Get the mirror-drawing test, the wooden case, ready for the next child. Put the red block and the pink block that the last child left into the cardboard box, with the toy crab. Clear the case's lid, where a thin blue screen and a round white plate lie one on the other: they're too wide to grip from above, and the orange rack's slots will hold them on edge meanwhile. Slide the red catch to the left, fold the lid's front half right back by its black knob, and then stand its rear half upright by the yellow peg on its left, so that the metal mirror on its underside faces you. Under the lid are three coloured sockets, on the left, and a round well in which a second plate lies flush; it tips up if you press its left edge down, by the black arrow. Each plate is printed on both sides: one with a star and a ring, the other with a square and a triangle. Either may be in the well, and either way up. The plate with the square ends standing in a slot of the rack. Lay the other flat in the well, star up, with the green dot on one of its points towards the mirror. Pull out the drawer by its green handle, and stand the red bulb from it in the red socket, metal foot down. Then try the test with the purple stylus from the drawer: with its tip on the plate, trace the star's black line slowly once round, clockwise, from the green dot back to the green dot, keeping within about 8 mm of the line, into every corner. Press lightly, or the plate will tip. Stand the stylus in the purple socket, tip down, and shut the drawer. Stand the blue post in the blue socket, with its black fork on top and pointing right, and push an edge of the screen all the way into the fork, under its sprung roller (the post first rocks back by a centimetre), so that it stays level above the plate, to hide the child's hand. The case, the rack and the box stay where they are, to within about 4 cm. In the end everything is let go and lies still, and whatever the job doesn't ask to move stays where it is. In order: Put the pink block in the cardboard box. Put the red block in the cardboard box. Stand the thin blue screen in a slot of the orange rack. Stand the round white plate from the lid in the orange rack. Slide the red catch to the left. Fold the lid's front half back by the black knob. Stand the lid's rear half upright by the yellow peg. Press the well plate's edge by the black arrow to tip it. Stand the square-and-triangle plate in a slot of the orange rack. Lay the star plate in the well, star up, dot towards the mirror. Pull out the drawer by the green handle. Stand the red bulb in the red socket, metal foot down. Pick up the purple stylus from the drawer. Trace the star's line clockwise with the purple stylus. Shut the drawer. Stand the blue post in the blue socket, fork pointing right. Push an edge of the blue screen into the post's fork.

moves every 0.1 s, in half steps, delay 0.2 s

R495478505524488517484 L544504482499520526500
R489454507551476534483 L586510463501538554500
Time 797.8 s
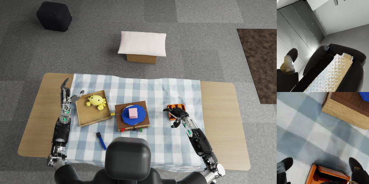C563 R549771343458590507457473586097e596743265 L410738383560488579427450547096e401743278

R487448508557474539478 L599510455502546564500
R487448508555474540486 L599510455500546564500
R489448509555474540480 L599508455500544564494
R489450511555476540487 L602506457502544564494
R487450512557476539480 L602506457502546564495
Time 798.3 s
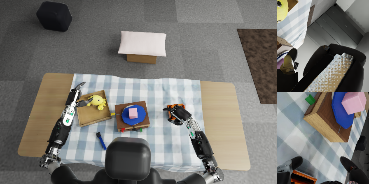C563 R545759345429563530457427552063e594747261 L432741374581524554478426564096e396737277

R487446512557474539486 L602504457502546562500
R493468509531484524494 L604504457502546562500
R499490506507498507500e507486511 L606504459502546564500
Re521474504 L606502459502546562500
L608500458502546562500
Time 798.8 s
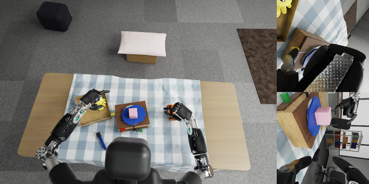C563 R542748347410526534476404511036e587754266 L458744362568570521549435559090e396727285

L610500458502548562494
L612502458504548562494
Re517478504 L610504458504546562500
Re519474506 L610502458502548562500
L568498476500528534500e571458538
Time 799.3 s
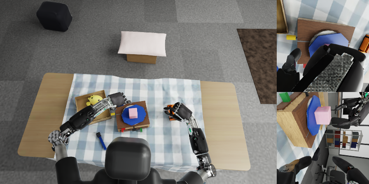C563 R542748347410526534476404511036e589751266 L485746351521598501594479527084e410719300

L525496493501508508500e522474511
L497500504
hold
hold
hold
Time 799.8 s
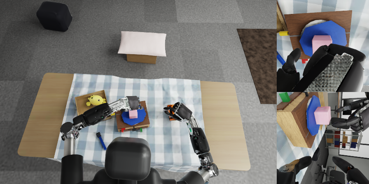C563 R542748347410527534476404511036e591749266 L496746347500600500599500511084e423713307

hold
hold
hold
L502526502
L502552504
L502562500
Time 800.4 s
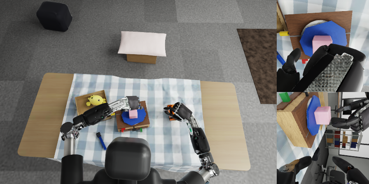C563 R542748347410527534475404511036e591748266 L496747347500600500599500511084e423713307

L502558500e504504501
L502534498500500500460e502494502
L500508500500500500460
L502498500500500498472
L502500500500500500491
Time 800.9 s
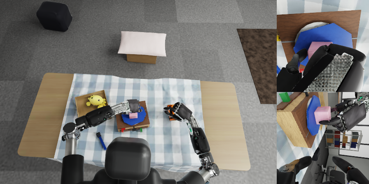C563 R542748347410527534476404511036e591748266 L496759348500600500599500511051e424715307

L502500500500500500494
L502500500500500500494
L502500498500500500494
L500500500500500500504
L500500500
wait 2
L480470498498500496500
L461442497495500495500
L419462500495496491500
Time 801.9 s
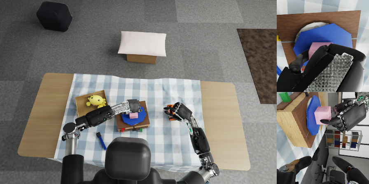C563 R542748347410527534476404511036e591748266 L496759348500600500599500511041e425715307

L391498497492496485500
L371516496488494485500e405486447
L374514495488494485500e417484446
L373516498489494489500
L375518497489494489500
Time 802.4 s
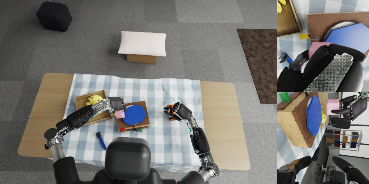C563 R542748347410527534476404511036e591748266 L476753347511599493599490513041e407711300

L375522501493494491500
L375526503495496495500
L383540514505498509500
L392554525513500521500
L427568527517504526500
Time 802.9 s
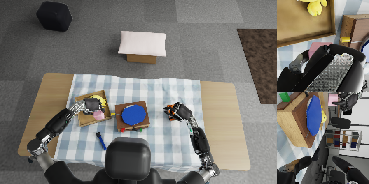C563 R542748347410527534476404511036e591748266 L442759347519597487597483516041e392709287

L453578528520506530500
L484574514510504517500
L496566502
L500538498500500500532
L500514498500500500532
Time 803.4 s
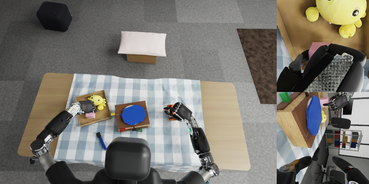C563 R542748347410527534476404511036e591748266 L428775353500600500599500511041e393714287

L498502500500500500517
L498500500500500500505
hold
hold
hold
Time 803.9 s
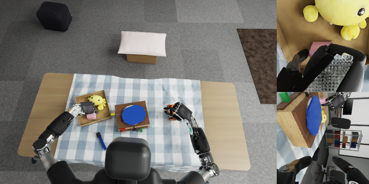C563 R542748347410527534476404511036e591748266 L428778353500600500599499511059e394716288

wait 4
L503464496
L507426491
L532424462496500502506
L554442433492502503506
L573462418492504501507
L577474418492500501506
L587488421490500499506
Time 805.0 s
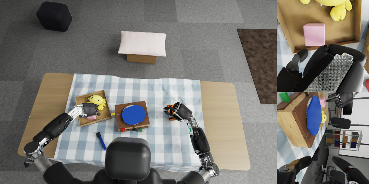C563 R542748347410527534476404511036e591748266 L436765343499600496599502512061e390708284

L592496426490498499505
L598504429490498497506
L600508431490498497506
L601512433489498495507
L603514433489498495506
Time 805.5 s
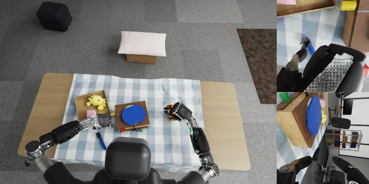C563 R542748347410527534476404511036e591748266 L458763324499599487599503515065e391710286

L603518435489496495506
L605518437489496495506
L603518437489496495507e575524551
L605518437491498495506e583516550
L562508464
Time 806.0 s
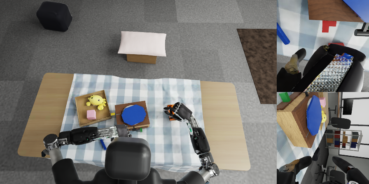C563 R542748347410527534476404511036e591748266 L484768308503597478598501521070e403720295

L521502487
hold
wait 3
L500526498
L500552498
L500560496
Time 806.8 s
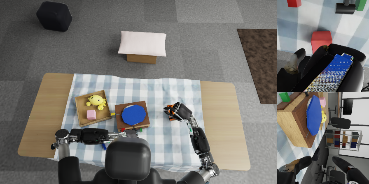C563 R542748347410527534476404511036e591748266 L495771302505597476598500521072e413722301

L500554498e512512501
L500530498498500500460e508502503
L500508500500500500460
L502500500500500500475
L502500500500500500493
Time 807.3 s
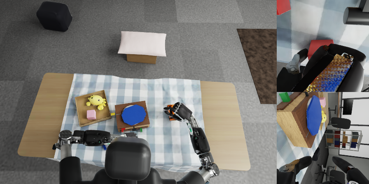C563 R542748347410527534476404511036e591748266 L494782301505597475598501521050e415726300

L500500500500498500493
L500498502500498500493
hold
hold
hold
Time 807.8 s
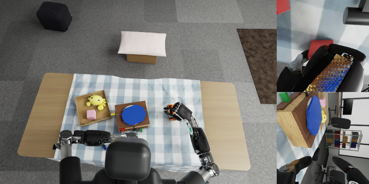C563 R542748347410527534476404511036e591748266 L495782301505597475598501522042e415726301

hold
L491460507500494496490
L482420514499488492490
L454408538498468484490
L432414553495452476490
L417422561494452481490
L415426563494456485490e428448442
L414436567495466495490
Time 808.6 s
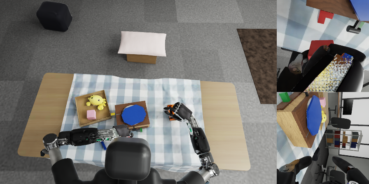C563 R542748347410527534476404511036e591748266 L484762309524594475588490546042e401717294

L410442570497474504490
L409450576498484514490
L407454578496492521490
L407460580497496527490
L407466582498500531490
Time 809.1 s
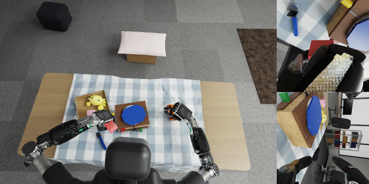C563 R542748347410527534476404511036e591748266 L462747327527593476576495565042e389705284

L406480584497496529490e516462518
L408492584497490525490e521466522
L408510584500478518490
L413528581504466514490
L418556573506454503490
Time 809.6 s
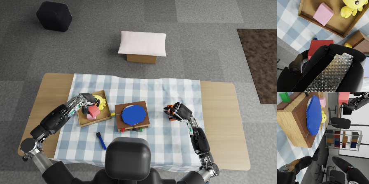C563 R542748347410527534476404511036e591748266 L440742345507596473573514567042e392698287

L426572568509444495490
L431588561509436491490e516534518
L437594558512432486490e523542521
L445592547511444491490
L456590536507456491490
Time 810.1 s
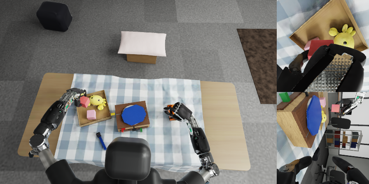C563 R542748347410527534476404511036e591748266 L420756365517597485536508593042e396704291

L480580521503476496490
L495570505500492500490
L502540500500498500531
L500514498498500500531
L500502500500500500516
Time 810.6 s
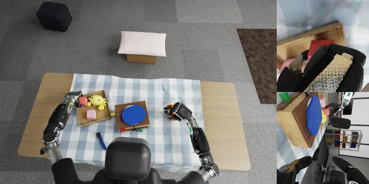C563 R542748347410527534476404511036e591748266 L411777373525597499504500600044e403716296

L500500500500500500505
hold
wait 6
L504462501
L508426503500500498500
L540414515499496488496
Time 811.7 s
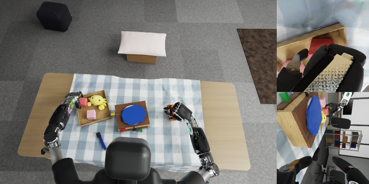C563 R542748347410527534476404511036e591748266 L411777373525597498504501600059e403716296

L571424521495494478500
L598436524495494474492
L604442523493490473492
L611464504489486473488
L611484488487480473491
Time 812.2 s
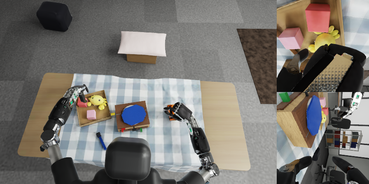C563 R542748347410527534476404511036e591748266 L423760376537593496500505600059e404710298

L604516461483478478490
L592538444482474482494
L584540427486478486493
L580532418495482489500
L576514410505488491500e472462487
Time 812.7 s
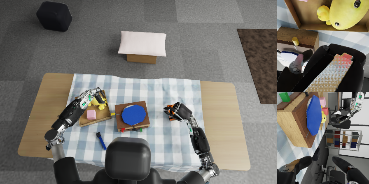C563 R542748347410527534476404511036e591748266 L450759371557582494482519596040e407714299

L569502403514492498500
L572484394524496501500e478458489
L573476388531500502500e485478490
L545482426520502502500
L518494466506502501500
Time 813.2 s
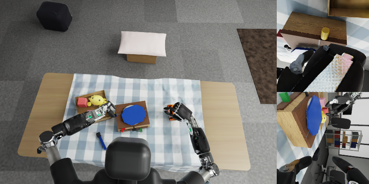C563 R542748347410527534476404511036e591748266 L471760348563577509473511596035e401710296

L499500494
hold
hold
R476536501502512504500 L506524499
R454570502503526506500 L512548499
R441588499501530508500 L532538502
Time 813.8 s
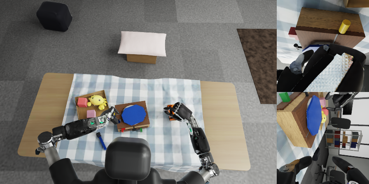C563 R542749348411526536476403510036e590750266 L475759341563577513474505596035e401710296

R441584499503532508500 L551514506e546498533
R463550496500518504500 L562500509e553488538
R489516495 L560498511
R502500500 L535500508
L512500502
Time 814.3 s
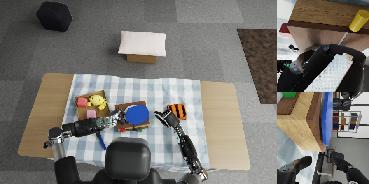C563 R530766348419521555483402513036e581761261 L484765342563577513474506596035e408712301

hold
hold
R478506517495478489500 L459484511500512500500
R454512532489456475500 L420468522500522500500
R444502537494470483500 L436474522502512502500
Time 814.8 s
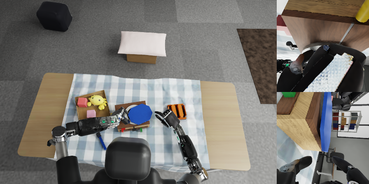C563 R530766348418523552481403513036e581761263 L488764343563577510477506597035e411712302

R445500531498492496500 L479490509e498460498
R464502515498498500467 Le507476505
R488500503500498500467 L498496502
R500502500500500500494
hold
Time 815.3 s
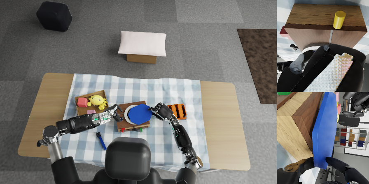C563 R519767355413533537470405513009e576758275 L479761345564577505484506599035e406702300

hold
hold
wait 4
R506462499
R514422500502502500499
R539398503513506494499
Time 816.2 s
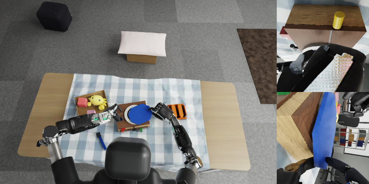C563 R519766355413533537470406514008e577757275 L479761345564577506484506599035e406702300

R559402505520510485499
R586430508525510461499
R600458508527508438499
R604470509525508428499
R602472510525506428499
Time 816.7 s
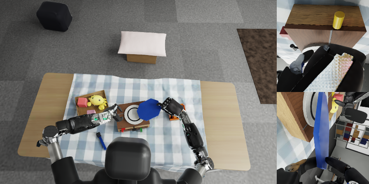C563 R534748356425546548449414504007e588747273 L479761345564577506484506599035e406702300

R600476510523506429499
R598480510522506431499e541414487
R598482510521506429499e535416486
R600482510521506427499
R579498506519504441499
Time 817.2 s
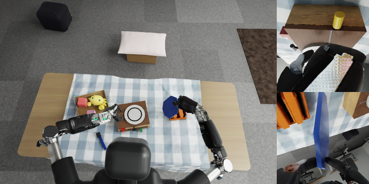C563 R561743359470571564406465495007e600728270 L479761345564577506484506599035e406702300

R565514506514504454499
R532514502505502477499
R506502499
R496496499
R496496499
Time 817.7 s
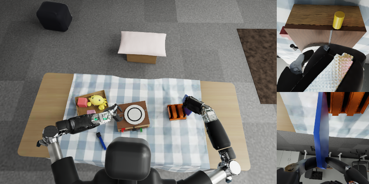C563 R578744361503568573400507497007e603719267 L479761345564577506484506599035e406702300

R498496500
R496496500
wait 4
R500510500500508500499 L504524501
R502524500498518502499 L508546501
R504536500499512504499 L527536503
R506538499499502506499 L543514507
R510540501497500508499 L554502510e550494526
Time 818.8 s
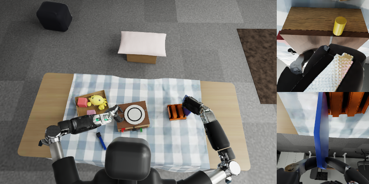C563 R578746361507568573400505504007e603720267 L480766346564577506484506599035e409705301

R510540501497502508499 L554500510e552488526
R506526499499502504521 L554498510
R502512498498500500521 L554498510
R500504498500500500510 L533500506
R500504498500500500505 L512500501e515492504
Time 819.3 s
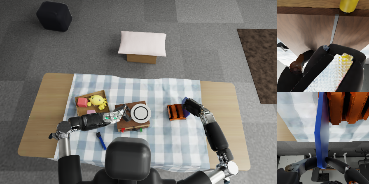C563 R579753361503569572400500505010e603723266 L493767348564577506484506599035e419705306

R500506500 Le506490501
R502504500
hold
hold
hold
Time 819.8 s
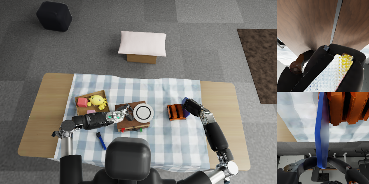C563 R579753361503569572400500505015e603723266 L495767348564577506484506599035e422705308

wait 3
R498474470
R497448442502498502500
R491430427512496517505
R484434417518494532505
R454476437506490550506
R427520463493486561505
R417540482488486570505
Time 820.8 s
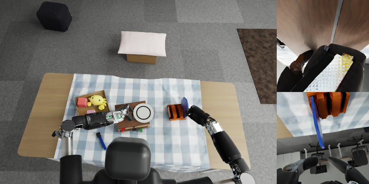C563 R576741345488562578402480501017e607707253 L496767348564577506484506599034e422705308

R414546490487486572505
R409550497485486572506
R407554499483486571505
R408556503483486571505
R408558503483486571505
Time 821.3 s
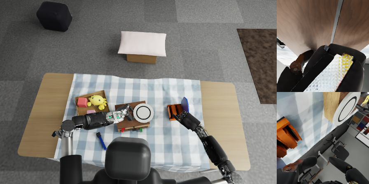C563 R554752341442548566433426496021e604729254 L496767348564577506484506599034e422705308

R408560505483486571505
R408562505483486571505e400616520
R444536505489492542500e433572508
R484508504498500512500
R502494504
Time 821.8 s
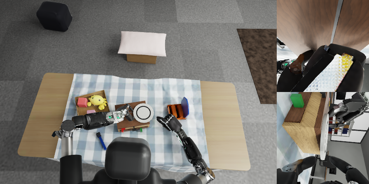C563 R533767341416514552485401504024e588756260 L496767348564577506484506599034e422705308

R502496502
R502496502
R502496502
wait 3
R483504512 L477470493509514505500
R467508524 L452440488515528508500
R457506525 L440438485526544513508
R459504525e456526518 L441454479532558518508
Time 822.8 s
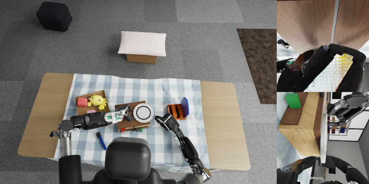C563 R529768344416510553491401505024e583759261 L493763347562578504492502600034e420701307

R473502513498500500471e464526504 L450470474535560524506
R493500505498500502471 L460478473537556526505
R500500500500500500493 L475494465540554529506
L483506462542552531505
Re485512492 L493516457544550533505
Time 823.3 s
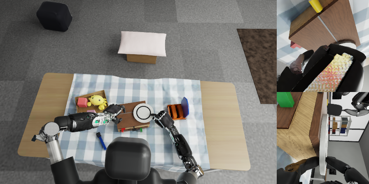C563 R523768348415511552491401505008e577763265 L480755340546589502544476587036e412685301

Re483516490 L499522456546548533505
L504528453547546535500
L506530451547544535500
L510534448547544535500
L512538448547544537500
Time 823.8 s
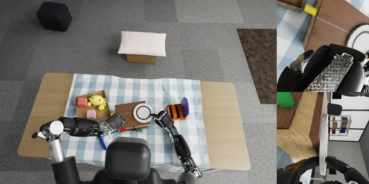C563 R522768348416511552491401505008e575765264 L478759331525594524580466549037e417679301

Re485512494 L510524467525526521500
Re487510494 L506506487507508505500e508504503
Le482508500
Le476512501
Le476512501
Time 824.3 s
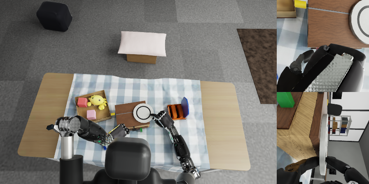C563 R522768348415511552491401505008e574766263 L480765323514588545596476516037e433677305

R510464501500500498499 L500500498500500500500
R520426500501500494499
R549414502510502470499
R571426501516504448499
R581440504518504435499
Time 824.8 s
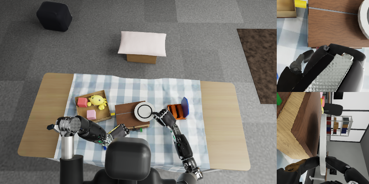C563 R524761347416513552489401506008e576764262 L480765323514588545596476516037e433677305

R577452505520504431499
R567466508517504429499
R556474509515502430499
R548484510513502428499
R542490511513504428499
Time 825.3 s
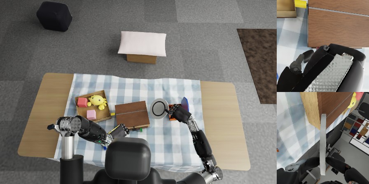C563 R543748349436549559436423494008e594747262 L480765323514588545596476516037e434677305

R537494509511504428499
R535498510511502428499
R529512508511502438499e511452511
R523524507508502451499e507464509
R513518504505500473499
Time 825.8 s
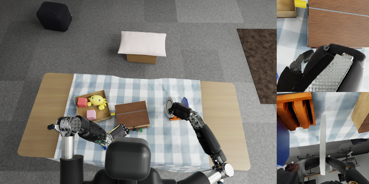C563 R554747351480571567402481491007e601732265 L480765323514588545596476516037e434677305

R502502504501500494499
R500496502
hold
hold
hold
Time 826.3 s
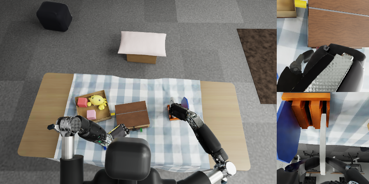C563 R557750352496572569400502492007e602727266 L480765323514588545596476516038e434677305

R498510502501502496499 L500518500
R496522502501504494499 L498536498
R492532499501502494499 L496538499
R490536499501502492499 L494532499
R492538497501500490499 L480518498
R492538499501500490499 L467506496
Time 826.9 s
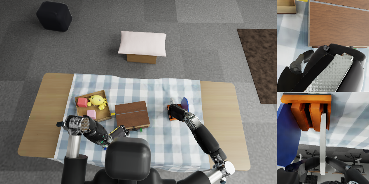C563 R556754352500571571400507494007e601729267 L480771322514588545596476516038e441679306

R496522499499500494521 L459502495
R500508500500500498521 L459502495
R500504500500500500509 L475502497
L490500499
hold
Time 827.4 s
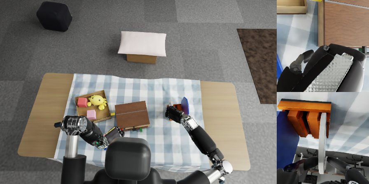C563 R555759352504570571401512494014e600731267 L472773321515588545596476516038e439679306

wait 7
R499470474497502504500 L517470504502496514500
R496440448495502511500 L531438506503494528500
R489418461490502535507 L574444513503504522500
R481416480481504559507 L603472516496512515500e574470477
R479426495476506567508 L615492516492518499505e548502494
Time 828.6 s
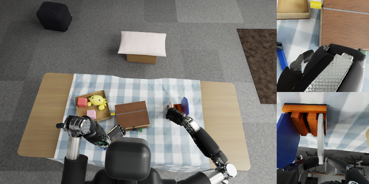C563 R554754347502572569400508494014e603728264 L473767322503589546597487520038e444673303

R480440500476504567506 L617498516488522483505
R470470504476500567506 L567504508492514487505
R463490507476496567505 L521502504
R453518512474490570506e470552522
R447534515476486569505e461560527
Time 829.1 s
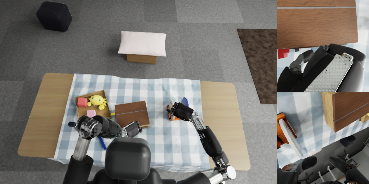C563 R548739344458573553414449502021e602730263 L497764325509592538599487508039e456671301

R439560516474482566500 Le485508508
R435570516474480568500 Le481508508
R461544511485490538500
R489512505497498510500
R500494502
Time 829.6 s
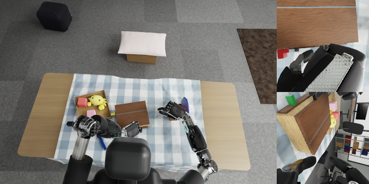C563 R533751348413540529462408512023e590748270 L497765325510592538599486508040e454672302

R500496500
hold
R500496500
hold
hold
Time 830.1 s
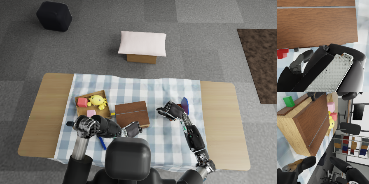C563 R532752348412538528464407512023e588750270 L498764325510592539599486508040e454673303

hold
L500516500
L500530500
L500534496
L500530498
L500518498500500502468
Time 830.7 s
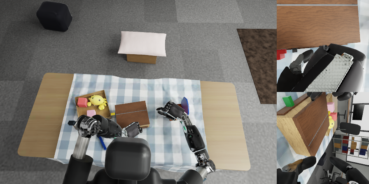C563 R532752348412538528464407512024e588750270 L498768325510592539599486508040e454675304

L500506498500500502468e493508505
L498502500500500500484e490504503
L502500500498500498492
L502500498498500500492
L500500498500500500492
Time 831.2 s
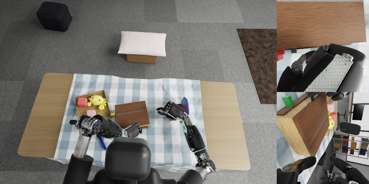C563 R532752348412538528464407512024e588750270 L497771325509592539599487508025e454679305

hold
hold
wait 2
L502490500
L502480498
L500464500
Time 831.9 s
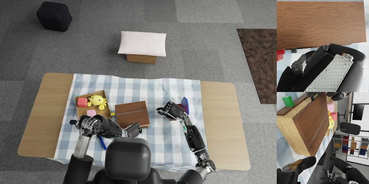C563 R532752348412538528464407512024e588750270 L497771325509592539599487508025e454678305

L500454502502500500490
L499446508
L499442512504500500490e470462482
L498442520e466466482
L497444527502500500490
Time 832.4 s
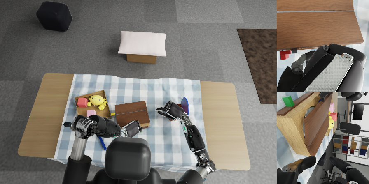C563 R532752348412538528464407512024e588750270 L497762326509591540599487508025e452671302

L494446535504500500490
L493448541
L492454549506498499490e463490494
L491458556506498499490e462500501
L491466560
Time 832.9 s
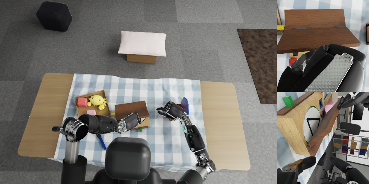C563 R532752348412538528464407512024e588750270 L496749333509591541599487508025e445663297

L489472562506498499490
L490480564506498499490
L490486566504498498490e474528517
L488494568504498498490e471538524
L488502566504496498490
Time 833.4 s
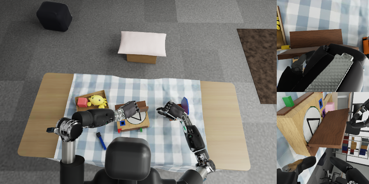C563 R532752348412538528464407512024e588750270 L494741347509589544599487507025e440663298

L489510562
L489516562504498500490
L489526560e493552525
L489532558504498498490e491560527
L490538552504498498490
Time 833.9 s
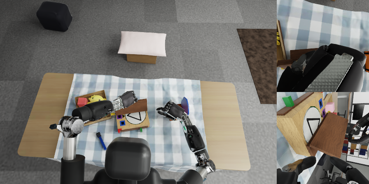C563 R532752348412538528464407512024e588750270 L491743365509587548599486507025e438673304

L490544548504498498490
L491550541
L493554537504498500490
L493556527e504564514
L495558521502498500490e501564510
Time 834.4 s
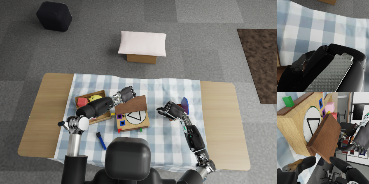C563 R532752348412538528464407512024e588750270 L489752376510586550598484507025e439686309

L498552512502498498490
L497544506
L498526502500498500526
L500510500500498500526
L500504500500498500513
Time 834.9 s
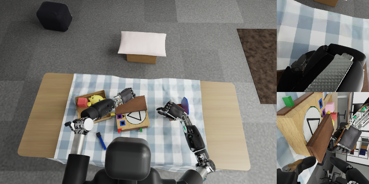C563 R532752348412538528464407512024e588750270 L488765381510584553598483507026e441699311

L498502500500500500505
hold
hold
hold
hold
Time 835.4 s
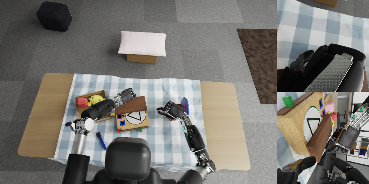C563 R532752348412538528464407512024e588750270 L489766381511584553598483507037e441699311

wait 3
L493468491493492493500
L485434480486484488500
L477440477475470475500
L470466471463460464500
L466488470459456461500
L464492472461456461500
L464496470461456461500
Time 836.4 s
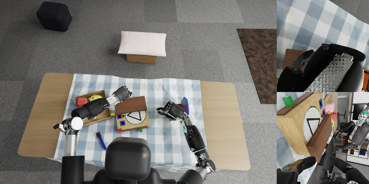C563 R532752348412538528464407512024e588750270 L483757375518592536588469537037e430692309

L464496470459456461500
L464496470459456461496
L464496470461456461500
L462502466461454462500
L459506463459454463500e438530469
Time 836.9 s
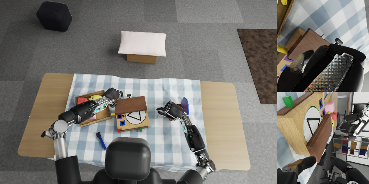C563 R532752348412538528464407512024e588750270 L474755367542590513550465579038e416694304

L456514457459454463500e437534463
L452524454459452463500
L448546442464456472500
L443562432469460480500
L464542454483478490500
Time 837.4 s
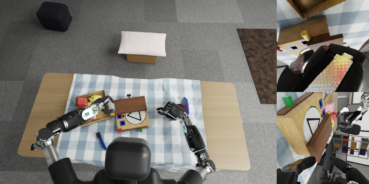C563 R532752348412538528464407512024e588750270 L465758358565576505507487599038e402700297

L488514485496496499500
hold
hold
hold
L514510502
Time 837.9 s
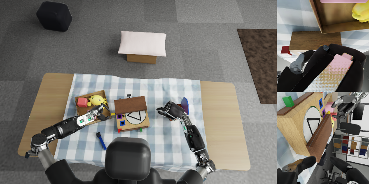C563 R532752348412538528464407512024e588750270 L458766349570571507489501599037e396704291

L529524505
L531528502
L527526503
L514516502500498502469
L506506499500498502469
L500500500500500500489
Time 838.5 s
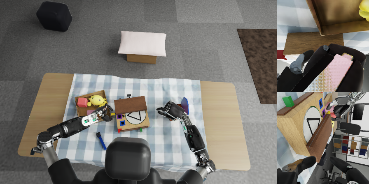C563 R532752348412538528464407512024e588750270 L463771350570571507490500599037e399708294

hold
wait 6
L500492502
L500484504
L499472508
L499466510
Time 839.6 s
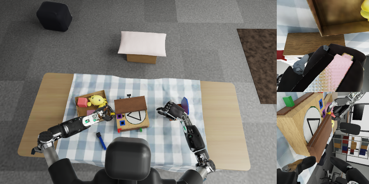C563 R532752348412538528464407512024e588750270 L464771349570571507489501599013e399708295

L498464516
L498466518
L497470525
L495472529
L496478531
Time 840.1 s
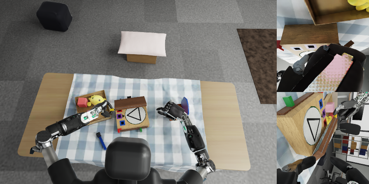C563 R532752348412538528464407512024e588750270 L463764353570571508489500599013e399704295

L496482533
L496488533
L496492533
L497496527
L498498520
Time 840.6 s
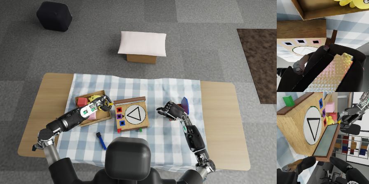C563 R532752348412538528464407512024e588750270 L462760361570571507489501599013e402703297

L499498512502500500528
L500498504502500500528
L502498502500500500515
L502502498498500500505
hold
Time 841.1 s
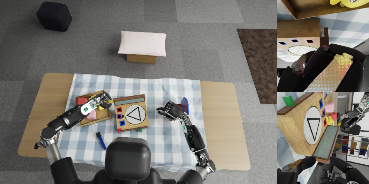C563 R532752348412538528464407512024e588750270 L461759365570571508489499599027e404703298

L502504498
hold
hold
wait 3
R468518498504490481500 L487470492502500516492
R435534494508480465500 L474442483506500532492
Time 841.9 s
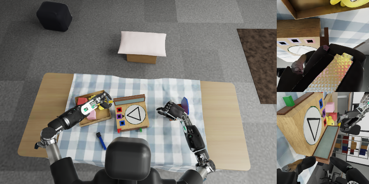C563 R532752348412538528464407512024e588750270 L461759365570571508489500599028e404703298

R418538492509476461500 L516454470510512545481
R421540494511476460500 L565488458507522556483
R453524496505486479500e492478533 L599524450501536538494
R486506498501496496500e510474515 L605544451496542519500
R504502501 L597562452491540511496
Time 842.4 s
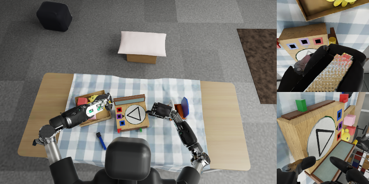C563 R518759347422560519439421498025e583749278 L464753359544590507496494600007e406694299

L591564456491538509500e579512535
L552560477497520506500e555516523
L516552496500506504500
Re511480507 L498544500
Re511476509 L500532500
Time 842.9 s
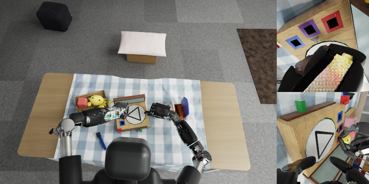C563 R516760347423561518437422496025e584746280 L486768348533594491528500596000e424698308

L504520501
L506516501
L504510501
L502504500e508492501
Le506492501
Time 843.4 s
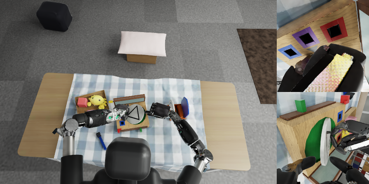C563 R516760347423561518437422496025e585744281 L487774349532594490527501596000e426702309

hold
hold
hold
hold
R481506512499498494500
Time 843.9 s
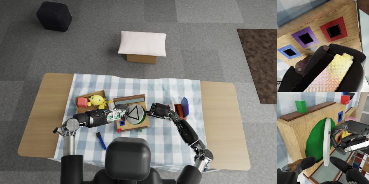C563 R516760347423561518437422496025e585744282 L487775349533594490527501596000e426701309

R465510525499498490500
R454516520499498494500
R455522514
R472514505498498500471e484498516
R490504501500498500471e497492508
R500500500500500498493
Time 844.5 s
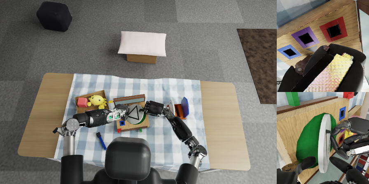C563 R507763351425565516434425496018e579745286 L487775349533594490527501596000e426701309

hold
hold
hold
hold
hold
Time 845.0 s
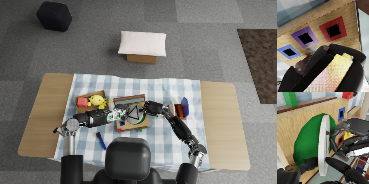C563 R506764351426565516434425496008e578744287 L487774349533594491527500596000e425700308

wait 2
L483472494502502500514
L467442490504506501506
R510460501504502501499 L443434477521520505508
R518418502506502501499 L429444460533536508509
R528390501529514505499 L419452448537542509517
R533384494551524506499 L417452448540542511516
R543392487563530504499e565462452 L417456446540542511522
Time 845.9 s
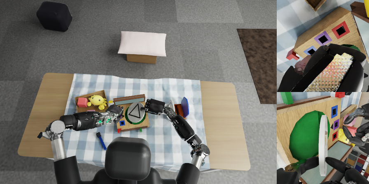C563 R509753351426564522434425494008e582740286 L475763342527596500546487588007e414689302

R547396486569532504499 L417454446539544509516
R570412497563538488499 L452472468523524505510
R590426509555546475499 L485488494506504501505
R606452525540548463499
R613476534527548454499
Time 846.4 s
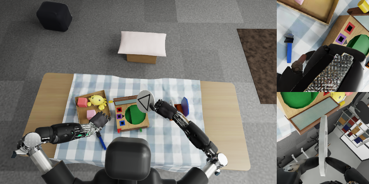C563 R524727350444539573426438476008e597729275 L458755331523595520572470563028e399678287

R620498538518548451499
R620512538514546450499
R609546517512532454499
R598570496511520458499
R570598467506502469499
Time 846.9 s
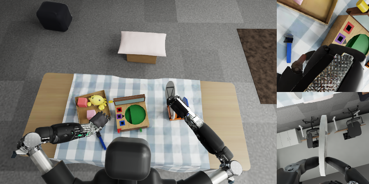C563 R553724358495532595402479502008e604716265 L458754331523595520572470562028e399678287

R542610448504484481499
R524612451501482488499
R520602463499488490499
R510558481500494496499
R503520494
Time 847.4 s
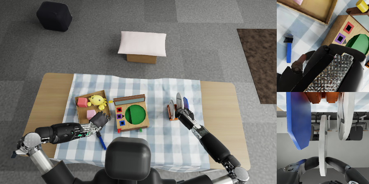C563 R567748350498526597400500498008e607711257 L458754331523595520572470562028e399678287

hold
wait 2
R500512502500504502499
R500522502500508502499
R500532500498506500499
R500536500
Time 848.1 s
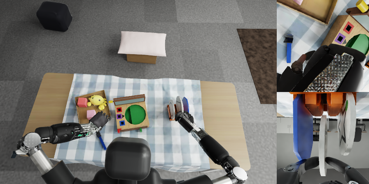C563 R568755349498526597400500498008e607714257 L458754331523595520572470562028e399678287

R500536500
R500536500
R500522498500502500521
R500508498500502500521
R500500500500500500510
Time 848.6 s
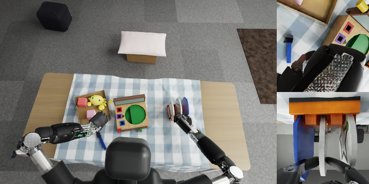C563 R568762349500527596400501500008e606720258 L458754331523595520572470562028e399678287

hold
hold
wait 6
R500488470496500500500
R498476438494502499500
R489450457471508492500
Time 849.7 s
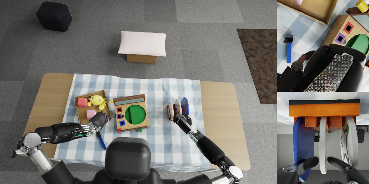C563 R568763348501527596400500501015e606719258 L458754331523595520572470562028e399678287

R478430489448512488500
R465422514448510486505
R460438521446508485505
R446492521456496489500
R438540518467488494500
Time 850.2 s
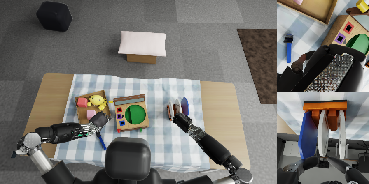C563 R564751342514561578401512508016e607707257 L458754331523595520572470562028e399678287

R463540507479492496500
R486508504
hold
hold
hold
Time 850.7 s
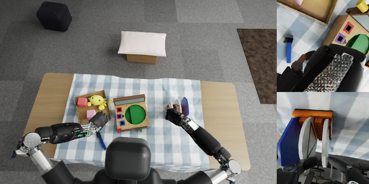C563 R555754345514575564402518500017e604718266 L458754331523595520572470562028e399678287

R499508508
R500518516
R498524518
R498524518
R498524520
R498526520
R499516512500500502479
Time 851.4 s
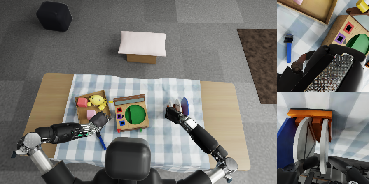C563 R555759349514575565402518500017e602722269 L458754331523595520572470562028e399678287

R500504502500500502479
hold
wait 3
R506494501499500510498
R514486502498500520498
R514470502500500514499
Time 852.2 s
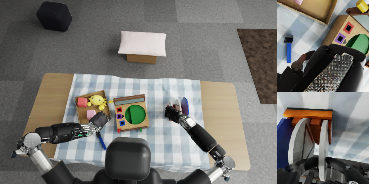C563 R555762351512576564401516500008e601723270 L458754331523595520572470562028e399678287

R508460501
R502446502
R502434504
R500458504
R500486502
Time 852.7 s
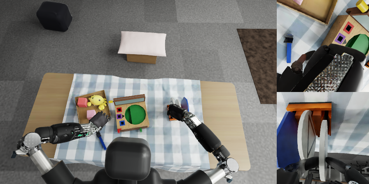C563 R557752351506577563400508499008e602720269 L458754331523595520572470562028e399678287

hold
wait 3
R479482493490502519499
R458462483479502543499
R439466479473502560499
R433484476470502566499
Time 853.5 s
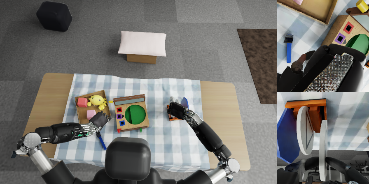C563 R554746350498581559400497500008e603719269 L458754331523595520572470562028e399678287

R432494474468502568499
R432492474466504569499
R430492474466504569499
R430494472466502569499
R430494472464502569499
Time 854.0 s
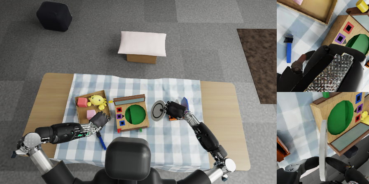C563 R536742343448578536420441512008e601726269 L458754331523595520572470562028e399678287

R430494474462504569499
R437494478453508558499
R443496481444510549499
R452496488436508536499
R461498491429506525499
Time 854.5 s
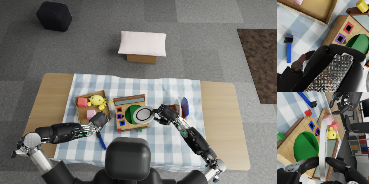C563 R521741337414548518462417540008e596738269 L458754331523595520572470562028e399678287

R467494496426506517499
R471494497425506511499
R476494499426504507499
R478492501426502505499e476514521
R483492506426502501499e475510527
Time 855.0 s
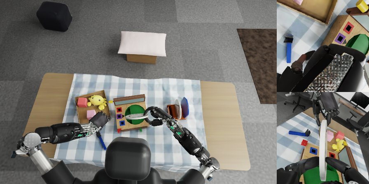C563 R510740335406533497484462591008e591744272 L458754331523595520572470562028e399678287

R485492508425500499499
R487492508425500499499
R489494507425500497499
R495496507460498499499e493486523
R499498504492498499499
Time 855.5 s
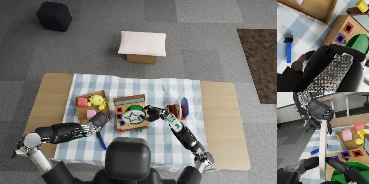C563 R506739336406524477485532594008e586745279 L458754331523595520572470562028e399678287

hold
hold
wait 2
R498498496534504498499 L513494504490498469500
R497498490570506495499 L528490511480496438500
R498500484580506494499 L526490517477494428505
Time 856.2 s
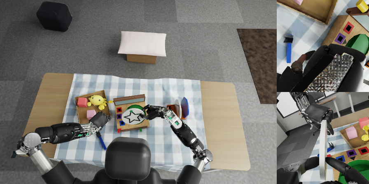C563 R506739336406522474485541590008e585744282 L458754331523595520572470562029e399678287

R498500484578506494499 L526490517475496429505
R496500484578506494499e523496473 L526490517475494431505
R496500486578506494499 L530492514475494431500
R499502490542504497499 L532494512475496429505
R499504494508500499499 L532494514475496429505e506570519
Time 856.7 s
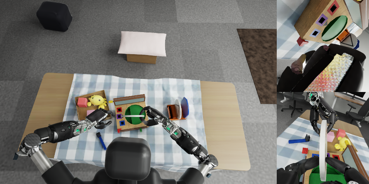C563 R505738334407535505492466594008e590744275 L467750335580561503539445574030e395689288

L532494514475496429505e508576519
L532494514475496429505
L521500507485498460500
L508504501495500491500
hold
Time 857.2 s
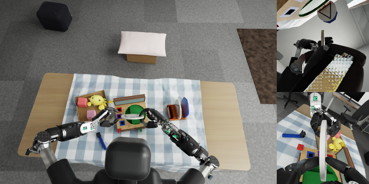C563 R505738333407536510492456589008e591743273 L475747338600505499503448585032e398704293

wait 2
L522498501
L544498501498498498500
L554498499
L552498498
L530498498500500500464e509518505
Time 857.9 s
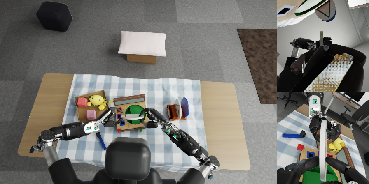C563 R505738333407535510492456589008e591743273 L481747339600500500500451587032e400707296

L510498499500500500464e498512498
L500502498500500500488
hold
hold
hold
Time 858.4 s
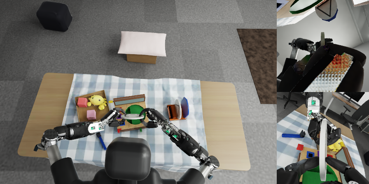C563 R505738333407535510493456589008e591743273 L486747338600500499500451587007e403709297

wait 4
R500500500500500500533
R500500500500500500533
R500500500500500500519
R500498500500500500505
hold
hold
hold
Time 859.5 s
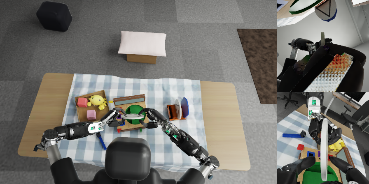C563 R505738333407536509492456589026e592743273 L486747338600500500500450587007e403709297

R536486496
R572472493
R560478499530492494500 L510504497469510498498
R531490502557480487500 L517508494441522495498
R519498504563476484500 L523504493435526492498
R519494504563476484500 L523504493437524492498e506518503
R518492502563476484505 L523502489437524494498e508522503
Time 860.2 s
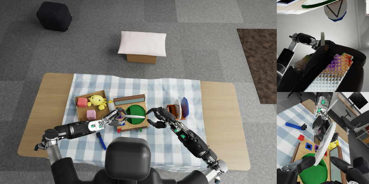C563 R516734332408538510481434573026e597737268 L488748337599496490509477597007e403709298

R518492502563476484505 L521504489433524492498
R518492500563476484505 L521502489435524492498
R518490500563476486500 L521502487435524494498
R518492498563476486500 L521500487435526494498
R516492496563476486500 L521498489433526492498
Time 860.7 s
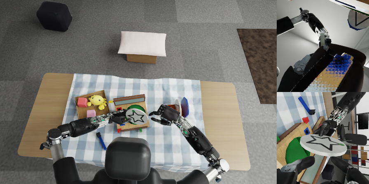C563 R520733332411545513459412524028e598734269 L493749334595481476529531591007e406713299

R515492494563476486500 L521496489435524492498
R515492494563474486500 L521496489435524492498
R492504501535486492500 L513498494463514496498e512522502
R469516510508498499500e491496521 L506500497492504499498e501516496
R459522511e491490525
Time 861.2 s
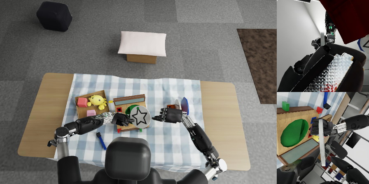C563 R524731331414547520449424460029e596737271 L498748331587458473550574545007e413717302

R461522511
R474512505500500500466
R490504501500500500466
R498500500500500500491
hold
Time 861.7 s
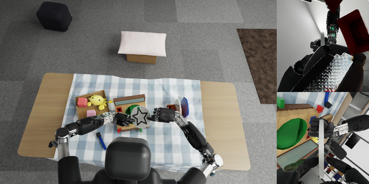C563 R516735333414547520449425458012e593738275 L499748331586457474550575543007e413719302

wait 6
L500500500500500500532
L500500500500500500532
L500500500500500500519
L500500500500500500506
hold
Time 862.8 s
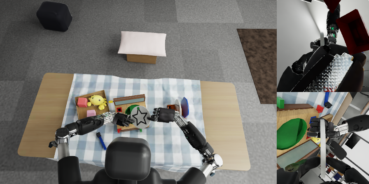C563 R516735333414547520449425458007e593738275 L499748331586457474551575543024e413719302

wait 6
L465514508513504506500
L431528515526508513500
L428524517545510525500
Re508476503 L444512507562514531500
R491530523484500504500e491490521 L456500503568518532500
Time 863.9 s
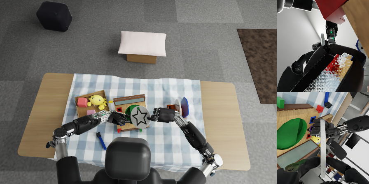C563 R516735333414547520449425458007e592738276 L491752332587467464548571551026e410716301

R482562549470502506500 L460498501566518532500
R473576556463502509500 L462498501566518532500e474454485
R473572558463502509500 L462498499567520534500e473458481
R473572558463502509500e443514547 L462496499566518532500
R473572558463502511500e440506550 L462496499566518532500
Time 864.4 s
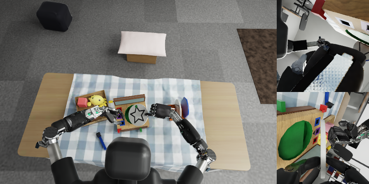C563 R513745340412546513452417473007e587740281 L480754332582517446542547578026e405705299

R484542534480502504500 L461498497566520532505
R493512511 L461498497566520532505
R500496502 L461498497566518532500
Re507480507 L461498497564518532500
Re509476509 L461498495564520532500
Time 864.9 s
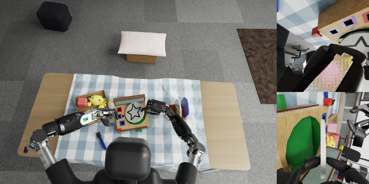C563 R508758350410543503456410493007e576743289 L471754332559570461549507587027e399693294

R502500502 L463498494566520532500
L463498494566518532500
L463500494564518532500e481492476
L477500495534510518500e486500486
L493504495506502503500
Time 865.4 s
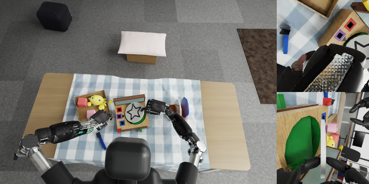C563 R508758350410544504456410493007e577741290 L460754331527595513569472567027e395685287

hold
hold
hold
hold
R502516502500500502500
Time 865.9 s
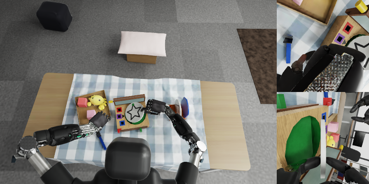C563 R508758350410544504456410493007e577740290 L458754331523595521572469562027e393685285

R504530501502500504500
R502536498
R500534496
R498520496498500500516
R498508498498500498516
R498506498500500498510
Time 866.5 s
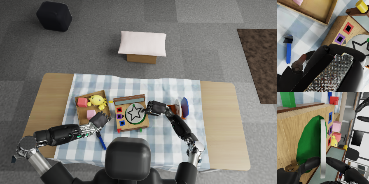C563 R509763351409541505458409492007e576742290 L458754331523595521572469562027e393686285

R498504498
R498504498
R500504498
R506504499
R514504500
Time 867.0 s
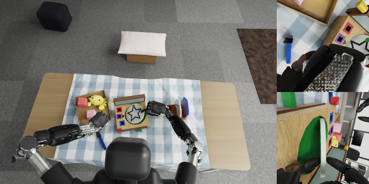C563 R509764351409542505458410492010e576743290 L458754331523595521572469562027e393686285

R518502502
R519502504
R519502504
R519502504
R532488478507522489505
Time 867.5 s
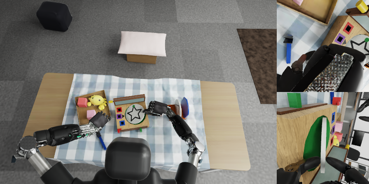C563 R512765351409542505458410492010e578742289 L458754331523595521572469562027e393686285

R545472454511542478505
R530470418523530459512
R503476397529512442511
R488494403531506438512
R484510415531506438509
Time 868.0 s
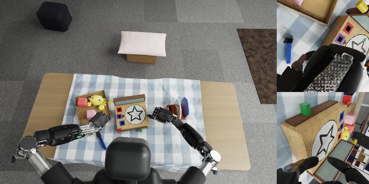C563 R519761343422556528441420494015e592736278 L458754331523595521572469562027e393686285

R472534437530506436510
R466548456530506436507
R454564473531506440507
R448578484529504440506
R465548490516502466505
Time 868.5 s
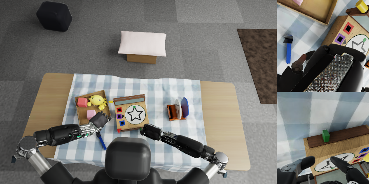C563 R513769324474579555404478485028e597729275 L458754331523595521572469562027e393686285

R485510496503498494500
hold
hold
hold
hold
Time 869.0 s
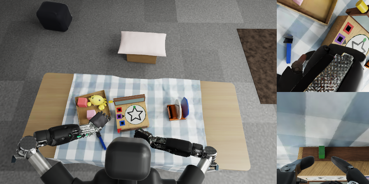C563 R508777322490577562401500485030e589735282 L458754331523595521572469562027e393686285

R499510512
R499524522
R495532525
R495534525
R496520515500500498465
R499506504502500498465
R498500498502500500490
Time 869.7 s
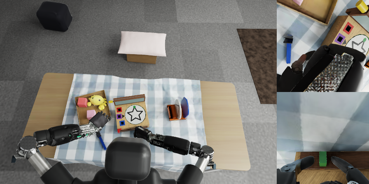C563 R507783328490577563401500485022e587738284 L458754331523595521572469562027e393686285

R498502498500500500495
R498502498500500500495
R498500498500500500495
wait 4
R500500484
R503500471
R508500447
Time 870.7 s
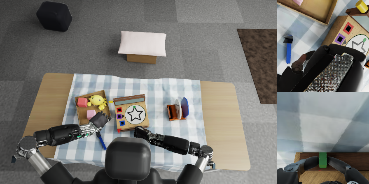C563 R507783328491577563401501486011e586738284 L458754331523595521572469562027e393686285

R510500430
R511500422
R511500424
R509500440
R507500457
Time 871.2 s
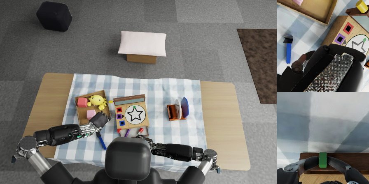C563 R510783313492577564401501486011e591737279 L458754331523595521572469562027e393686285

R503500475
R501500490
hold
hold
L547512488495530507506
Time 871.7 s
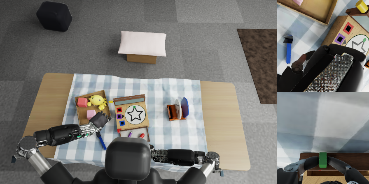C563 R511783306491577563401501486011e593737276 L458754331523595521572469562027e395686286

L594526478492562515506
L612532476494574517507
L610534476494572517506
L608536479492570519506
L606538479492572519505
L602540481492572519505e611534547
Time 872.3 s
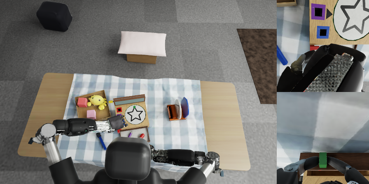C563 R511783305491577563401501486011e593737276 L478761326518598505596481522031e408687299

L599544482492572519505e615540536
L593548483490572517505
L587552485490572517500
L552532494497540510500
L520512496500510504500
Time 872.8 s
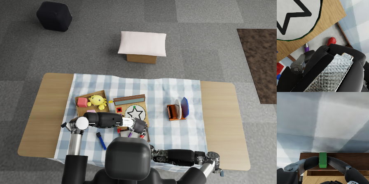C563 R511783305491577563401501485011e593737276 L506773320496599489587498451034e439695310

L500500504
hold
hold
hold
hold
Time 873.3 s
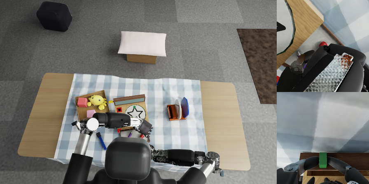C563 R511783305491577563401501485011e593737276 L510776320492599489581500442034e448699311

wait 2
L500514498495494493500
L500530496490490485500
L498538496493492489500
L498536500497496494500
L500526498
L498518498
L500510500500500500471
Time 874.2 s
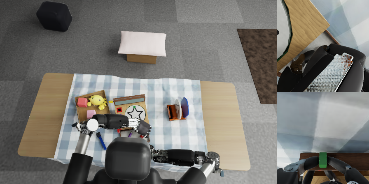C563 R511783305491577563401501485011e593737276 L510782319500599485584492446034e447704311

L500504500500500500471
L500500500500500500486
L500500500500500500494
L500500498500500500494
L500500500500500500494
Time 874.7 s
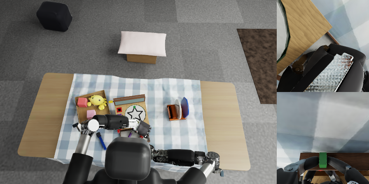C563 R511783305491577563401501485011e593737276 L510784319500599485584491446020e447706311

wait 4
L496460502504498500490
L491420507508496497490
L468402534531482490490
L444408555550470484490
L429422565560472477490
L428434567565476472490
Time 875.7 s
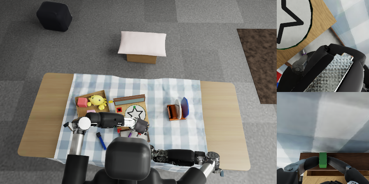C563 R511783305491577563401501485011e593737276 L505770324505600500588496453020e438695310

L429458565565486468490
L433476561564496464490e422514475
L435494558564504462490e433538482
L436506556562508460490
L439514558560510462490
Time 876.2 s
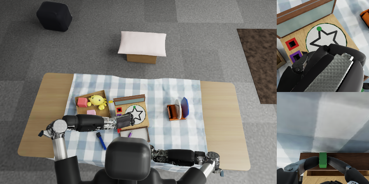C563 R511783305491577563401501485011e593737276 L491757340527580554592494462020e418688304

L439516558560512462490
L446528553552510467490
L455536546547508472490e474634473
L477528523524504485490e479594474
L481520506501494496490
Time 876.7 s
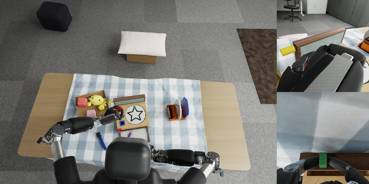C563 R511783305491577563401501485011e593737276 L476758355555525580583487446020e410705302

hold
hold
hold
hold
L502506500496500500490
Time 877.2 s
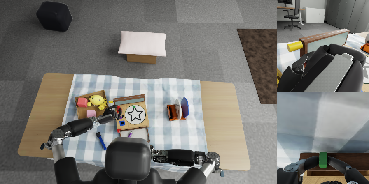C563 R511783305491577563401501485011e593737276 L473762358558513581582488443020e407716299

L502514500492500503490
L500518500
L498518500e494530487
L500512500e492528487
L498508500
L500506500
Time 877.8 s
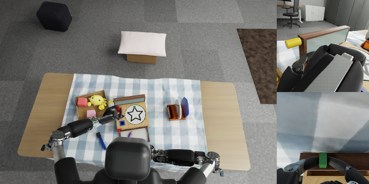C563 R511783305491577563401501485011e593737276 L473764358558515580581488443020e407719298

L500506500
L500506500
L500506500
L500506500
L500506500
L500506500
L500506500
L500506500
L500506500
L500506500
L500516500
L500528500
L500526498498500502523
L500510500500500502523e497514492
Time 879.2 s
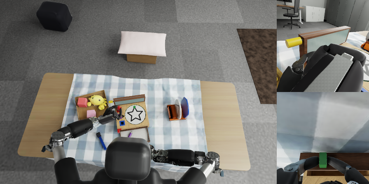C563 R511783305491577563401501485011e593737276 L473764358558514580581487443020e406721297

L500506500498500502512e495512493
L498502500498498498505
hold
hold
hold
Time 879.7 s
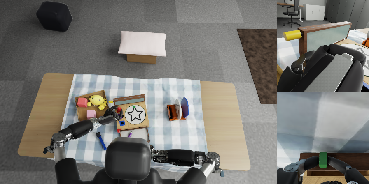C563 R511783305491577563401501485012e593737276 L473768358558516580582488444030e406723296

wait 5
R500500500500500500525 L480484470486492498500
R500500500500500500525 L460468440471484495500
R500500500500500500513 L457470443453474494500
L468478456438464489500e444472451
L479476460434462488500e454480453
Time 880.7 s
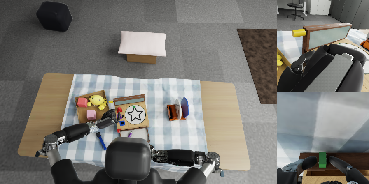C563 R511783305491577563401500485021e593737276 L470765352553523581584480450030e400719293

L477480461432462486500
L479478462432462488500
L481478464434462488500
R502458500498498500500 L483476464434464488500
R504414500496494502500 L482478466434464488500
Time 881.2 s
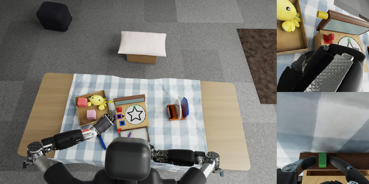C563 R511783305491577563401500485022e593737276 L463760340529571564589455510030e389711283

R487410526487506506500 L482478466436462488500
R469434546474522505500 L482476466436462488500
R438478550470546504500 L490484481463480494500
R419518544470564502500 L498492498492496499500
R408538536470570502500
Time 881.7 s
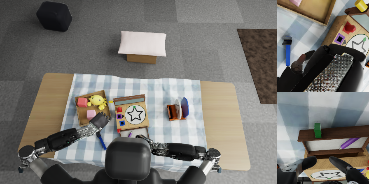C563 R508769309493585553400497492022e592734280 L459755331523594523573467560030e386706279

R414542539473570495500e350376627
R450524532487544494500e400422571
R482502518501510496500
hold
hold
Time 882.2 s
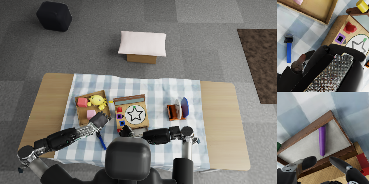C563 R489776317515595527411501545022e563723305 L458754331523595521572469562030e386705279

hold
R500516500
R500534500
R502542500
R502538500e485498506
R500528500e485488508
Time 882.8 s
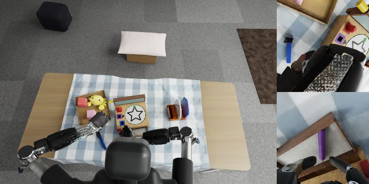C563 R489779318515595528411501545022e562725305 L458754331523595520572469562030e386705279

R500516502
R500508500502502500473
R502504500502502500473
R502502500500500498493
R502502500500500498495
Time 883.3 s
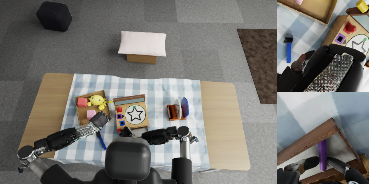C563 R489785318516595528411501546011e560724306 L458754331523595520572469562030e386705279

R502502500500500500495
R502502500500500500495
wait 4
R500460498500498500495
R500420498
R491384505504490514495
R491378507505482522495
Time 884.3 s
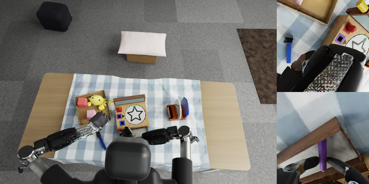C563 R490783317517595527411503546011e560723306 L458754331523595520572469562030e386705279

R498408531497506541495e556468479
R502440550485532558495e561510470
R512468561479544561495
R511480559479544559495
R513486559477546557495
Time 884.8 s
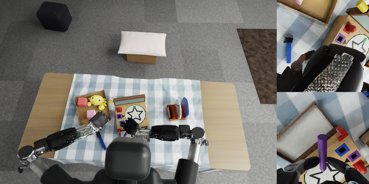C563 R489760323491597524416480550011e572715302 L458754331523595520572469562030e386705279

R513488559477548557495
R513492559477548557495
R511494557477546557495
R511496559475546558495
R513498557475548558495
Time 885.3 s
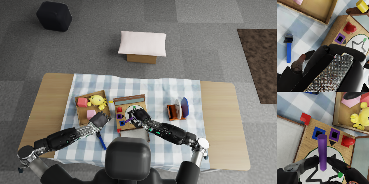C563 R493757339446582518467460586011e579735292 L458754331523595520572469562030e386705279

R513498557475548558495
R511496557475548558495
R511496557477548555495
R513498557477546557495
R512512545480536547495
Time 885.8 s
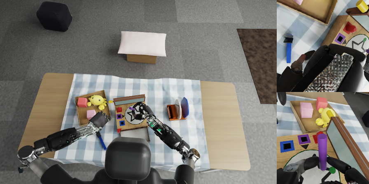C563 R495757352422555530519476595011e572754283 L458754331523595520572469562030e386705279

R508526535484528534495
R504516520492516517495
R503502506499506506495
R502494504
R500496502
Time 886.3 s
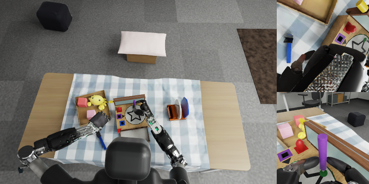C563 R497761361418533546550502587011e558765278 L458754331523595520572469562030e386705279

R500494504
R502494504
R502496502
hold
hold
R500502500
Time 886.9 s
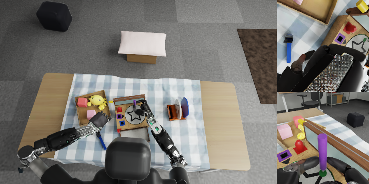C563 R497761361418533547550502586011e558765277 L458754331523595520572469562030e386705279

R500506500
R500510500
R500512500
R500514500
R500514498
R498510498e510494503
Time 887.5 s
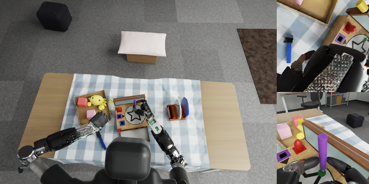C563 R497762362418532547551502586011e558765277 L458754331523595520572469562030e386705279

R498506498e511494505
hold
hold
hold
R500504500
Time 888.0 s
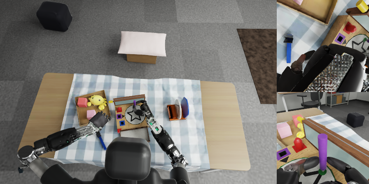C563 R497763362418532547550502586011e559765278 L458754331523595520572469562030e386705279

R500506500
hold
hold
hold
hold
hold
R500504500
R500504500
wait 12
R502500498
R502496498
hold
hold
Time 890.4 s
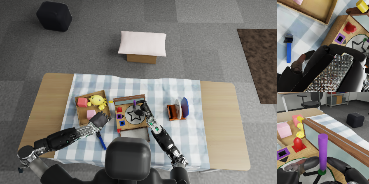C563 R497763362418532547550502586011e559765278 L458754331523595520572469562031e386705279

R501498496
R505500491
R508500487
R510500485
R510500483e523496491
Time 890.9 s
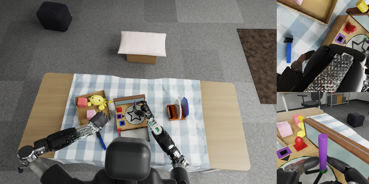C563 R497763361418532547550502586011e560765277 L458754331523595520572469562031e386705279

R510500481e525494493
R512500480
R510500481
R508500485
R507500489
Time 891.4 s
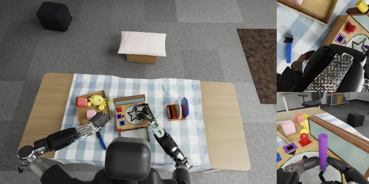C563 R500763356418532547550502586011e565765274 L458754331523595520572469562031e386705279

R509500495
R512500499e519490504
R518500502e525486503
R520498502
R522498501
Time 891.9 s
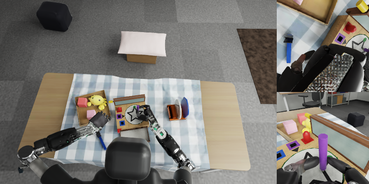C563 R502763354418532547550503586011e568764272 L458754331523595520572469562031e386705279

R524500501
R527500503
R525500503
R520500502e522484501
R516500502e523484503
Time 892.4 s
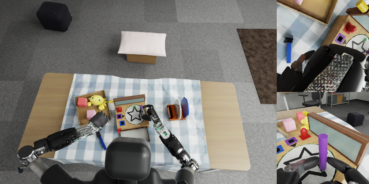C563 R507763354418532547550502587011e572763272 L458754331523595520572469562031e386705279

R504500498
R495500495
R489500489
R484500484
R481500480
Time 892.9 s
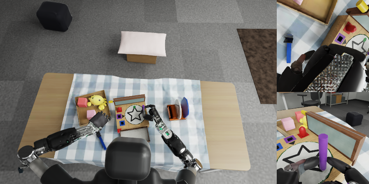C563 R510763354418532548551502586011e575761272 L458754331523595520572469562031e386705279

R482500482e504498500
R482500482e504496501
R482500482
R484500486
R486500488
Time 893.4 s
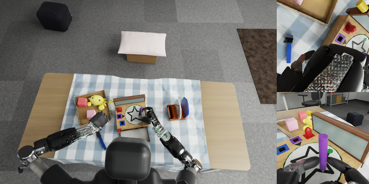C563 R506763350418532548551502586011e575761271 L458754331523595520572469562031e386705279

R495500489
R499500488e514490500
R504500483e520488498
R505500479
R507500477
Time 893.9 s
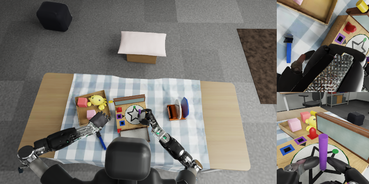C563 R504763347418532547551502586011e576761270 L458754331523595520572469562031e386705279

R507500477
R507500479
R507500479e519488492
R506500483e520486496
R504500487
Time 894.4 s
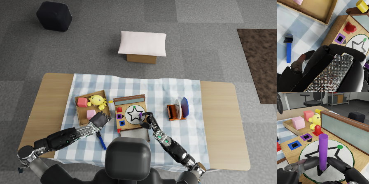C563 R506763342418532547550502586011e579760267 L458754331523595520572469562031e386705279

R497500494
R492500501
R485500506
R481500506
R477500509
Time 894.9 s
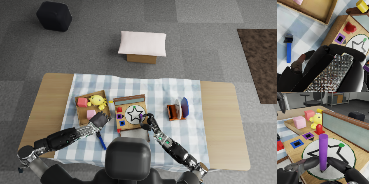C563 R506763340418532547551502586011e581759267 L458754331523595520572469562031e386705279

R477500509e489498522
R477500509e489496522
R479500509
R483500506
R486498504
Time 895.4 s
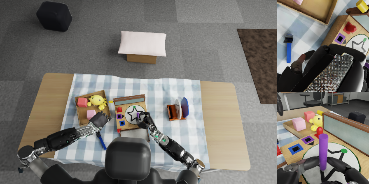C563 R501763343418532547551502586011e578759271 L458754331523595520572469562031e386705279

R492498503
R496500500
hold
hold
hold
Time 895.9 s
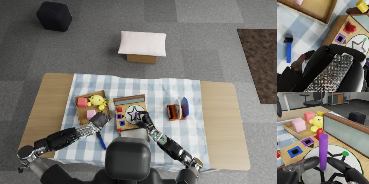C563 R499763343418532547551502586011e576760272 L458754331523595520572469562031e386705279

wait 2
R494500497
R491500493
R487500490
R484500486
R482500484
R482500484
R482500486
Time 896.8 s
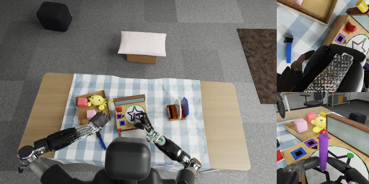C563 R497763342418532547551502586011e575761272 L458754331523595520572469562031e386705279

R484500486
R486500488
R489500491
R496500499
R501500506
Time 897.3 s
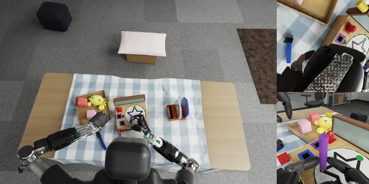C563 R492763339418532547551502586011e572763272 L458754331523595520572469562031e386705279

R502498516
R505498522
R507498525
R507500525
R507500525
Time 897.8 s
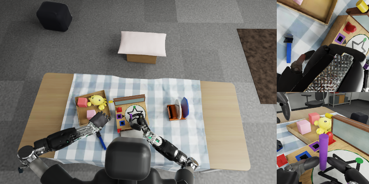C563 R492763341418532546550502587011e571762273 L458754331523595520572469562031e386705279

R509498525
R509500521
R508500517
R502500514
R498500512
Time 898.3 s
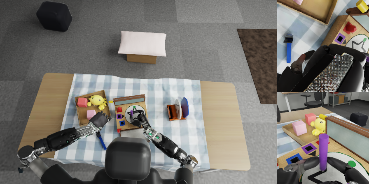C563 R492763346417532546550502587011e570761276 L458754331523595520572469562031e386705279

R491500511
R485500512
R483500512
R481500512
R482498514
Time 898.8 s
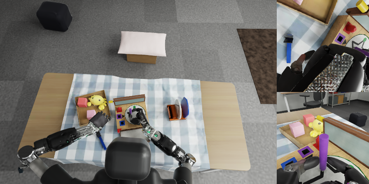C563 R490763349418532547550502586011e568761278 L458754331523595520572469562031e386705279

R483498512
R487498510
R489498509
R499498506
R508498503
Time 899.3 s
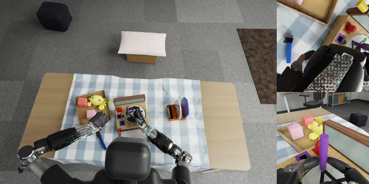C563 R486763351418532547550503586011e564761281 L458754331523595520572469562031e386705279

R517498504
R523498505
R527500505
R527500507
R527500507
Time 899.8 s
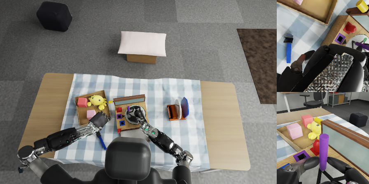C563 R488763352418532546550502587011e565760281 L458754331523595520572469562031e386705279

R529500505
R523500503
R519500504
R513500508
R509500511e509486509
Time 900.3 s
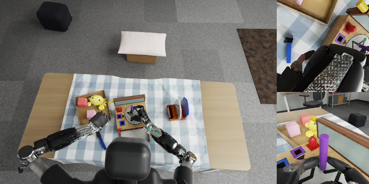C563 R493763353418532547550502587011e569759280 L458754331523595520572469562031e386705279

R510500517e508484513
R511500521
R511500523
R511500523
R511500523
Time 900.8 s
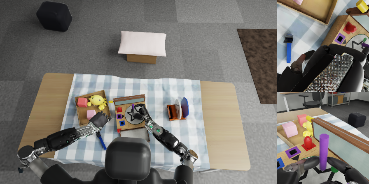C563 R495763356417532546550502587011e570756282 L458754331523595520572469562031e386705279

R511500523
R510500519
R510500515
R509500509
R507500505
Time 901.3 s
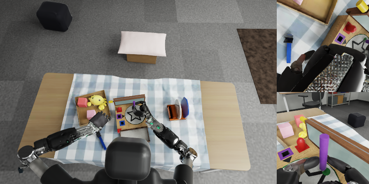C563 R496763361417532546550503587011e569755284 L458754331523595520572469562031e386705279

R507500505
R507500505
R506500503
R506500503
R504500501
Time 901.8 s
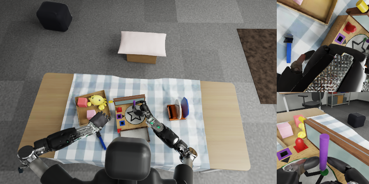C563 R496763361417532546550503587011e569754285 L458754331523595520572469562031e386705279

hold
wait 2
R502458502504494498495 L460496521506488497500
R502418502507488495495 L423490542509478493500
R488392487514484486495 L402488552511474495500
R476398469517482476495 L402488552511474495500
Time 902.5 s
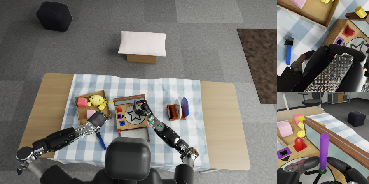C563 R498759362417534545548501588011e570753285 L454753334524594524568466565031e385704277

R445452450507484479495 L401488550509474493500
R422504439496490484495 L401488550509472493500
R404542443487482496495e460504521 L401488550511472495500
R406554459485474506495e463492527 L403490550511474495500
R424562475487478506495 L403488550509474493500
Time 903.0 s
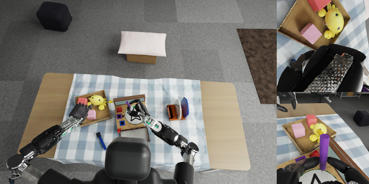C563 R486748352419546536536491593011e569748291 L429750347523589539549455574031e381700269

R433564478487480506495 L404488552509474493500
R462534489492488503495 L443492531508486497500
R485506496 L485500508
R494494501
R496494499
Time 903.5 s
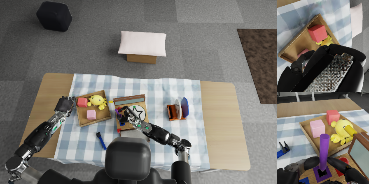C563 R472762346413546519522502597011e562749294 L410747358519585549533447578031e381700268

R496492499
R496494499
R496496499
R498498498
hold
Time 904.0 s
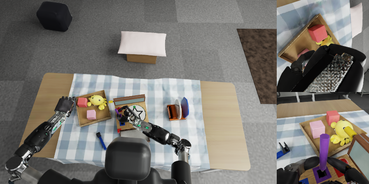C563 R472761347413546519522502598011e561748294 L410748358519585549533447578031e381700268

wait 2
R498510500508502499495
R498524500514504496495
R500532498508502497495
R504530498
R506528499
R506528497e504496501
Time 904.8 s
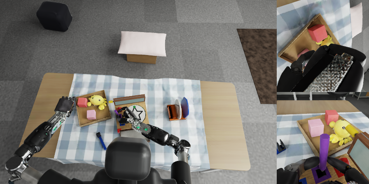C563 R471764347414545523523495597011e561749293 L410748358519585550533447578031e381700268

R504520500e504494503
R504516500
R506516499
R506516499
R504516500
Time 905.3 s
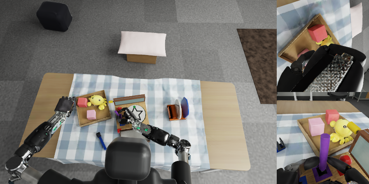C563 R471766346413543523523494597011e561749294 L410748358519585550533447578032e381700268

R504516500
R506516499
R506516499
R504516500
R504516500
R506516499
R506516499
R504516500
R504508500497500494495
R504502500497498490495
R506502499498496484495
R508500499497496478495
R508500499497496476495
R506498499497496476495
R510500503499496476495e503454526
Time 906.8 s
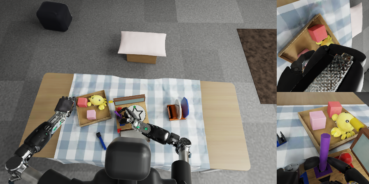C563 R472767346419555519519494598011e562746296 L410748358519585550533447578032e381700268

R513500504499496476495e503448528
R507500507501498488495
R501502510502502502495
R503504508
R502506504e500492504
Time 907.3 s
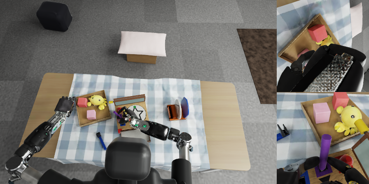C563 R472766345426566515514493599011e561738300 L410748358519585550533447578032e381700268

R502504502e500490504
hold
hold
hold
R502500502500500500514
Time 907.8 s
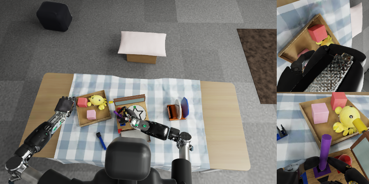C563 R472766346426565516515493599011e561737301 L410748358519585550533447578032e381700268

R502500502500500500506
hold
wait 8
R504500498
R507500495502496498500
R509500495504494498500
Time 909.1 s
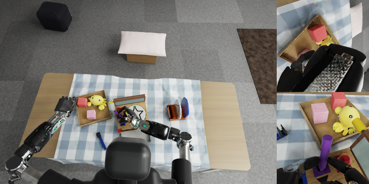C563 R472766346426565516515493599012e561737301 L410748358519585550533447578032e381700268

R509502495504494498500
R502502498e503476510
R494502501500500500500e495476511
R496500500500500500489
R498500498500500500489
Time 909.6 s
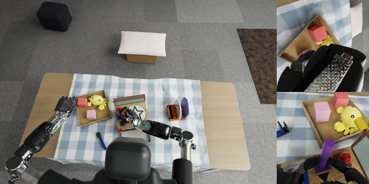C563 R474766345426565515512491599012e563734302 L410748358519585550533447578032e381700268

R496500497500500502495
R496500497500500502495
R498500496498498500495
R498500496
hold
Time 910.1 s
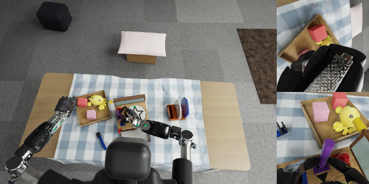C563 R474766346426565516513490599012e563733302 L410748358519585550533447578032e381700268

hold
hold
R496502499504498503495
R494504499507496507495
R498512498504496503495
R502516500
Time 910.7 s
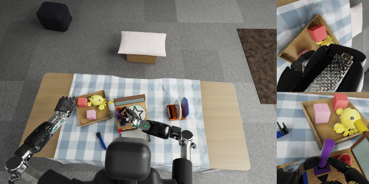C563 R473766345424563516511489599011e563733302 L410748358519585550533447578032e381700268

R502516498
R502520498
R502520498e498496502
R504518498e498494502
R506518497
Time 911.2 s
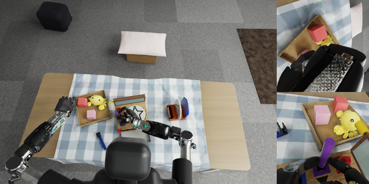C563 R472767346422561516510487599011e562733302 L410748358519585550533447578032e381700268

R505518495
R505518495
R506518497
R506518497
R505518495
R505518495
R506518497
R506518497
R505518495
R505518495
R504510498
R504500498
R505496495
R505490495
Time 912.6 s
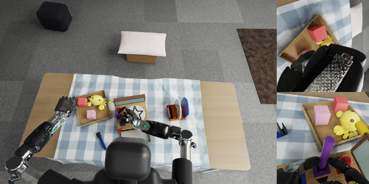C563 R472767346422561516510487599011e562732302 L410748358519585550533447578032e381700268

R504492498
R502496500
hold
hold
R500502500
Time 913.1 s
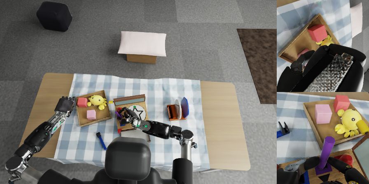C563 R473766345424563515510488599011e563732302 L410748358519585550533447578032e381700268

R500506500
R500510500
R500512500
R500510500
R500506500
R500504498
R500504498
hold
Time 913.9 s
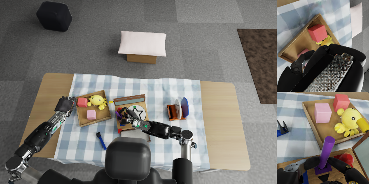C563 R473768345424563516510487599011e563732302 L410748358519585550533447578032e381700268

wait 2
R502508498
R502514498
R502512498498500500519
R502508498498500498519
R502506498498500498513
hold
R498496502
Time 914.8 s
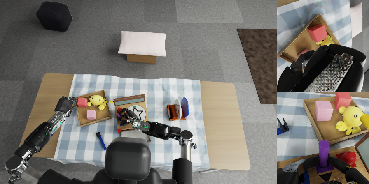C563 R473770345424563515510488599016e563733302 L410748358519585550533447578032e381700268

R500496502
R500496502
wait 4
R529474490507494495500
R558448477513488488500
R564460464529474474496
R556484451542462463500
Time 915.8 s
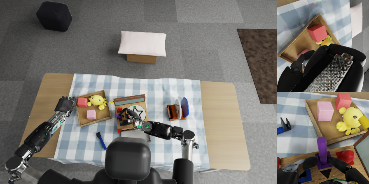C563 R477766343425564515507485599017e566729301 L410748358519585550533447578032e381700268

R554496447545456456495
R552496449545456456500
R552500447543458458495
R552502445543458458500
R550506445543456456500
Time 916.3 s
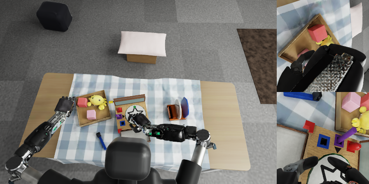C563 R492762331445581519463455581014e578712298 L410748358519585550533447578032e381700268

R548510446543456456500
R545518442541458455500
R541524441541458455500
R537534439541456453493
R532542436538458451493
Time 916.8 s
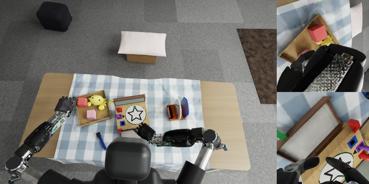C563 R504764317468587537419455538010e580697295 L410748358519585550533447578032e381700268

R528552432536458451500e434488536
R526558430536456451500e462538533
R519564457528468462500
R512572480524474469500e471568528
R501548512510486483500
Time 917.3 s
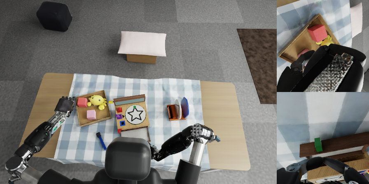C563 R511774304486581557401486496000e570693301 L410748358519585550533447578032e381700268

R496516537499496494500
R489500562e538516483
R487500574e538522485
R487500578
R489500576
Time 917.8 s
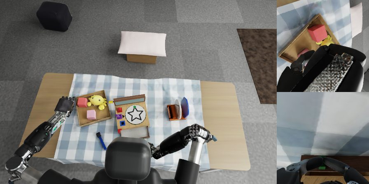C563 R510783310490577563401501483000e571702302 L410748358519585550533447578032e381700268

R491500556
R494500537
R496500517e504510500
R499500506e506510497
R500500504
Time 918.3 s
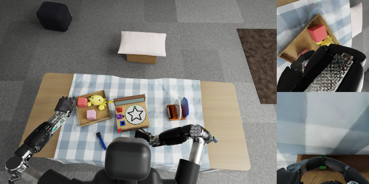C563 R508783324490577563401501484000e572704302 L410748358519585550533447578032e381700268

R500500504
R500500504
R500500504
R500500504
R500500504
R500500504
R500500504
R500500504
R500500504
R500500504
R494466483500500504514
R485434462499498506505
R459422449495492511500
R439424447492490515500
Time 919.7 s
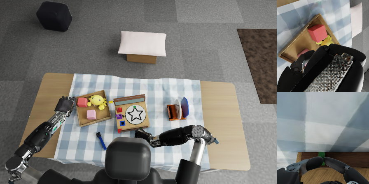C563 R507779322489577562401499484002e573703301 L410748358519585550533447578032e381700268

R425428449486496516509
R419434452484500514509
R402458470475518511508e440526534
R390480489465538506508e411548543
R388502504460548501511
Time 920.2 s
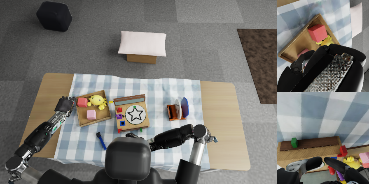C563 R490761310480583553402486485004e569699302 L410748358519585550533447578032e381700268

R393514513459552497508
R400526520459556493510
R404530526461556493508
R409534529461556493511
R411536531461556491509
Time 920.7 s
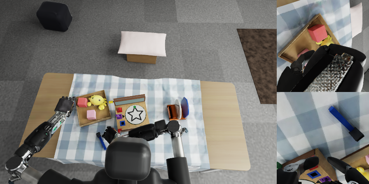C563 R464763313501597524407492537015e542710309 L410748358519585550533447578032e381700268

R413540533460558489510e379520471
R415540533460558489508e372516455
R451520524481532492506
R487508506498508498500
hold
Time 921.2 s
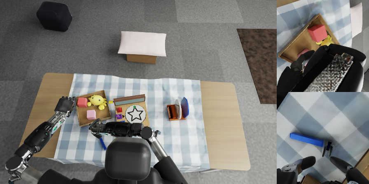C563 R442772320512598485436520575026e514718304 L410748358519585550533447578032e381700268

hold
hold
hold
R500516502500500500505
R500532502500500500505
R500538498500500500505
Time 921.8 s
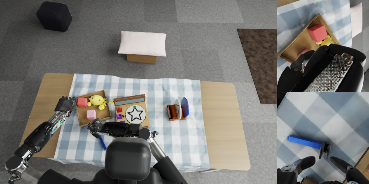C563 R441773321512598485438520576027e511719302 L410748358519585550533447578032e381700268

R500536496
R500530498e487498494
R500524498e487492496
R500510502502500498466
R498504498500500500466
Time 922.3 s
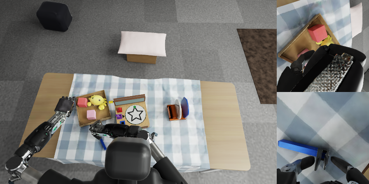C563 R442781321512598484438520576029e510722301 L410748358519585550533447578032e381700268

R498500498500500500486
R500500498500500500486
R500500498500498500486
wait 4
R506460503503498510490
R513418504506496519490
R530400516515492542490
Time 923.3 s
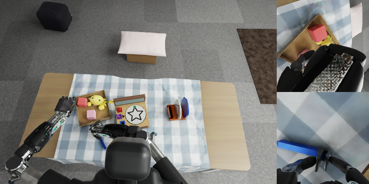C563 R442781320512598485437519576021e512721302 L410748358519585550533447578032e381700268

R542406517522486564490
R553414520523484570490
R553414518524484568490e639522501
R555420519524484566490e625526487
R557426519526480567490
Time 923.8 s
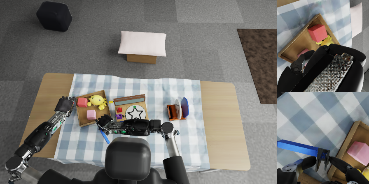C563 R451758325465594502431473567021e540719309 L410748358519585550533447578033e381700268

R561440523530476563490
R561450523531472559490
R563468524535468554490
R568482528540464549490
R570498532543464541490
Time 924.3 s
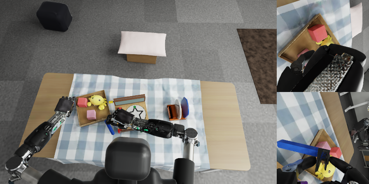C563 R465742329418556507449422536021e566725303 L410748358519585550533447578033e381700268

R570506532545462537490
R562522527540466533490
R553532524536472528490e481546492
R526522513520484514490e485538494
R507504511
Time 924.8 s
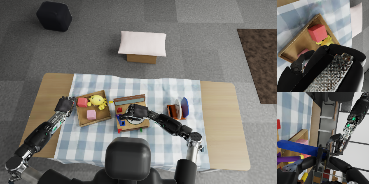C563 R481743335403523489479403486021e572730299 L410748358519585550533447578033e381700268

R500496502
hold
hold
R500496502
hold
hold
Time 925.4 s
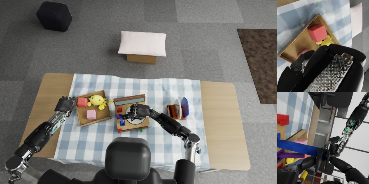C563 R484745336403520487483403480021e570734298 L410748358519585550533447578033e381700268

hold
R500506502496502499490
R498514502492502497490
R498518500492502497490
R498518498e495532489
R500518500e492536485
R500516502
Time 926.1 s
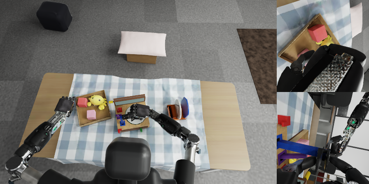C563 R483746337403521487481403484021e570735298 L410748358519585550533447578033e381700268

R500510500
R500506500
hold
hold
R500512500
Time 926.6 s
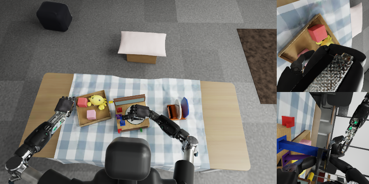C563 R483749337403520487482403485021e569740296 L410748358519585550533447578033e381700268

R500520500
R500522500
R500522498e493526489
R500514498500500498525e495522489
R502504502498500500525
R500500502500500500518
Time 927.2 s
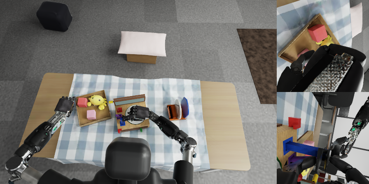C563 R483753337403521487481403484021e567743295 L410748358520585550533447578033e381700268

R500500500500500500505
hold
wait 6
R541498505502502498500
R582494510
R610492513506508481500
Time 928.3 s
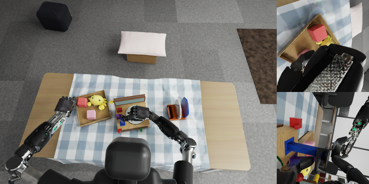C563 R485753337403521487481403485032e569743294 L410748358519585550533447578033e381700268

R616488508510510467500
R626484507513512460496e587446455
R626484505513516458500e578442450
R626482505513516456500
R625482503514514454500
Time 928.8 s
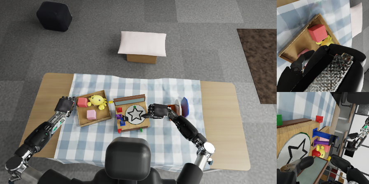C563 R513750339410544497457412480032e587732286 L410748358520585550533447578033e381700268

R626484505516516454495
R626484507516516454495
R625486513518518453500
R625486519520518451500
R623490529526520446495
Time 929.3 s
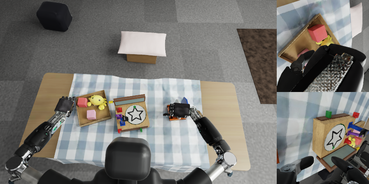C563 R546746340437576516423441478031e600715274 L410748358520585550533447578033e381700268

R620494540532522446495
R594506561542522446500
R572518578550520445500e494494513
R532514546528510468500e494496513
R507504511505502491500
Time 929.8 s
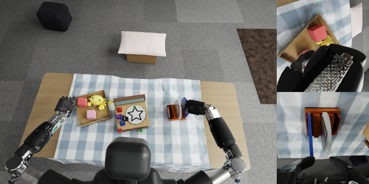C563 R573745350480587546402486484025e604707268 L410748358520585550533447578033e381700268

hold
hold
hold
R501512506500504500500
R499522512500508500500
R500528514500506500500
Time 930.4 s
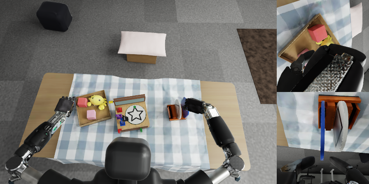C563 R577747356494582557401501488025e603707270 L410748358520585550533447578033e381700268

R500528516
R500528516
R498526518
R499516510500502500479
R500504504500502500479
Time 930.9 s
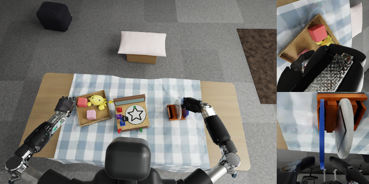C563 R577753360496582557400501491025e601710273 L410748358520585550533447578033e381700268

hold
hold
hold
R500488500500500498500
R498478498
R498464500
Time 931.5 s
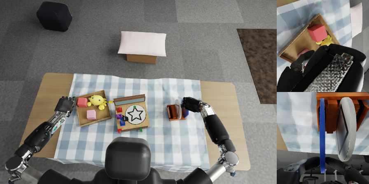C563 R576754361496582557400501492006e600711274 L410748358520585550533447578033e381700268

R498456500
R500446502
R500444502
R500464502
R500488500
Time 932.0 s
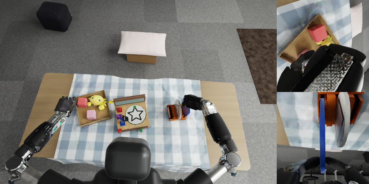C563 R576745360497582557400502492006e601708274 L410748358520585550533447578033e381700268

hold
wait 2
R500458496
R501418492
R506416451505496511500
R509440410505494522500
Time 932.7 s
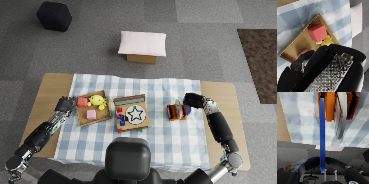C563 R576740360497583556400502492006e601707273 L410748358520585550533447578033e381700268

R501472391500494534500
R483490391500492548500
R453520427491494562500
R425540465486494568500
R405554494485494574500
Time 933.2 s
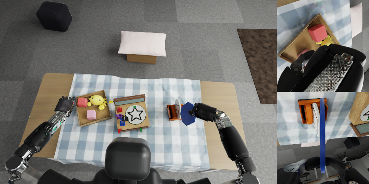C563 R573725338467575557406469486006e606694253 L410748358520585550533447578033e381700268

R398558509483496575500
R394562519481494575500
R392562525483494575500
R393562529483496575500
R391562528481496575500
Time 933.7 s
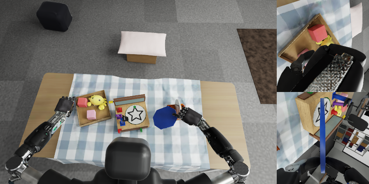C563 R548738339422542546448415491006e604707263 L410748358520585550533447578033e381700268

R404546520486498562500
R413536513490498546500
R453516508495500523500
R486506502499500506500
hold
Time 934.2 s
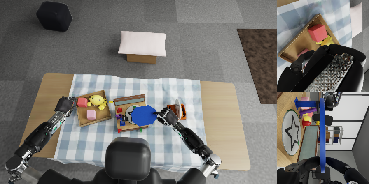C563 R525750344409503541497400501006e593739274 L410748358520585550533447578033e381700268

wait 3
R492500499
R484500498504502498500
R477500495505502495500
R475500495505500495500e484534488
R483504496e482542482
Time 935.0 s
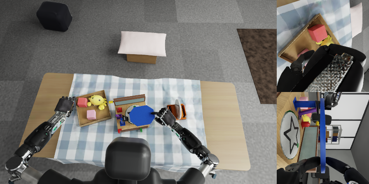C563 R522751344409501542499400501006e591742275 L410748358520585550533447578033e381700268

R498506498
R500508498
R498510498e486526486
R492506497e480536484
R483504496
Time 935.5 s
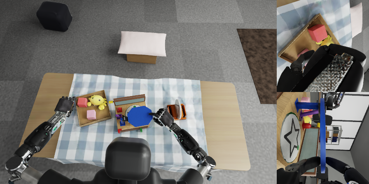C563 R519752343409502542497400498006e588748272 L410748358520585550533447578033e381700268

R477502495
R475504495
R473502493e474532489
R473502493e472536485
R477502495
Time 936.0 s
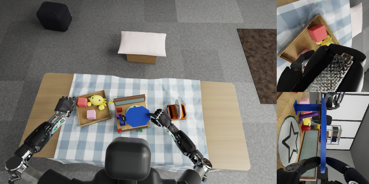C563 R515752343410502543497400498006e585753271 L410748358520585550533447578033e381700268

R475500495
R481502494
R489502495e491510495
R493504495e493510495
R496504497
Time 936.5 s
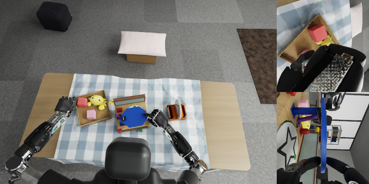C563 R510752342410502543497400498006e581758270 L410748358520585550533447578033e381700268

R496502497
R496502497
R498504496
R498502496
R498502496
R498502498
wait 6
R504506500
R510508501
R510510501498500500518
R508514503498502498518e488516487
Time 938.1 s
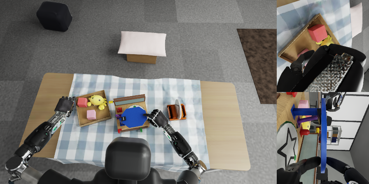C563 R510752342409501542498400498006e580759269 L410748358520585550533447578033e381700268

R508514503500502498530e484520486
R509506505500502502521
R531502492500502502511
R554498479
R568496476
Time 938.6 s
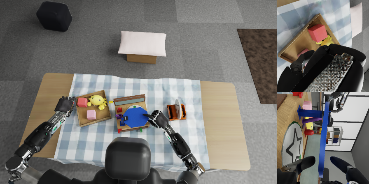C563 R512755341409503541496400499027e579761266 L410748358520585550533447578033e381700268

R566496476e520500453
R541496489e504508467
R516498500
R504496501
R502496502
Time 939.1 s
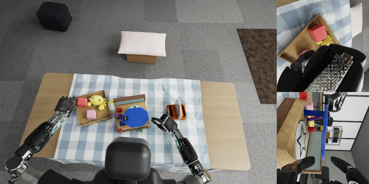C563 R524756336409503542497400499028e584760258 L410748358520585550533447578033e381700268

R504496503
R504496503
R502498504
hold
hold
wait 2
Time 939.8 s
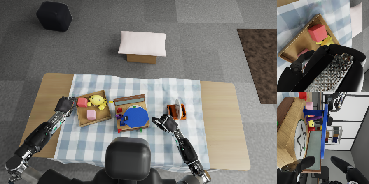C563 R524755336409502542497400499028e584760258 L410748358520585550533447578033e381700268

hold
hold
hold
hold
hold
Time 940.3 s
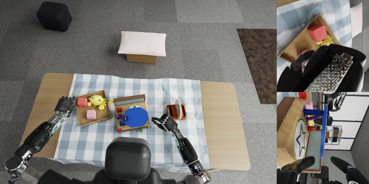C563 R524755336409502542497400499028e584760258 L410748358520585550533447578033e381700268

hold
hold
hold
hold
hold
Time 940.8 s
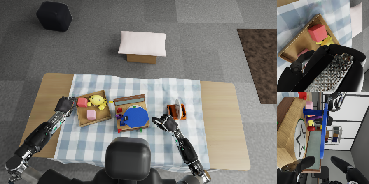C563 R524755336409502542497400499028e584760258 L410748358520585550533447578033e381700268

done
